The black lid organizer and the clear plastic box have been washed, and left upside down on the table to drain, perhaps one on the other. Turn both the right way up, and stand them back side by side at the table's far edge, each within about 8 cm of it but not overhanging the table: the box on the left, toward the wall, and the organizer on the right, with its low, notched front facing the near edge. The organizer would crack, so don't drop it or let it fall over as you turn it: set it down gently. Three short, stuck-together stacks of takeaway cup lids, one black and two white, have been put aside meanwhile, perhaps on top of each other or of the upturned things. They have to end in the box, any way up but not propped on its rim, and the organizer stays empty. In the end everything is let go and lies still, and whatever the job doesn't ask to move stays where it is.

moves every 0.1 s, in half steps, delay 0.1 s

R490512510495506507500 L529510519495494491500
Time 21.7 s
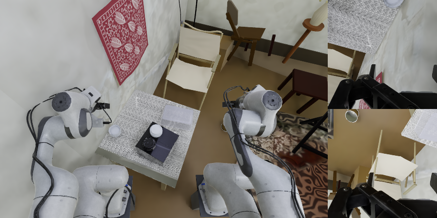C557 R597692383501585552400501500088e581654231 L415694379501586551400501500087e430654228

R480524523489512516500 L559522536489488484500
R465540537481520527460 L601538564480478472500
R455548551474526534460 L629546587476470465500
R451552563469530539460 L645552604468466460500
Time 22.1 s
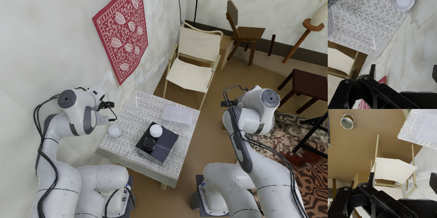C557 R595696384497588548400493506081e581650235 L423698382505588546401510493087e430650233

R449554570465534541460 L649558613465462457500
R449558572460538542460 L650562617461460457500
R449562572456540541460 L648566619457456456500
R449568570452542541460 L646572618453454455500
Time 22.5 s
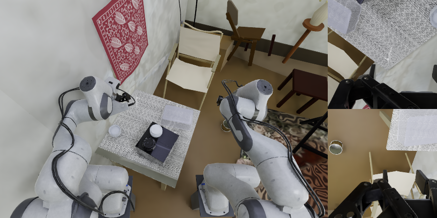C557 R588706391485593535406475525044e583639250 L444708394517593533408527472087e429635253

R450572568448542542461 L646576616451452457500
R452576565447544540470 L639580613446450458500
R457580564443544539480 L636584608444450460500
R462584558441546537488 L625586599442450462500
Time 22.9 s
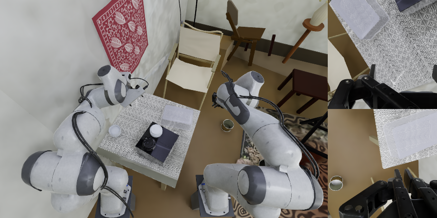C557 R580719399471594517421467551007e585629272 L465720407532593516425535444087e431627282

R464584557439546536500 L619586589439450463500
R469588553436544532500 L606586581435452466500
R471588550434544531500 L597586573434454468500
R474590546432542527500 L586586566432456472500
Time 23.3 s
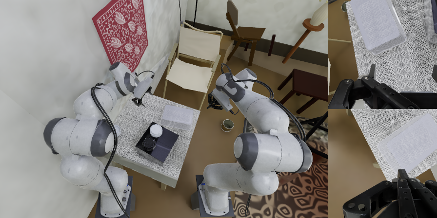C557 R575733404457590497441474576000e586626297 L480734417547588498448526419087e434629309

R476594545431542525500 L577588562431456474500
R481596539432540521500 L562592553429460478500
R486600536430538520500 L548594549428462480500
R491610531449526514500 L535602543450472485500
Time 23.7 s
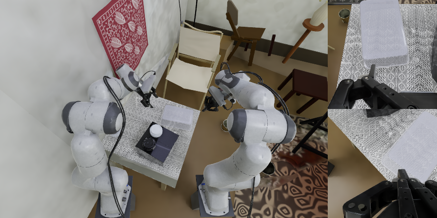C557 R570750407442578476462500592000e587633324 L492751422561576478471495404087e437639334

R495620530470516509500 L528610537471484491500
R492606521485508506500 L524592526487492494500
R491586517493506503500 L523570520495496495500
R491556519 L521544520
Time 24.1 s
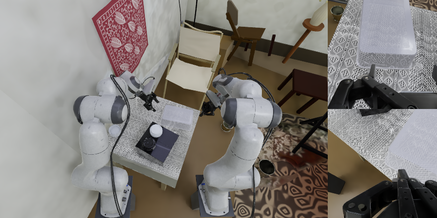C557 R570767408439573469467512594000e587640339 L494767424565571472477483404087e437649346

R491534519 L517526519
R493514519 L513510518
R495502517 L511500518
R497496518 L509496518
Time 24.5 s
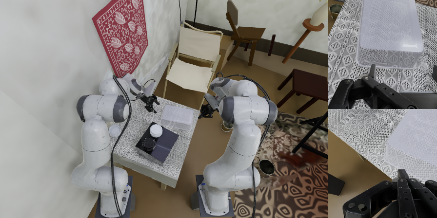C557 R569774408439573469468513594000e587644343 L495772424565570471477482404087e438652350

R497494518 L509494516
R497496516 L508498512
R498496514 L505500507
R498498512 L504502503
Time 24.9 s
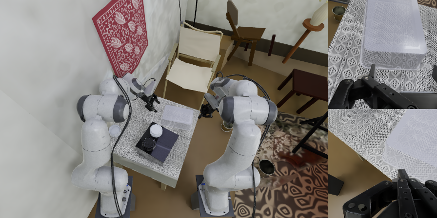C557 R569773409438573470468512594000e587644344 L496771426566570473478484404087e438652350

R499498508
R499500504
hold
hold
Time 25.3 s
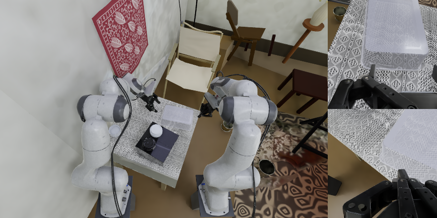C557 R569773410438573471468511594000e587644344 L496772426566570473477484404087e438652350

hold
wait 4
R496504499 L506504499
R492508501 L513510498
R486520500 L521520495
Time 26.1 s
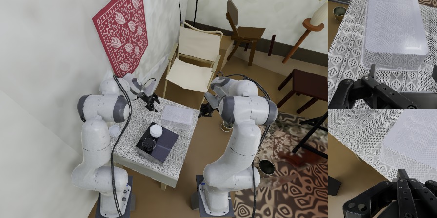C557 R568773410438573471468511594000e587644344 L497772426566570473477485404087e438653350

R482528499 L530530493
R486540498 L523544494
R490548496 L517552495
R496552497 L506558499
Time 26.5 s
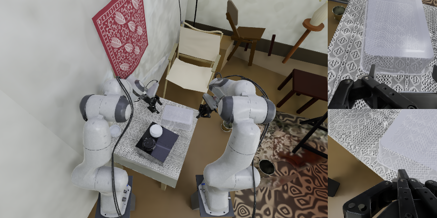C557 R566778410438572471469511594001e587646346 L500777425566570473478484404087e440655352

R498554498 L502560502
R492542501 L508548501
R485532506 L516536501
R481518507 L524518500
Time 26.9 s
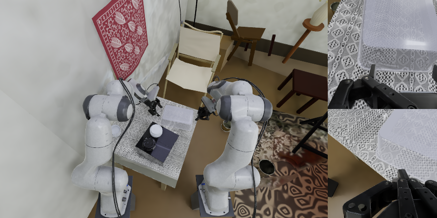C557 R566785410437572471469511594000e587649349 L500785425566570473478484404087e441658354

R478506508 L526506500
R481502505 L522500500
R485500504 L516498499
R487500502 L513498498
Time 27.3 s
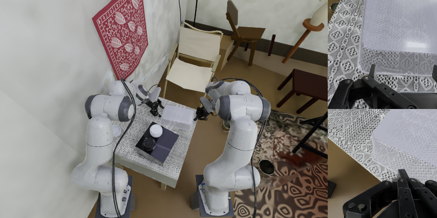C557 R563786411437572471468510594000e587650351 L503786425566571473478485404087e442660355

R487500502 L513498496
R487500502 L513498496
R487500502 L513498496
R487498502 L513496494
R487498502 L513496494
R489498502 L513496494
R490498500 L513496494
R490498500 L513496494
R490498500 L513496494
R490498500 L513496494
R490498500 L513496494
R490498500 L513496494
R488498500 L513496494
R488498500 L513496494
R487482502 L515480493
R486464502 L517464493
R485436506500498500500 L515436494503498496500
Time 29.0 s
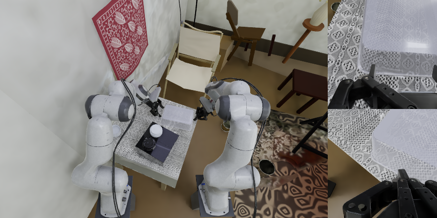C557 R563786411438573471468510594000e586650350 L503786425566571474478485404087e442659355

R483410507502498500500 L514410492507494495500
R481390515508496501500 L510392490518490489500
R477380518512492502500 L505386483529486483500
R473388518513490504500 L500398478538484478500
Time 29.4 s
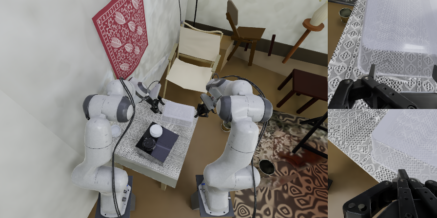C557 R564779416439575475468505595000e586647347 L505777429569570480480492402087e441655352

R467400515513488504500 L495412471544482477500
R464418510513486506500 L491428468546484480500
R460430509513484506500 L491438468546484481500
R460442509515482509500 L491442470547486484500
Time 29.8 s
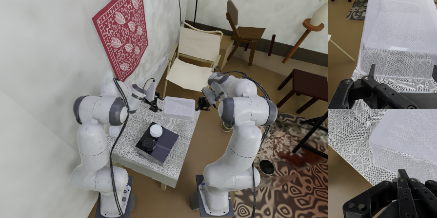C557 R564766423439578482465495594000e586642341 L504766430578562506492519402087e437645342

R460446511515480509500 L492444474549488484500
R457452513517480509500 L492446478551490484500
R457454515517480509500 L491446480553492485500
R455458517517480509500 L491448482555494487500
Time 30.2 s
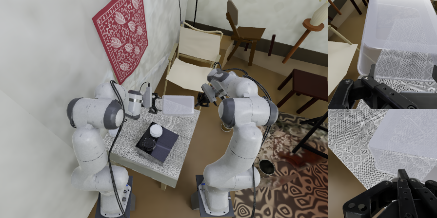C557 R563761428440578485460486590000e586641340 L502762429582553524501540409087e436641336

R454460519518482511500 L493448483555494487500
R452464520518482511500 L493448483557496485500
R452466522518482511500 L495448481559498488500
R449470524518482511500 L493450481559500490500
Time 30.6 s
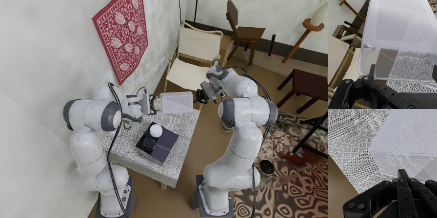C557 R559757433439578489453475585000e585641340 L499758429582538543509565425087e434638333

R447474525518480511500 L493452481560502492500
R445478527518480511500 L493454481562504494500
R442482529518480513500 L494458479561504498500
R440486528518480513500 L492464478561504500500
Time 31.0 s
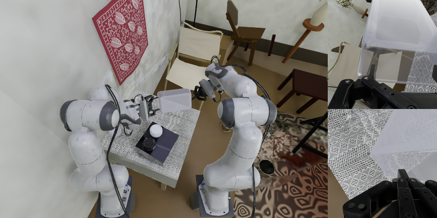C557 R555753439438578492447465577000e585642341 L497754429582522552512584446087e432638333

R440488528518480513500 L494468479560504504500
R436490528518478513500 L493474481560506506500
R436490528516478513500 L493480483559506508500
R433492525516478515500 L491486484559506512500
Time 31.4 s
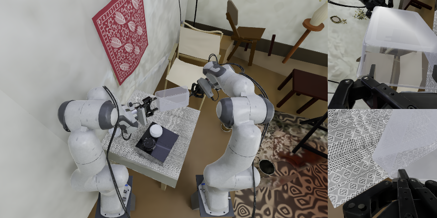C557 R551753444436576495443457570000e584643343 L494751427582510556509595469087e430639334

R431494525516478515500 L490488486558508516500
R427498522516478515500 L491492484555508520500
R426498520516478515500 L491494482555510524500
R422500517514476515500 L489496480552512527500
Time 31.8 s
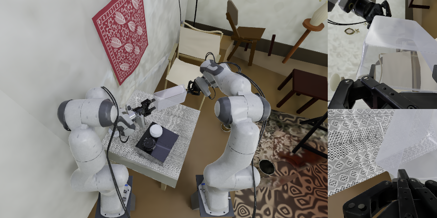C557 R544752450433574497440448560000e583646347 L491750426582502557500600496087e429640337

R420500515514476515500 L488498478550514531500
R417502512514476515500 L486500477547514534500
R415504510514476515500 L482504477544514538500
R412504507513476517500 L478506476542512542500
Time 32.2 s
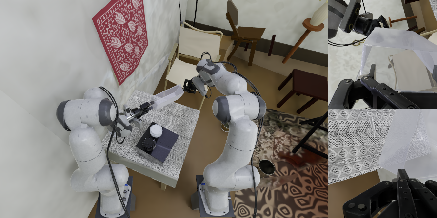C557 R537754455430572498437440550000e582650351 L487752424584502555485597519087e427641337

R410506505511478516500 L476506476537512545500
R406508502511478516500 L474506473532510550500
R405510500511478516500 L474506475529510554500
R403514498511478516500 L472506475525508555500
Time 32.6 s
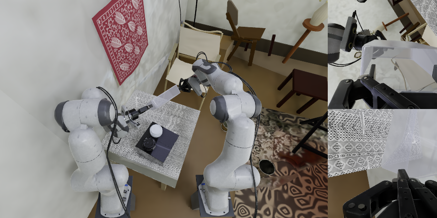C557 R528756460427568499437433541000e581655355 L483755421584510553466587537087e427640335

R403516496509476516500 L472506477523506557500
R404520492509478516500 L470506477518504558500
R404522490509478516500 L469506480515502557500
R405528488509478516500 L464506484513500557500
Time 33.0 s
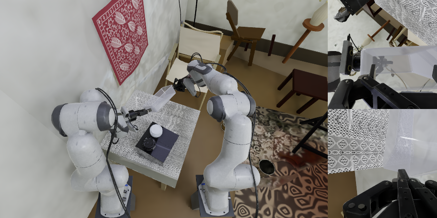C557 R516759463423564499439427532000e579660359 L478760417580528553445570546087e429636329

R407532486507478515500 L462506487511496555500
R407538484507480515500 L461506491509494554500
R409542484507480515500 L463508492505492554500
R409550484508482514500 L465512494503490551500
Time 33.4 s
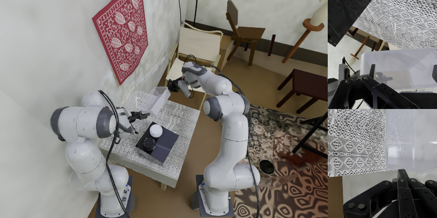C557 R504763465419559497443422524000e577667363 L472767413568550554427549547087e432632322

R411556485506482513500 L464516496501488551500
R415566485506484513500 L466526498500488547500
R421574486506486513500 L469536505498488544500
R441564490504488511500 L477526514501492533500
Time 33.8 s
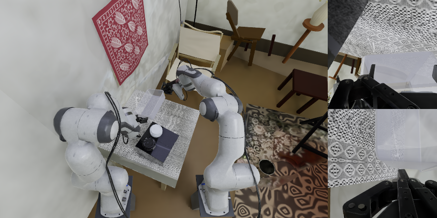C557 R493771465416554495446418518000e574676367 L467774409548568555413528541087e435632320

R457568493505490509500 L486540520500496522500
R466568494503490507500 L492552525501498516500
R475550492503492507500 L493544529502500511500
R481548491501492504500 L498550526503502509500
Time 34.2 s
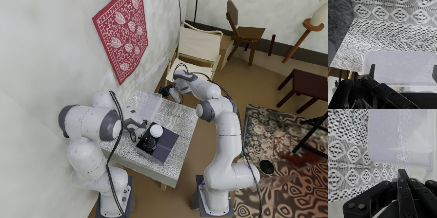C557 R487782465414551494449416516000e571686371 L464780408537574556409518536087e437633323

R486546487502492502500 L500558522503504505500
R488534486502492502500 L505554521503504505500
R491522482502492502500 L505550519
R493512485502492500500 L502534523
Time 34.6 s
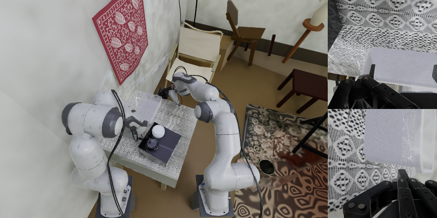C557 R486787465414550494450415516000e571691372 L464786407536576555408517537087e438635327

R496504487502492500500 L496510526
R498504489502492500500 L491496527508500499500e514504502
R504506499500492500500 L487490516508500499500e514496492
R507506505500494500500 L487488506506500499500
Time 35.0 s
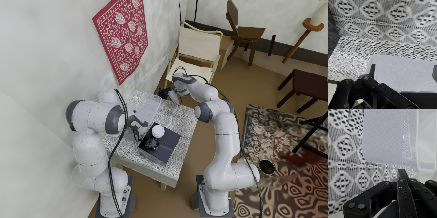C557 R485787466413550494450415515000e571692372 L464789407535576554409516537087e439637331

R511506508500494500500 L488488498507500497500
R514506511500494498500 L487488492505500497500
R518506515500494498500 L482488487
R521506518499494496500 L479488482
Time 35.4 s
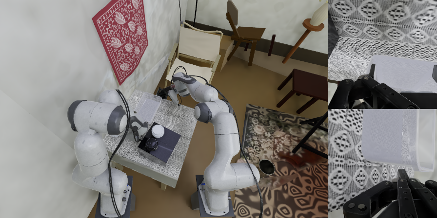C557 R484787467413548494452414514000e570694372 L464789407536576555409515538087e440637331

R525508521499496496500 L477486478
R527510523499496494500 L477484478
R525510519497498493500 L479480480
R522510512497498493500 L480478486
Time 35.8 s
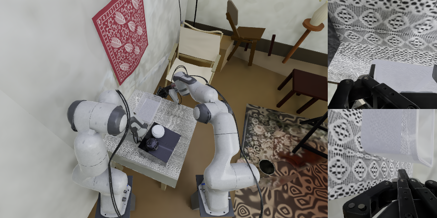C557 R485786469412547493452413513000e570697373 L463790405536576554409516538087e440637330

R521510506497496493500 L481476491506500499500
R520510503497496493500 L483476493506500499500e501484472
R520508501497496493500 L483478495506500499500e500486474
R520508501497498493500 L485478495
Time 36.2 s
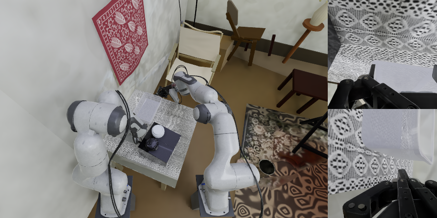C557 R486787470412547493452413513000e570698373 L463790404536576555409516538087e440637330

R516506503497498493500 L489480494
R510504502 L490484496
R504502501 L494490497
L498496500
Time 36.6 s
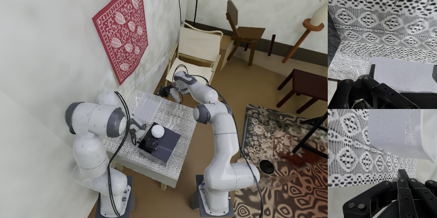C557 R488787470414550492449415514000e570699373 L461787404536574557409515538087e440635327

hold
L502506500
L502506502
L502506502
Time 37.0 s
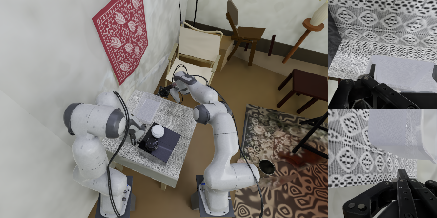C557 R488788470414550491449415514000e570699373 L461786403536574557409515538087e440635326

L500506502
L500506502
L500506502
L500506502
L500506502
L493478505
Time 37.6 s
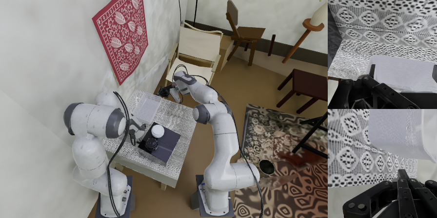C557 R488788470414550491449415514000e570699373 L461786403536574556409516538087e440635326

L487450506
L474402510
L462356510
R500470500 L459318503503494505500
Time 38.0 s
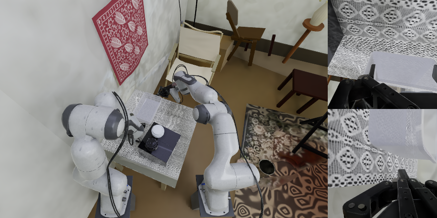C557 R488788470414550491449415514000e570699373 L460782404538575554410517539087e438633321

R500442500 L461296491503490507500
R498398500 L465292468503490509500
R495364495 L472294451503490509500
R470364485511494494500 L472298436503490507500e439516218
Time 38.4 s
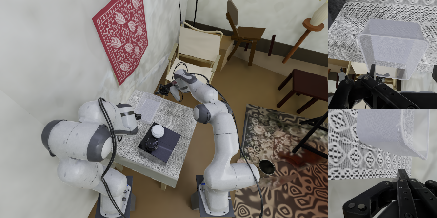C557 R487778473413550493450414513000e570694372 L454754407532578554408513536087e431627297

R448380473523488486500 L465298429503490507500e488550192
R412410442537480474540 L454288423503490509500e537582176
R384436419547476463540 L446274414502488511500e578612175
R371460391551474460540 L429270403501486516500e608636192
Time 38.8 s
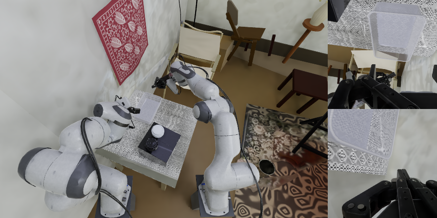C557 R476761471418557494443418497011e565682368 L455731405535577554408515537087e429630270

R372474372553472460540 L417276394501482520500e621648231
R390488359549470462540 L414292398503480521500
R409498357547470463540 L434310412503482517500
R423506357543470463540 L451332431502486514500
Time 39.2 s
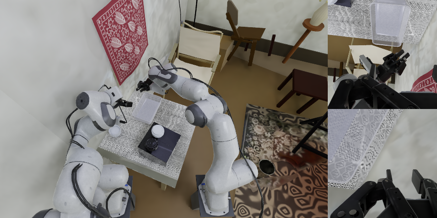C557 R453757456428570498434430473042e553671360 L446702393526580555406509532087e439643241

R427510356543470465540 L458342446500490512500
R427514356541470464533 L466362462498492510500
R425516355538472466524 L470378473496492510500
R425522355536472466516 L478408484496494510500
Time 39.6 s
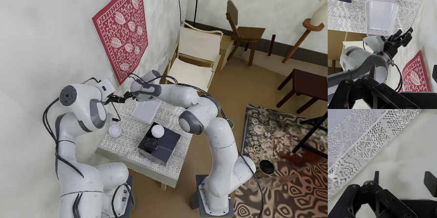C557 R436758435441581502430450449077e543664349 L440679384519580557404503527087e447653232

R425524357534470465507 L485432491496494510500
R429532360535468463500 L490460496497496506500
R428536364535466463500 L496478501e508488514
R435544373535462463500 L497490504
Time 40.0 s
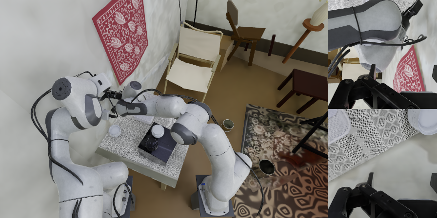C557 R419764410458590508434476428088e530662336 L438668382514581557403501523087e449653232

R437552384533460461500 L499494506
R453562409524468468500 L501494506
R461566434516478476500 L501494506
R477560468510488488500 L501494506
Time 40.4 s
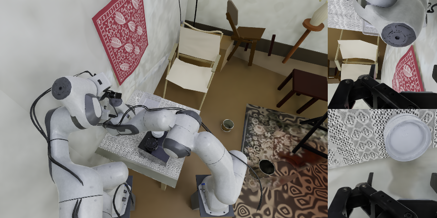C557 R411770393470594514445495417088e522664327 L438668382514581557403501523087e449653232

R490552490505494493500 L499496504
R497534504
R497516508
R495506505
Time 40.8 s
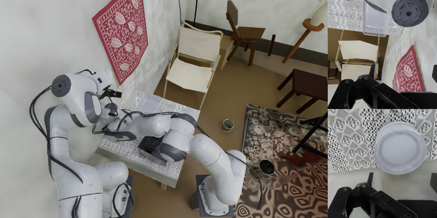C557 R409777390474595516447500415088e518668325 L438668383514582556403501523087e449652233

R494502501
R496502499
R496504497
R496504497
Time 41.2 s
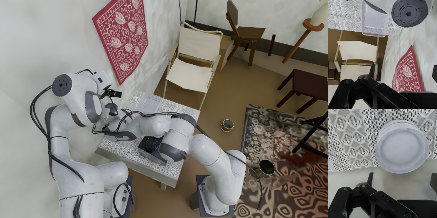C557 R409777391474595516447500415088e518669325 L437668383513582556403500523087e449652234

R496504497
R496502497
R496502497
R496500497
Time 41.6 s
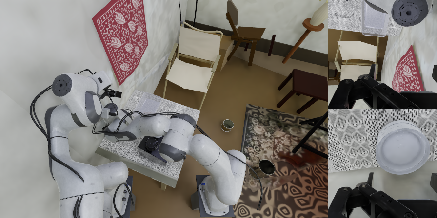C557 R409778391475595516448500415088e518669325 L437668383513582556403500523087e449652234

hold
hold
hold
hold
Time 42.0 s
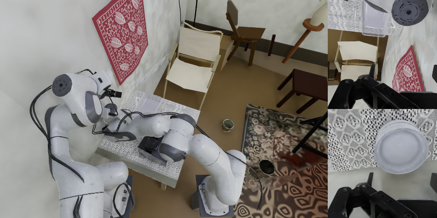C557 R409778391474595516448500415088e518669325 L437668383513582556403500524087e449652234

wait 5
R500508502
R500516502
R497528504
R493538505
R495544503
R497546504
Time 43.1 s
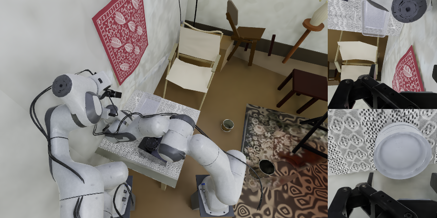C557 R409782390474595516448500415088e517671325 L437668383513582556403500523087e449652233

R511532496
R520518489
R527504484
R534498481
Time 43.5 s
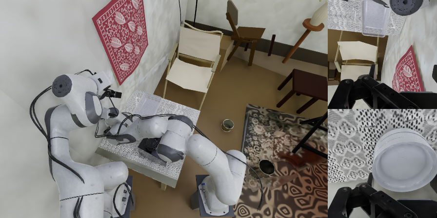C557 R409788390474595517448501415088e516674326 L437668383513582556403500523087e449652233

R536494482
R536488482
R532486481
R529484483
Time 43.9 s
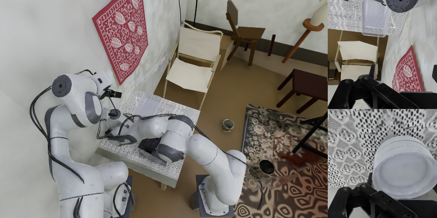C557 R411789389473595517448500415088e516673326 L437668383513582556403500523087e449652233

R527484484
R525486486
R522486488
R522486488
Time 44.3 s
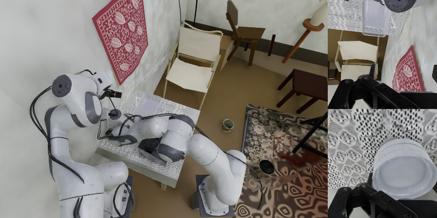C557 R412788389473595517448500415088e517672325 L437668383514582556403500523087e449652233

R522486488498500500460
R520488489498500500460
R516492491498500500460
R511498496498500498460
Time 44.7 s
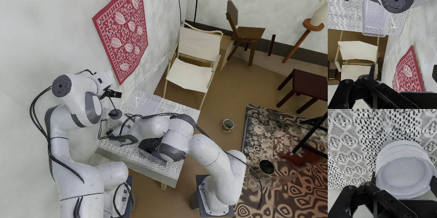C557 R413787388473595516448500415078e518670325 L437668383514582556403500524087e449652233

R504502499500500500460
R500504502500500500460
R497504504500500500460
R495502503
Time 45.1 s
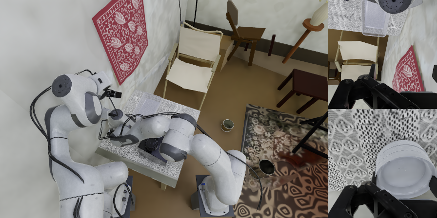C557 R415787387474595516448500415078e519668325 L437668383514582556403500524087e449652233

R495502503
R495502503
R493502503
R493502503
R495502503
R495502503
R495502503
R495472503
R497444504
R513414520500508500490
R531392534499516496490
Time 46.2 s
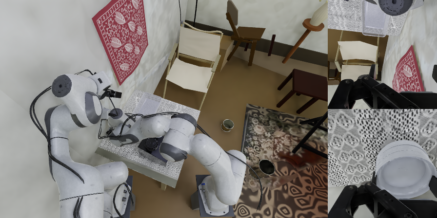C557 R413782388472594517447500415078e520666325 L437668383514582556403500524087e449652233

R564390564497526493490
R586396588495534493490
R606416605495536495490
R618434614495534495490
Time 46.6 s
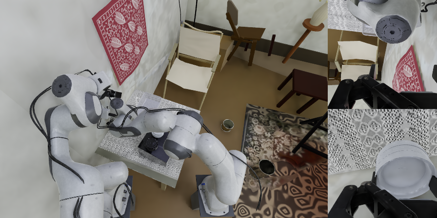C557 R419768399474595519440500420078e524660325 L437668383514582556403500524087e449652233

R625452613495534495490
R626464607495532495490
R627474601494532497490
R625478597494532499490
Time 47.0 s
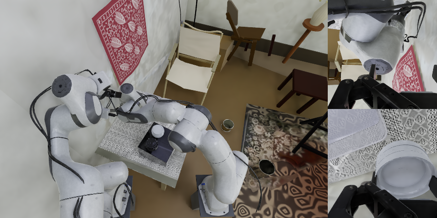C557 R436760421479595523429501430078e531657330 L437668383514582556403500523087e449652233

R628484593494532499490
R631488589494534499490
R626498582494534501490
R621506576494536501490
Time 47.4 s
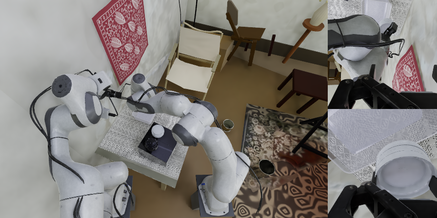C557 R455758440483595527420502441078e536656336 L437668383514582556403500523087e449652233

R604518558495536503490
R585528547495536503490
R554534526497530504490
R530538513497524504490
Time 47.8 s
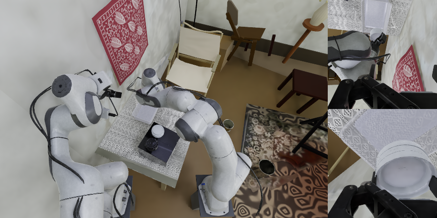C557 R472759451487595528412502453078e539656340 L437668383514582556403500523087e449652233

R510530502499516504490
R501520496499512504490
R499508496499510504490
R499502496500508502490
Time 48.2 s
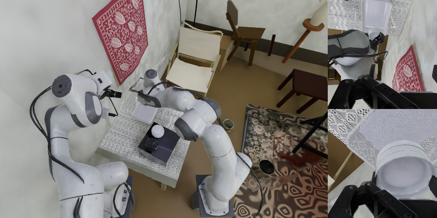C557 R475763453488595528409501458078e539658341 L437668383514582556403500523087e449652233

R499500496500508502490
R499500496500508502490
R499500496500506502490
R501502496
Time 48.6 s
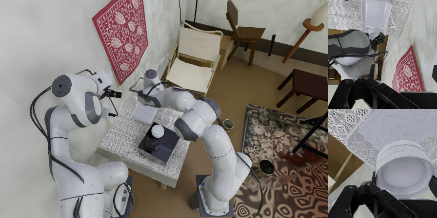C557 R474763453488595528408500460078e539658341 L437668383514582556403500523087e449652233

R503504496
R502504498
hold
hold
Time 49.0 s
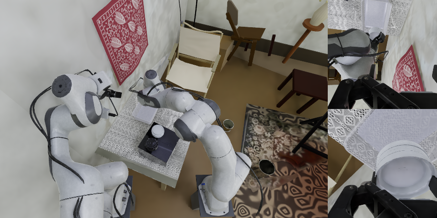C557 R474764452488595528408500461078e538658340 L437668383514582556403500523087e449652233

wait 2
R499508506
R498518510
R496538511
R496552511
R496564511
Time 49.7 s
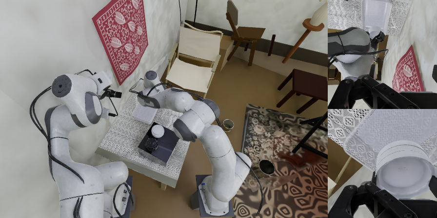C557 R475766452489595528408500462078e538659341 L437668383514582556403500523087e449652233

R494566511
R494566511
R492564511
R487556518
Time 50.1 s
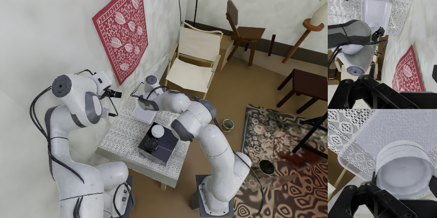C557 R476778452490595529408501462078e535664343 L437668383514582556403500523087e449652233

R481550525
R477536530
R474526534
R476518532
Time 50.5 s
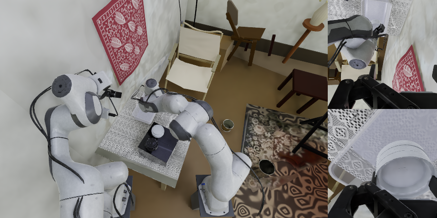C557 R475784454490595529408502462078e534668345 L437668383514582556403500523087e449652233

R479512527
R482508521
R485504516
R488502512
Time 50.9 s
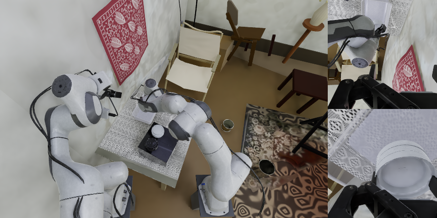C557 R474786456489595530408502462078e533672347 L437668383514582556403500524087e449652233

R488502508
R488502508
R493502507
R497502504
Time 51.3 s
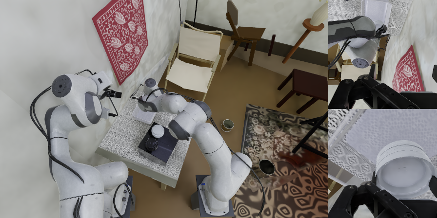C557 R472785457488595529408500462078e533673348 L438668383514582556403500524087e449652233

hold
hold
hold
hold
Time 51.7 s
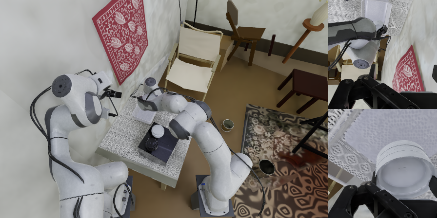C557 R472786458488595528407500462078e534673349 L438668383514582556403500524087e449652233

hold
hold
hold
R502500498500500500514
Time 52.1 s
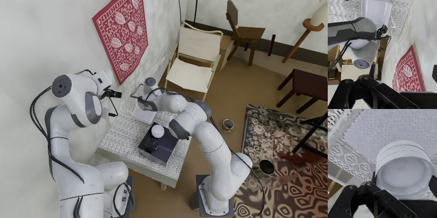C557 R472786458488595528408500461078e534673349 L438668383514582556403500524087e449652233

R502500498500500500510
R502500498500500500510
R502500498500500500506
hold
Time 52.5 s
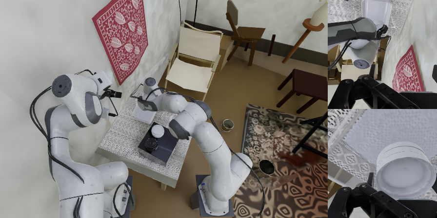C557 R472786458488595528408500461088e534673349 L438668383514582556403500524087e449652233

hold
R502488498
R502474498
R502446498
R502420498
R505384497
R507358493
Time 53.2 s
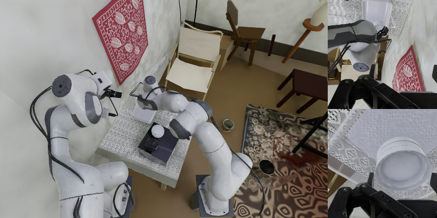C557 R471780458487595528408499461088e535671348 L437668383514582556403500524087e449652233

R516364466495500495500
R524382441491500492500
R536410395488500490500
R547432358484500489500
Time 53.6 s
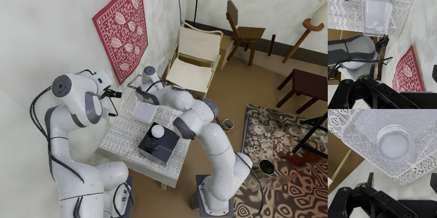C557 R471761456487596526408498460088e539661343 L437668383514582556403500524087e449652233

R556444329484502489500
R560444314484504489500
R566444306486504489500
R568444303485504491500
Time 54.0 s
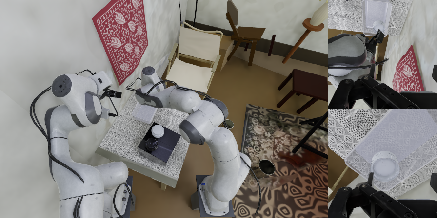C557 R475752432492598517409500458088e546646331 L437668383514582556403500524087e449652233

R570448303485504491500
R572452305485506493500
R569460311485506493500
R564464316487506494500
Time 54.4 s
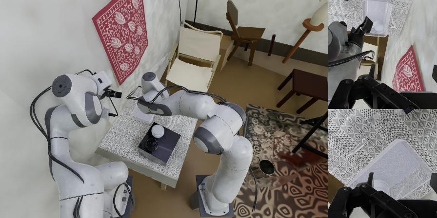C557 R482745406496600508409500458088e556635318 L437668383514582556403500524087e449652233

R556476339487504494500
R548486360487504494500
R539502401493506495500
R530514434498506498500
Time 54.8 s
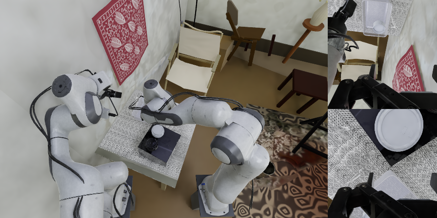C557 R487743384500600500410499457088e566629309 L437668383514582556403500524087e449652233

R523514463500506498500
R515508482502506500500
R509500493504506501500
R505496497506508503500
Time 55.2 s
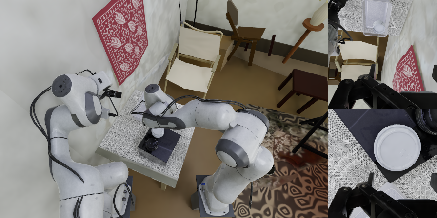C557 R489745380501600498410500457088e568628307 L438668383514582556403500524087e449652233

R504496499506508503500
R504496499506506503500
R502496498506504501500
R502496498
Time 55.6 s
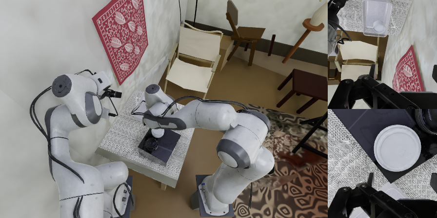C557 R490745380500600499409500459088e569628306 L438668383514582556403500524087e449652233

hold
hold
hold
hold
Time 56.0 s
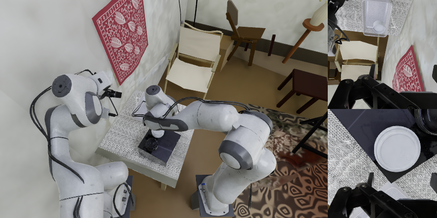C557 R490744379500600500409500459088e570628306 L438668383514582556403500524087e449652233

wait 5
R502510502
R504520501
R506534501
R508548501
R506558503498502500500
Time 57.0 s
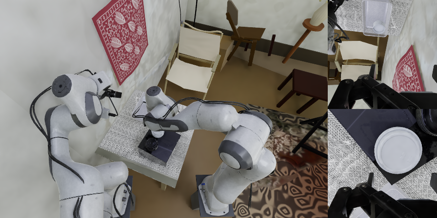C557 R491747379500600501409500459088e569628306 L438668383514582556403500524087e449652233

R504562503
R508552491
R510538477
R513522470
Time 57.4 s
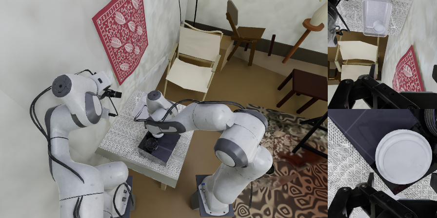C557 R492755378501600501409501459088e567629307 L438668383514582556403500524087e449652233

R512510464
R510500467
R507494469
R506492477
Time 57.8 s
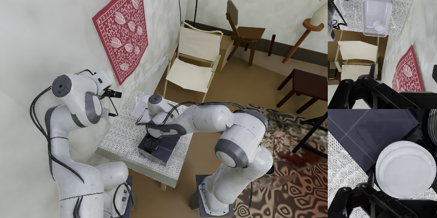C557 R494757374501600500409501460088e568628307 L438668383514582556403500524087e449652233

R505492481
R504494487
R504494490
R501494492
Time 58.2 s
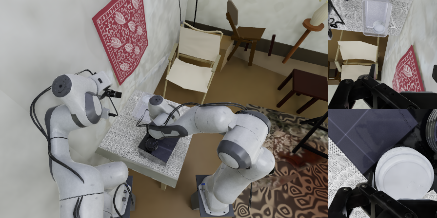C557 R494757373501600500408501460088e569628306 L438668383514582556403500524087e449652233

R501494492
R501494494500500502460
R501496496500500502460
R502498498500500502460
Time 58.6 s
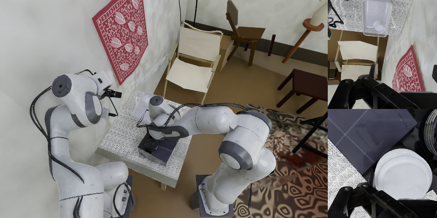C557 R494756372500600500409500460080e570628305 L438668383514582556403500524087e449652233

R502502500500500500460
R502502500500500500460
R500502502500500500460
R499474504
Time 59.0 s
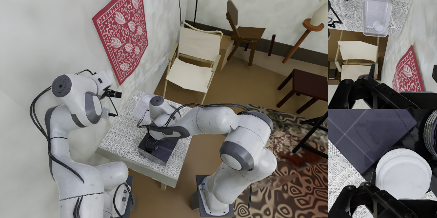C557 R495756372500600500408500460080e571628305 L438668383514582556403500524087e449652233

R499446506
R494434534500492500490
R492432558498482498490
R483456601499474496490
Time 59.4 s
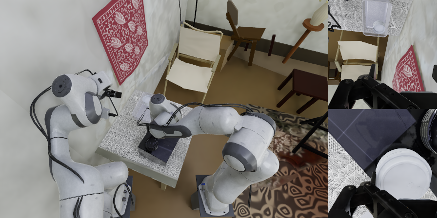C557 R494751374498600501409499459080e572627304 L438668383514582556403500524087e449652233

R477484634497470495490
R466518661495470493490
R456546675493472493490
R443568677493470493490
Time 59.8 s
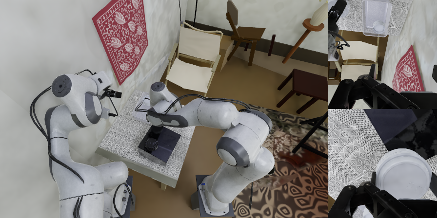C557 R492745394497600503415499447080e566630311 L438668383514582556403500524087e449652233

R435580676493470493490
R429590664493468493490
R425594655493468493490
R425592629493468495490
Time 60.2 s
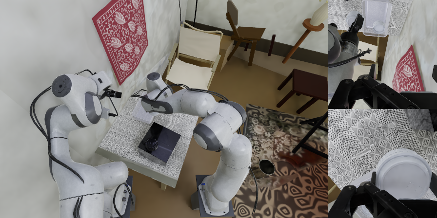C557 R487754415498600503422500438080e553639325 L438668383514582556403500524087e449652233

R428588609492466497490
R440574577492470497490
R452562555494474497490
R466540533494482497490
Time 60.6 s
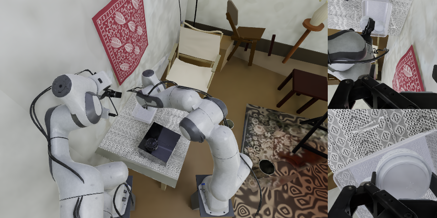C557 R479767430499600502431501427080e543652338 L438668383514582556403500524087e449652233

R475524516494488499490
R483512507494490499490
R487508504494492499490
R490508500494494499490
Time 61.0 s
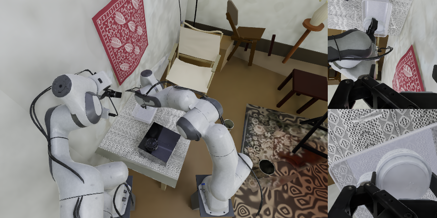C557 R477768433499600503433501426080e541656341 L438668383514582556403500524087e449652233

R490510500494494497490
R490512500494494497490
R491510503
R493508503
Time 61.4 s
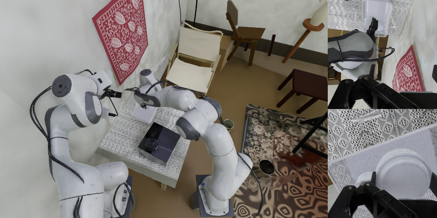C557 R476769432500600500435500424080e540657342 L438668383514582556403500524087e449652233

R498502502
R500498500
R502496498
R502496498
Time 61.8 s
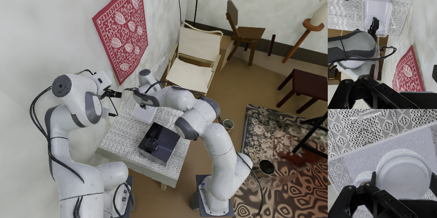C557 R475770433500600499436500423080e539659343 L438668383514582556403500524087e449652233

R502496498
R503498496
R503498496
R503498496
R503498496
R503498496
R500508498
R498520500
R498538502
R498558502
R497572504
R495578507
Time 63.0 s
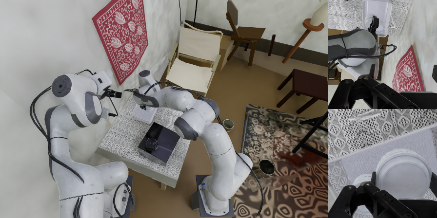C557 R476774432502600498436500423080e539661343 L438668383514582556403500524087e449652233

R492578509
R490576510505500505490
R495566515505500505490
R503558521503500505490
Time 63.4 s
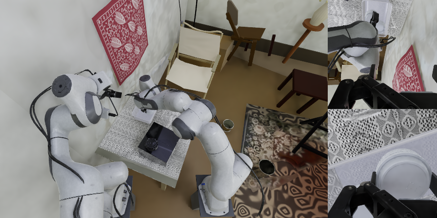C557 R476784432502600498436500423080e537665345 L438668383514582556403500524087e449652233

R508544524
R509534530503500505490
R505522529503500507490
R498518526503500507490
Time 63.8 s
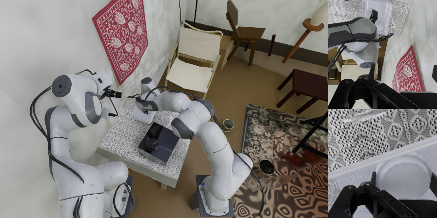C557 R479790433503600498436501424080e536668347 L437668383514582556403500524087e449652233

R493514519503500507490
R487512516503500505490
R487512514
R487512514
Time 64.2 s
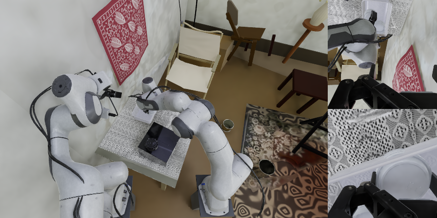C557 R480790435502600499435500424080e537668348 L437668383514582556403500524087e449652233

R488512512
R490512510
R494508509
R497504506
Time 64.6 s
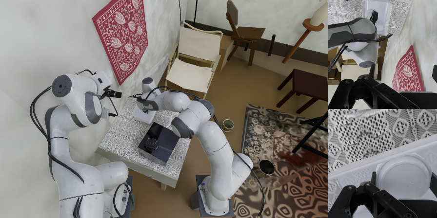C557 R479791436501600500435500424080e536669348 L437668383514582556403500524087e449652233

R499502504
hold
hold
hold
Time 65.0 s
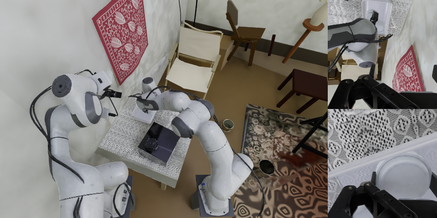C557 R478791436500600500435500424080e537670349 L437668383514582556403500524087e449652233

R500502498500498500514
R500502500500498500508
R500502498500498500508
hold
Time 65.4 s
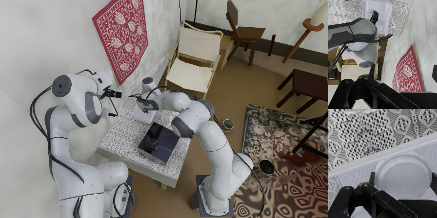C557 R478792436500600500436500424086e537670349 L438668383514582556403500524087e449652233

hold
R502494500
R502464500
R502436500
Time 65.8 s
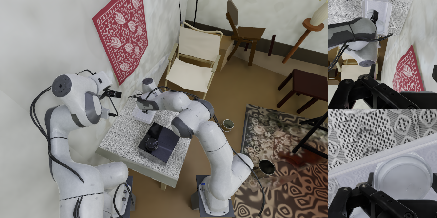C557 R478792436500600500436500423088e537670349 L438668383514582556403500524087e449652233

R505396497
R508362491
R519344481
R529338474497498495500
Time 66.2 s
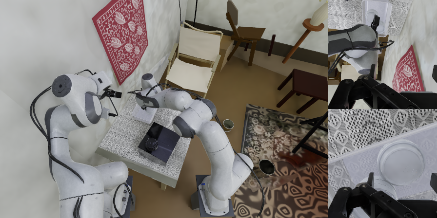C557 R476780438498600501436500423088e539665347 L438668383514582556403500524087e449652233

R561348454497496495500
R590362434497494495500
R623378411495492495500 L521514508490506509500
R644388393495492495500 L542526515481514515500
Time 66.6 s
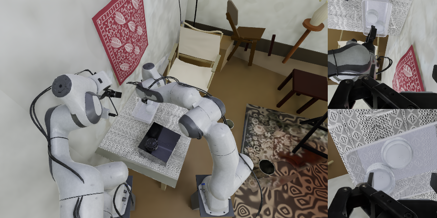C557 R482756437498600502438500421088e547652339 L438668383514582556403500524087e449651234

R656396381495492495500 L576562507469522525500
R662400372495494495500 L600592497460526530500
R665406368495494495500 L609618480458528529500
R663408366496494497500 L609630466459526527500
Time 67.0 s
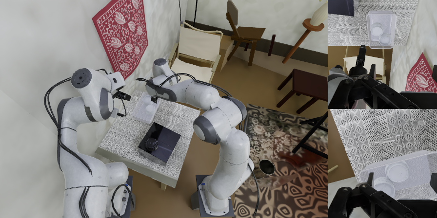C557 R502740426499600501441500419088e560637326 L452679383509591541407493537087e448647238

R663412366496494497500 L601636452461524526500
R663416368496494497500 L595642443463522524500
R661418367 L588646436466520523500
R658422371498494500500 L584650433466520521500
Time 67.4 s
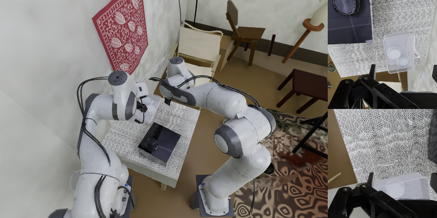C557 R523727412500600500443501418088e575628309 L469699376502597523415490551087e447643243

R656424373 L581652431464520518500e486466544
R654426372500494502500 L581654431463520514500e490458561
R652426374500494502500 L576652434461522512500
R649428375500492502500 L572652437460524511500
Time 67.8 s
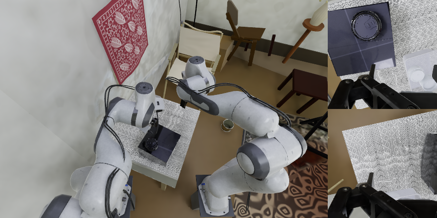C557 R543716400501600500445501416088e588626292 L480718366494600508422491561087e446640248

R642428380500492502500 L558638447466520508500
R636432383500492502500 L548624456471514505500
R617440396500492502500 L530596467480506501500
R599448409500492502500 L515574474488502498500
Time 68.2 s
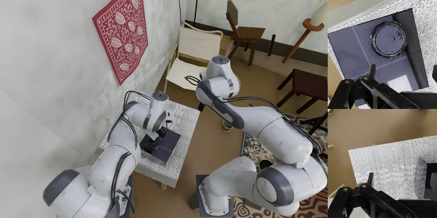C557 R566702385501600501448501414088e599631271 L490739357488599491430498571087e446633261

R571462431500492502500 L503546484
R548474447498492502500 L497528491
R528492464496494501500 L495514493
R517504474 L495510495
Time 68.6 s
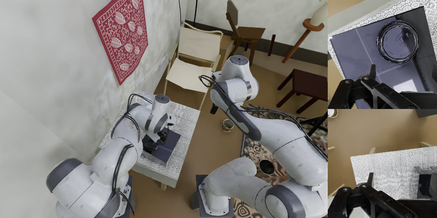C557 R574695379500600502451502413088e603635262 L491743356489599489431500572087e446631266

R511510482 L495510495
R509512483 L495510495
R509512483 L492508497
R508510487 L492504499
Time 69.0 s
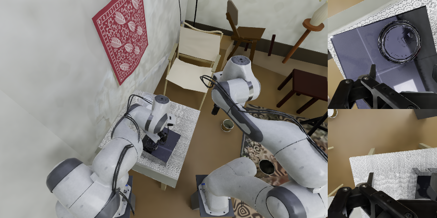C557 R575695377500600501452501412088e604635261 L491744356489599488430501572087e446631265

R504506490 L492500501
R501502494 L493498503
R497498495 L495496503
R496498497 L497498504
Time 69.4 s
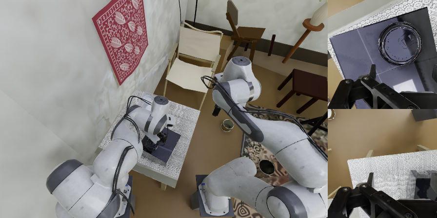C557 R576696376500600499452499412088e605636261 L491745355490599489430501571087e446632265

hold
hold
hold
hold
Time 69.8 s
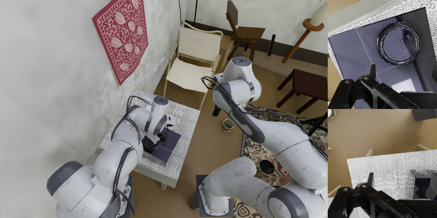C557 R575696376500600500453500412088e605636260 L490744356489599490429500571087e447632264

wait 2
L503508496
L503518494
L505534495
L505546495500502500500
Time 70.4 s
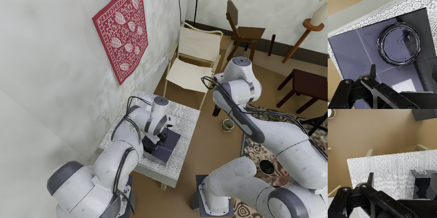C557 R575696376500600500453500412088e605636260 L490745355489599490430500571087e447632264

L503556494
L503560494
L494552487
L485540479
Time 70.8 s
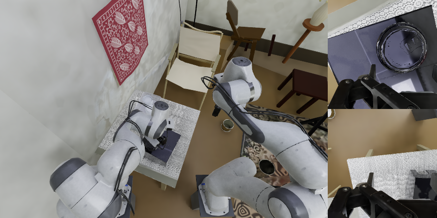C557 R575696376500600500452500412088e605636260 L490752354488599491431498572087e447632265

L480524474
L478514474
L484504477
L487498482
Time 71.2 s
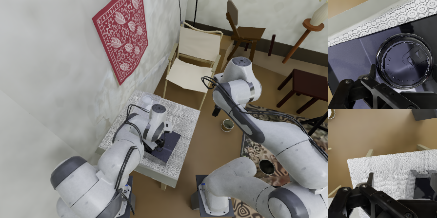C557 R575696376500600500452500412088e605636260 L486757351488599488430500571087e447631266

L491494484
L494494487
L496494489
L497494491
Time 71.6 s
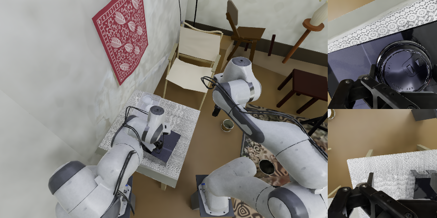C557 R575696376500600499452499412088e605636261 L485757350488599489430499571087e447632263

L499496494
L501496492
L503496492498502498460
L503496494500502498460
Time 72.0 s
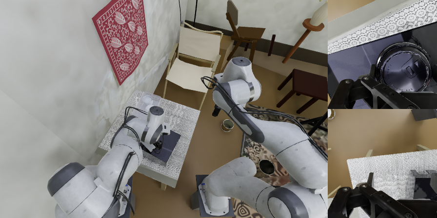C557 R575696376500600499452499412088e605636261 L484757349489599489430500571086e446633262

L501498496500502500460
L499500496500502500460
L498500498500500500460
L498500500500500500460
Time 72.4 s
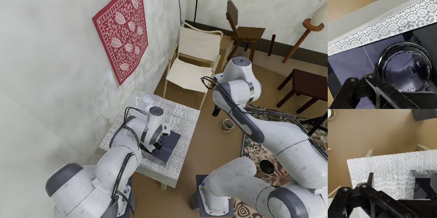C557 R575696376500600499452499412088e605636261 L485757349489599490431500572078e445633262

L500500500500500500460
L497472506
L496446511
L481438541500508502490
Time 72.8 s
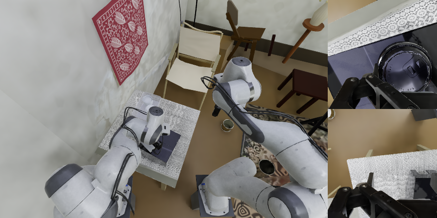C557 R575696376500600499452499412088e605636261 L484756349490599490430500572078e445633261

L469440572500514502490
L450460613499518504490
L435478643495518503490
L433500663493516503490
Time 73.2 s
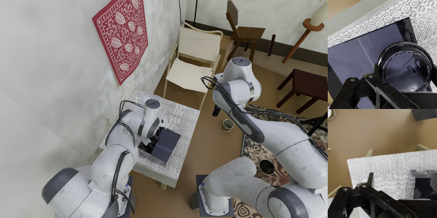C557 R575696376500600500452500412088e605636261 L478747361488599494436497577078e445632264

L439516678492516501490
L452532687490516498490
L459542690490516496490
L469554694491516494490
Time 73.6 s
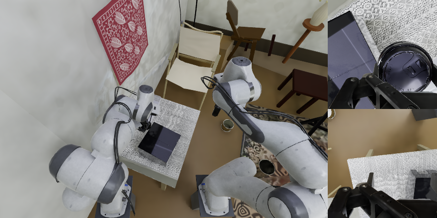C557 R575696376500600500452500412088e605636261 L467747381485599495442495581078e446628282

L475564695491518494490
L484578686493518493490
L492592675493516493490
L500598644495512493490
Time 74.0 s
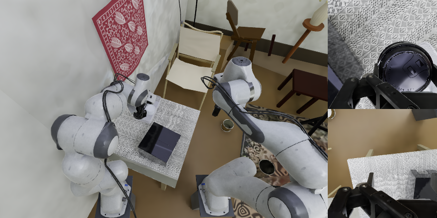C557 R575696376500600500452500412088e605636261 L460755408484599494453498588078e435630313

L504600616497510495490
L508586581
L511570557
L510544538
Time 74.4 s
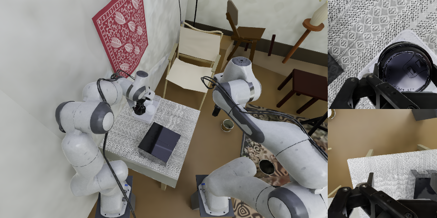C557 R575696376500600500452500412088e605636261 L460766419486599493459501591078e428637330

L507522530
L502510527504494501490
L500506524504494503490
L498508524504494503490
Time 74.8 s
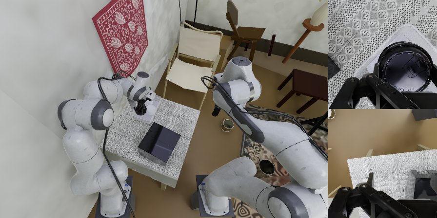C557 R575696376500600500452500412088e605636261 L461769421487599492459502591078e427639335

L497508520504494503490
L499510516
L500510512
L501508508
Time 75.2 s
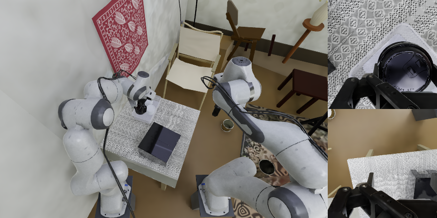C557 R575696376500600500452500412088e605636261 L461769423486599493457500590078e427640336

L501504504
hold
hold
L500496498
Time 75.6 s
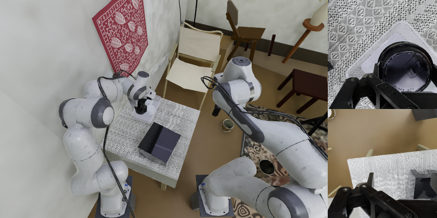C557 R575696376500600500452500412088e605636261 L461771424486599493457500590078e427641337

L498496498
L498496498
L498496498
L498496498
L498496498
L498496498
L498506498
L498516500
L498534500
L498550498
L503564496
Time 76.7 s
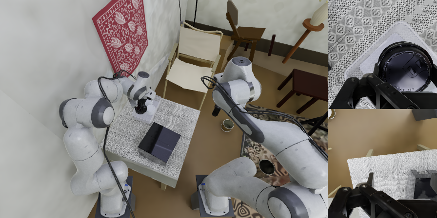C557 R575696376500600500452500412088e605636261 L460772424485599494457499590078e427642338

L505572497
L505576497
L504574499
L504570499
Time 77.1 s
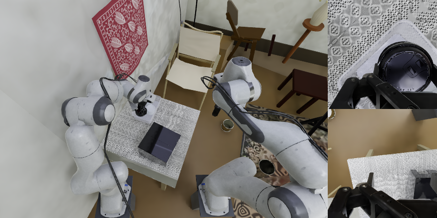C557 R575696376500600500452500412088e605636261 L460780424485599494457499590078e426644342

L504566499
L504556501
L504546501
L504534503
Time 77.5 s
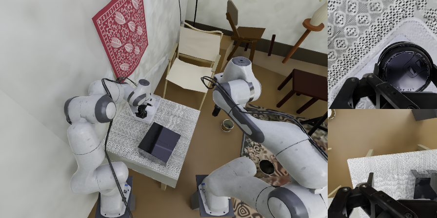C557 R575696376500600500452500412088e605636261 L460788423485599494457499590078e426648346

L504526503
L503520505
L503516505
L503514505
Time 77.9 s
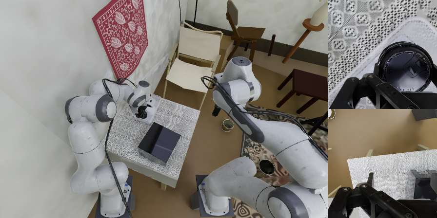C557 R575696376500600500452500412088e605636261 L460790423485599494457500590078e426649347

L505512505
L505512505
L505512505
L504510503
L502506502
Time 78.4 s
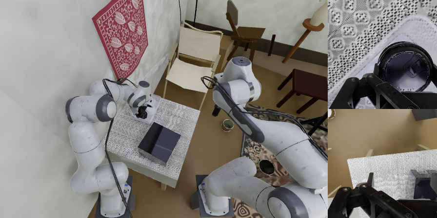C557 R575696376500600500452500412088e605636261 L460791423486599494457500590078e426650348

hold
hold
hold
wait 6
L500502498498500500514
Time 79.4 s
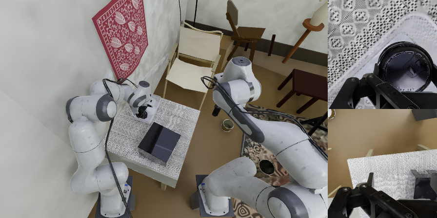C557 R575696376500600500452500412088e605636261 L460792423486599494457500590078e426650348

L500502498498500500510
L500502498498500500510
L498502498500500500505
hold
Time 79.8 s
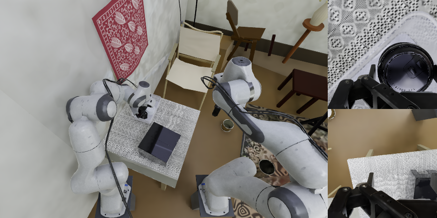C557 R575696376500600500452500412088e605636261 L460792423486599493456500590087e426650348

hold
L500484500
L500470500
L498436500
L498404498
L501362494
L498332487
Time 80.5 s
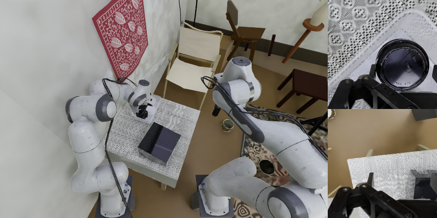C557 R575696376500600500452500412088e605636261 L461788425487599494456500590087e426649346

L523338472499510504500
L548356456501518508500
L586384425502528511488
L611404399502536514488
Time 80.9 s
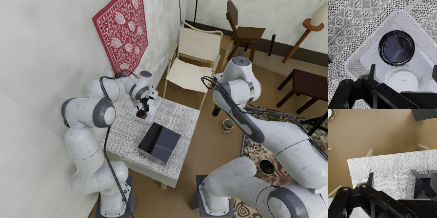C557 R575696376500600500452500412088e605636261 L469766425486599497462498592085e430640336

L619420372503542517490
L616426356503542519500
L603430347503540521500
L592434343505538521500
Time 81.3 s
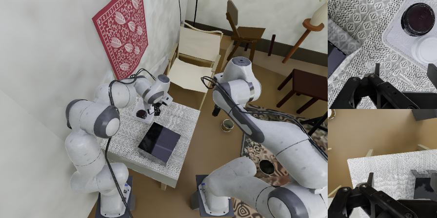C557 R575696376500600500452500412088e605636261 L489759411481598501480495598075e437636328

L582442342504536523500
L578450339504536523500
L573462336504534523500
L571470336504534523500
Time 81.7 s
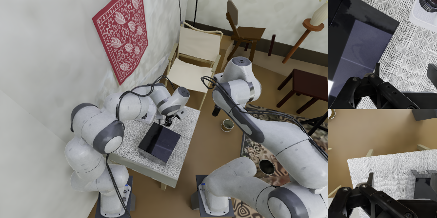C557 R575696376500600500452500412088e605636261 L510752386473596508506493600075e445631316

L565484335504534525500
L563494336503536527500
L549516344505540529500
L543536353504544533500
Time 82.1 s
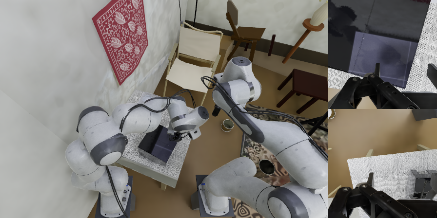C557 R575696376500600500452500412088e605636261 L522751363467593514524494597075e449631311

L521568380501540531500
L504592405497534528500e553540570
L483596444495520519500
L468592474496508511500
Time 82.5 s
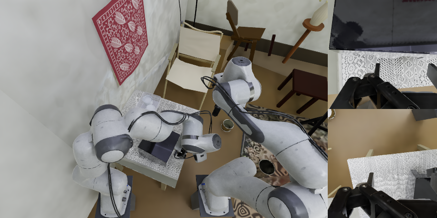C557 R575696376500600500452500412088e605636261 L527762343458588524547498588075e456635316

L466566496499500508500
L473544505
L483518505
L491504503
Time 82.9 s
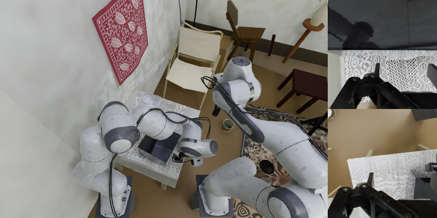C557 R575696376500600500452500412088e605636261 L523772343455587521547503588075e459639323

L494494501506502499500
L494490501506502499500
L494490501506500499500
L494490501506500499500
L492490501506500499500
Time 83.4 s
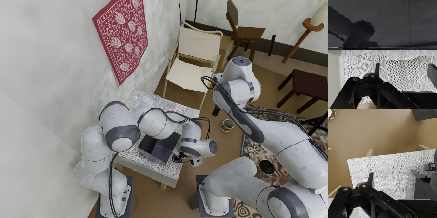C557 R575696376500600500452500412088e605636261 L524772342455587521547502588075e460639324

L491490503
L493490503
L495492503
L498494502
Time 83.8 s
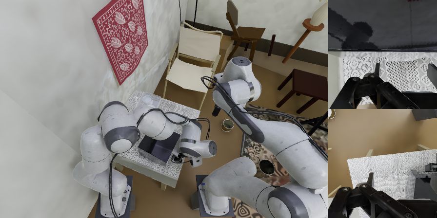C557 R575696376500600500452500412088e605636261 L523772343455586523547500588075e459638322

hold
hold
hold
L500504498
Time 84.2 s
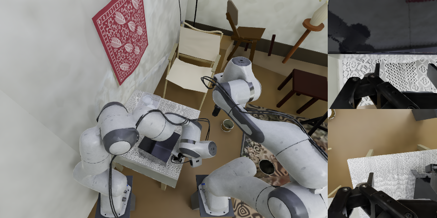C557 R575696376500600500452500412088e605636261 L523771343456586525547499588075e459638321

L500502498
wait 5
L498510500499500504500
L494518501503500509500
L487530504506500515500
L483540507509500520500
L482544511508500522500
L483546513509500520500
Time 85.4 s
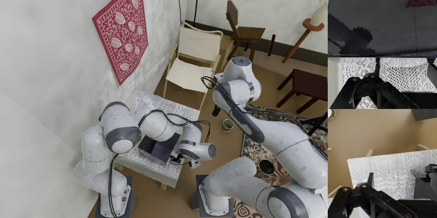C557 R575696376500600500452500412088e605636261 L520774343452583527547499588075e461640323

L485540518507500517500
L487536518506500513500
L491526519504500511500
L495518517503500509500
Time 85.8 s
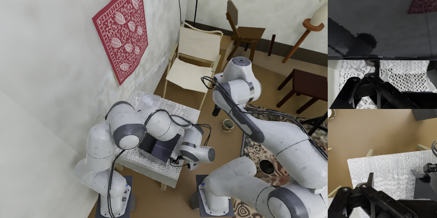C557 R575696376500600500452500412088e605636261 L516780344447579529547500588075e465644328

L498510514503500507500
L500508512503500505500
L502504511505502505500
L502504511505502505500
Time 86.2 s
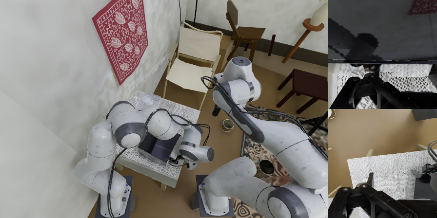C557 R575696376500600500452500412088e605636261 L516782345446579528547500588075e465645329

L502504511503502505500
L503504509503502505500
L503504509503502505460
L503504509503502505460
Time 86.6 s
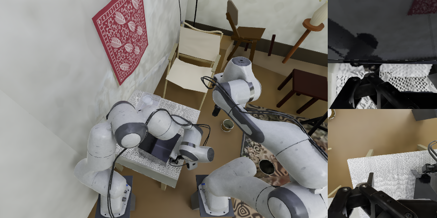C557 R575696376500600500452500412088e605636261 L516782345446579529547500588073e466645329

L501502506503500505460
L503502505501500504460
L502502502500500502460
L500502500500500502460
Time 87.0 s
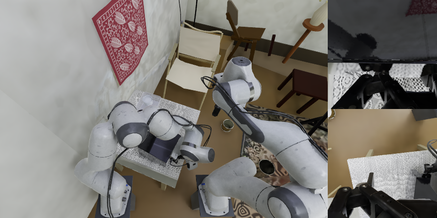C557 R575696376500600500452500412088e605636261 L516782346445578530548499588050e467646329

L500500500498500502460
L500500500498500500460
L491470505496500497490
L484440509495500493490
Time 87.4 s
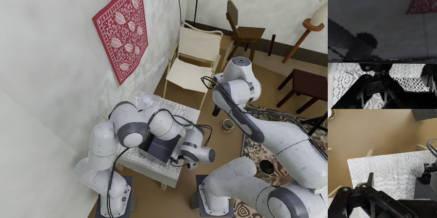C557 R575696376500600500452500412088e605636261 L516782346444577530547499588050e467646329

L475414514492500488490
L467392517492502486490
L454382520494504485490
L444380521496506485490
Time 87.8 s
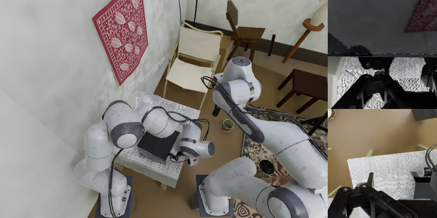C557 R575696376500600500452500412088e605636261 L515773348448582524545503589050e459640323

L433386523498506486490
L427392526500506486490
L418400531503506484490
L413408536505506485490
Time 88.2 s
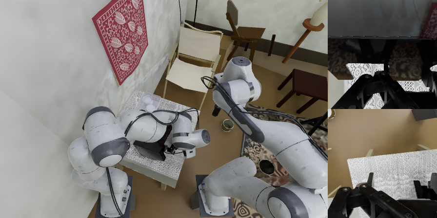C557 R575696376500600500452500412088e605636261 L511761350453587519545505589050e451631307

L405418543505506485490
L400428548505504483490
L407434547502504478490
L413438546500504476490
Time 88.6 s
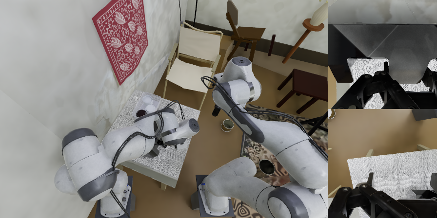C557 R575696376500600500452500412088e605636261 L499750356460590516545505589050e444627284

L443434537498496473490
L471430529498488473490
L502432525498474473490
L519436521500464476490
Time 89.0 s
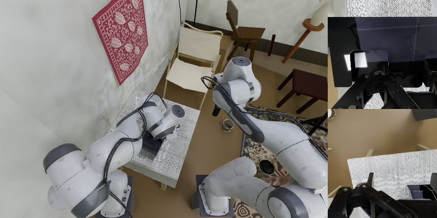C557 R575696376500600500452500412088e605636261 L491742362470595510541503591051e439628274

L532436528499456480490
L536438539499450482490
L542444552499446480490
L552454562498444477490
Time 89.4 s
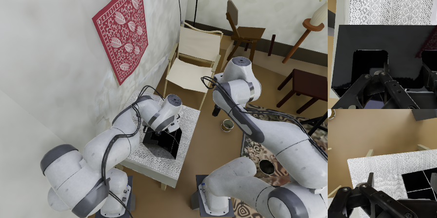C557 R575696376500600500452500412088e605636261 L495735366479598505523500597051e439628275

L559462571498442477490
L564468578498442477490
L550476561497456483490
L554478566499460484490
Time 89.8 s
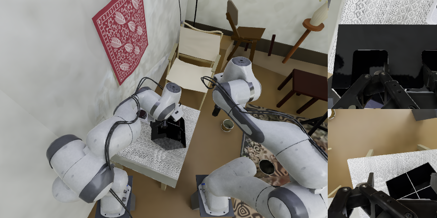C557 R575696376500600500452500412088e605636261 L502731375488599500497499600051e441627284

L557480573501458482490
L553478568503462484490
L558480577505462483490
L560482585507460483490
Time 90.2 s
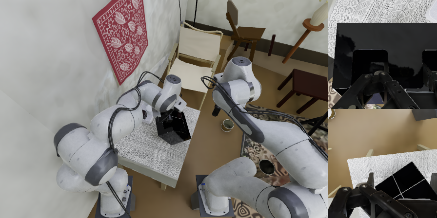C557 R575696376500600500452500412088e605636261 L508730383494600497480501598051e442627294

L556482585509462483490
L557484593511462486490
L556486599511462486490
L553486594511464486490
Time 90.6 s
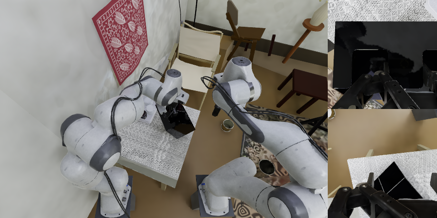C557 R575696376500600500452500412088e605636261 L515731393501600499463502593051e443628304

L552488596511464486490
L554488601513462486490
L549486596513464486490
L550486600513464484490
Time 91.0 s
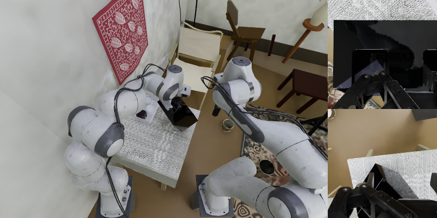C557 R575696376500600500452500412088e605636261 L522733406506600503447501585051e444632316

L551486602515462484490
L548486598515464486490
L548488600515462486490
L551492602517460485490
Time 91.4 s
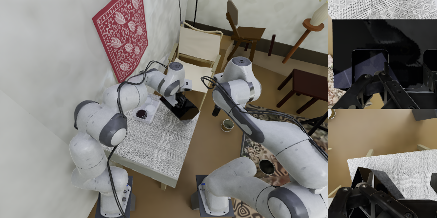C557 R575696376500600500452500412088e605636261 L526734417510599508435500576051e445635325

L549490594517462487490
L549494596519460485490
L550496600519456485490
L541488582517464487490
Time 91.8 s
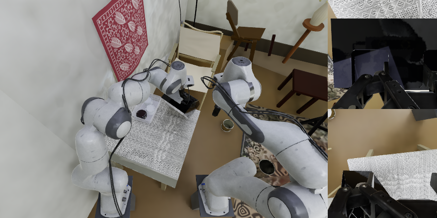C557 R575696376500600500452500412088e605636261 L531738429511598515422500563051e447640333

L537492577518460487490e531524522
L536496575523454486490e534522516
L527508555532462481490
L519518530538474478490
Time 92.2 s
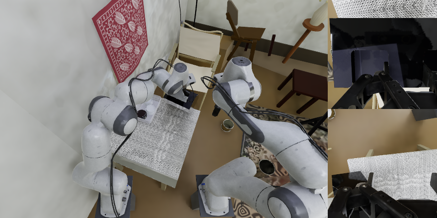C557 R575696376500600500452500412088e605636261 L534743438511597524411499546051e452644337

L500516488540486478490
L478508450538492480490
L461520408531494483490
L451532384525496484490
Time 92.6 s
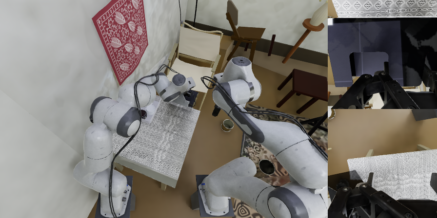C557 R575696376500600500452500412088e605636261 L537746442517588545408497540051e454644335

L445544373512496488490
L445554369497496493490
L447564373486496498490
L451568382484498497490
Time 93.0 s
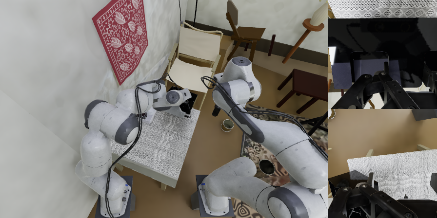C557 R575696376500600500452500412088e605636261 L531749429520582553408496539051e453638326

L457574393484498497490
L462576402484498497490
L500500500500500500490
L500500500
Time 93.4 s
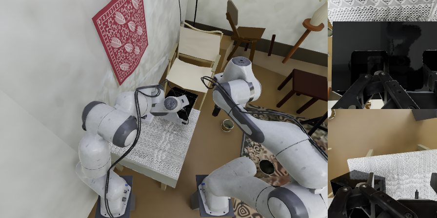C557 R575696376500600500452500412088e605636261 L527757420517585550408496540051e453637324

L511478518
L507478515
L506482511
L505482509
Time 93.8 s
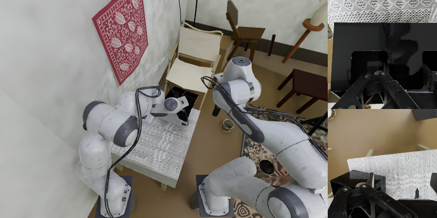C557 R575696376500600500452500412088e605636261 L527758420517585549408495540051e453637324

L505482509
L503482507
L503484507
L501486504
L500488502
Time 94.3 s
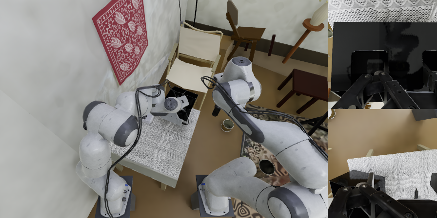C557 R575696376500600500452500412088e605636261 L527756421517585550408495539050e453637324

L500492500
L498494498
L499494496
L499494496
L494502487498500500490
L490510476496500499490
L484522461494500501490
L479534448490498500490
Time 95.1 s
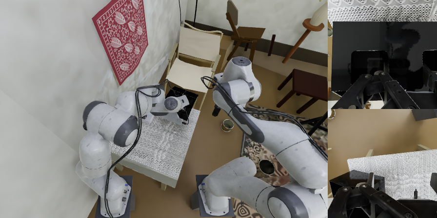C557 R575696376500600500452500412088e605636261 L527756421517585550408495539050e453637324

L474546437488498500490
L475552431488498500490
L478554429488498498490
L482556430488496498490
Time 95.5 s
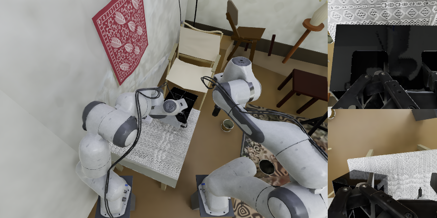C557 R575696376500600500452500412088e605636261 L524762415516587546408496540051e453637324

L485558434488496498490
L488562439488496498490
L491566448488496498490
L496566455489496496490
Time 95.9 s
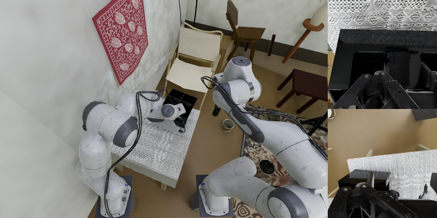C557 R575696376500600500452500412088e605636261 L522768409515589543408496540051e453637324

L498558465490496496490
L501554470490496496490
L504548474492496497490
L505540481494496497490
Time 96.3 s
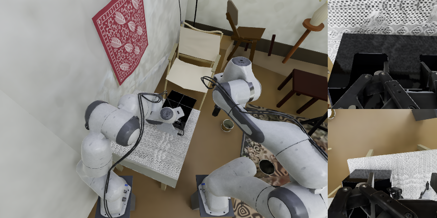C557 R575696376500600500452500412088e605636261 L520774405515590540408498539051e455638326

L507538483494496497490
L507536483494496497490
L508532487494496497490
L508532487494496497490
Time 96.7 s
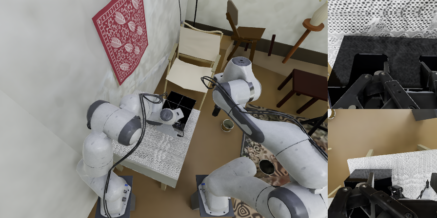C557 R575696376500600500452500412088e605636261 L519777404514591539408498539050e456639326

L508532487494496497490
L508534487494496497490
L508536487494496497490
L510532490495498495490
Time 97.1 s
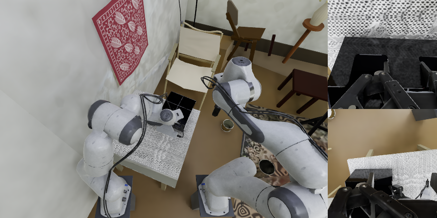C557 R575696376500600500452500412088e605636261 L519779403514591538408498539050e456640327

L510528491497498495490
L511524494
L513520494
L513518494497496495490
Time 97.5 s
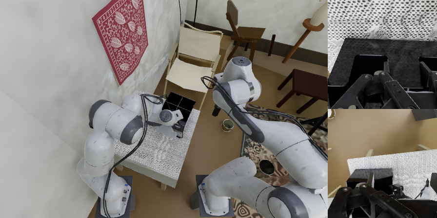C557 R575696376500600500452500412088e605636261 L519780402514591538408498539050e457640328

L513518494497496495490
L513516496
L511512498
L507510497
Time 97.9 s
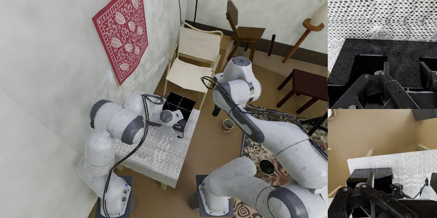C557 R575696376500600500452500412088e605636261 L520781402515591538407500538051e458641328

L505510495
L503510494
L503510494
L503510494
L503510494
L503510494
L503510494
L503510494
L501510494
L504498503500500500490
L506486513502500498490
L506486513502500498530
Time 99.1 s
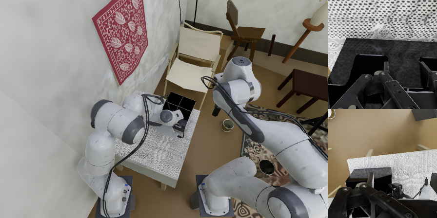C557 R575696376500600500452500412088e605636261 L520781402516591538407500537050e458641328

L506486511502500498530
L503486509502500498530
L497486508502500500524
L491488507502498502515
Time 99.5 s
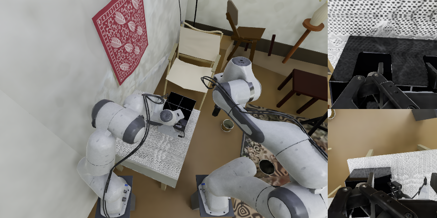C557 R575696376500600500452500412088e605636261 L523781403518591538407503538075e459642329

L489488506501498504506
L486476500
L483466495
L477442482
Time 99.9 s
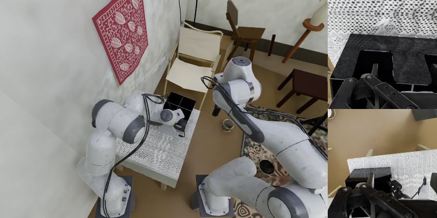C557 R575696376500600500452500412088e605636261 L523780404518591538407503537081e458641329

L469420468
L452384447503502507500
L437356430503502507500
L406344419503502509506
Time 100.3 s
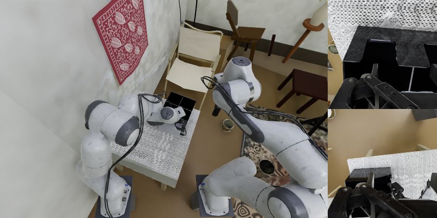C557 R575696376500600500452500412088e605636261 L524771402519591538407505536081e453637323

L379344410503502509506
L364360408502504511505
L360374407502504511500
L377398410501504508500
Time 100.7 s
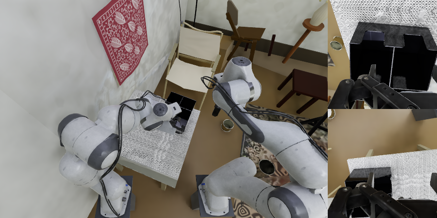C557 R575696376500600500452500412088e605636261 L511747394518590539407503536087e437627298

L397416415499504506500
L423442428
L443462440498504502500
L463482453498504502500
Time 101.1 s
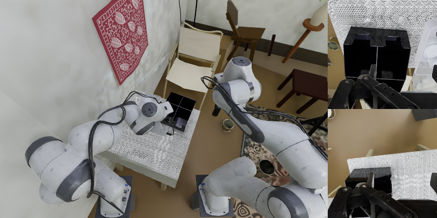C557 R575696376500600500452500412088e605636261 L500735386516590541406501535087e425627281

L476496463495506503500
L482504473495506503500
L486506477495504503500
L485506479495504503500
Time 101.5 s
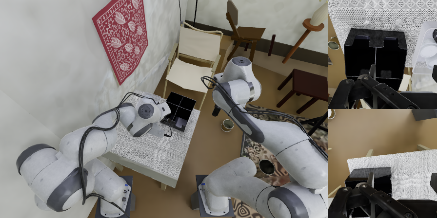C557 R575696376500600500452500412088e605636261 L498733385517590541407501536087e421628276

L487506480495504503500
L489504482
L492500486
L495498493
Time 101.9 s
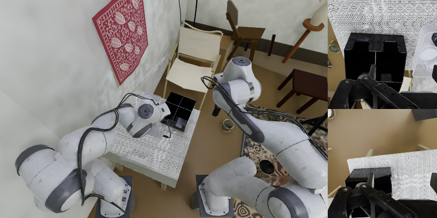C557 R575696376500600500452500412088e605636261 L497734383516591539407501537087e420628275

L496498497
hold
hold
hold
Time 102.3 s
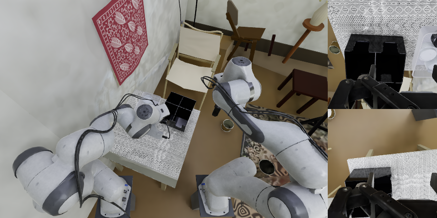C557 R575696376500600500452500412088e605636261 L496734382516591539407501537087e419628274

hold
hold
hold
hold
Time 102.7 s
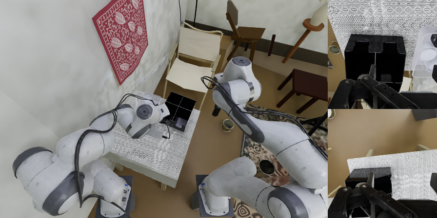C557 R575696376500600500452500412088e605636261 L496734382516591539407501537087e419628274

hold
hold
hold
hold
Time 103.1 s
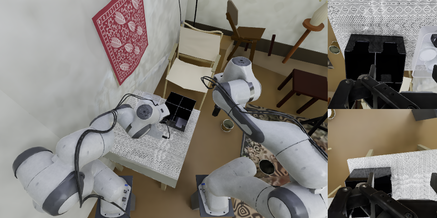C557 R575696376500600500452500412088e605636261 L496734382516591539407501537087e419628274

hold
hold
hold
hold
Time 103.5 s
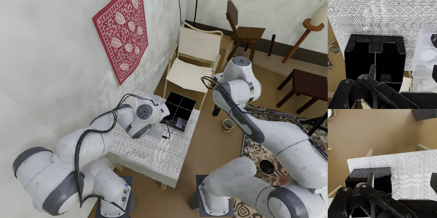C557 R575696376500600500452500412088e605636261 L496734382516591539407501537087e419628274

hold
hold
L504498503
L504498503
done
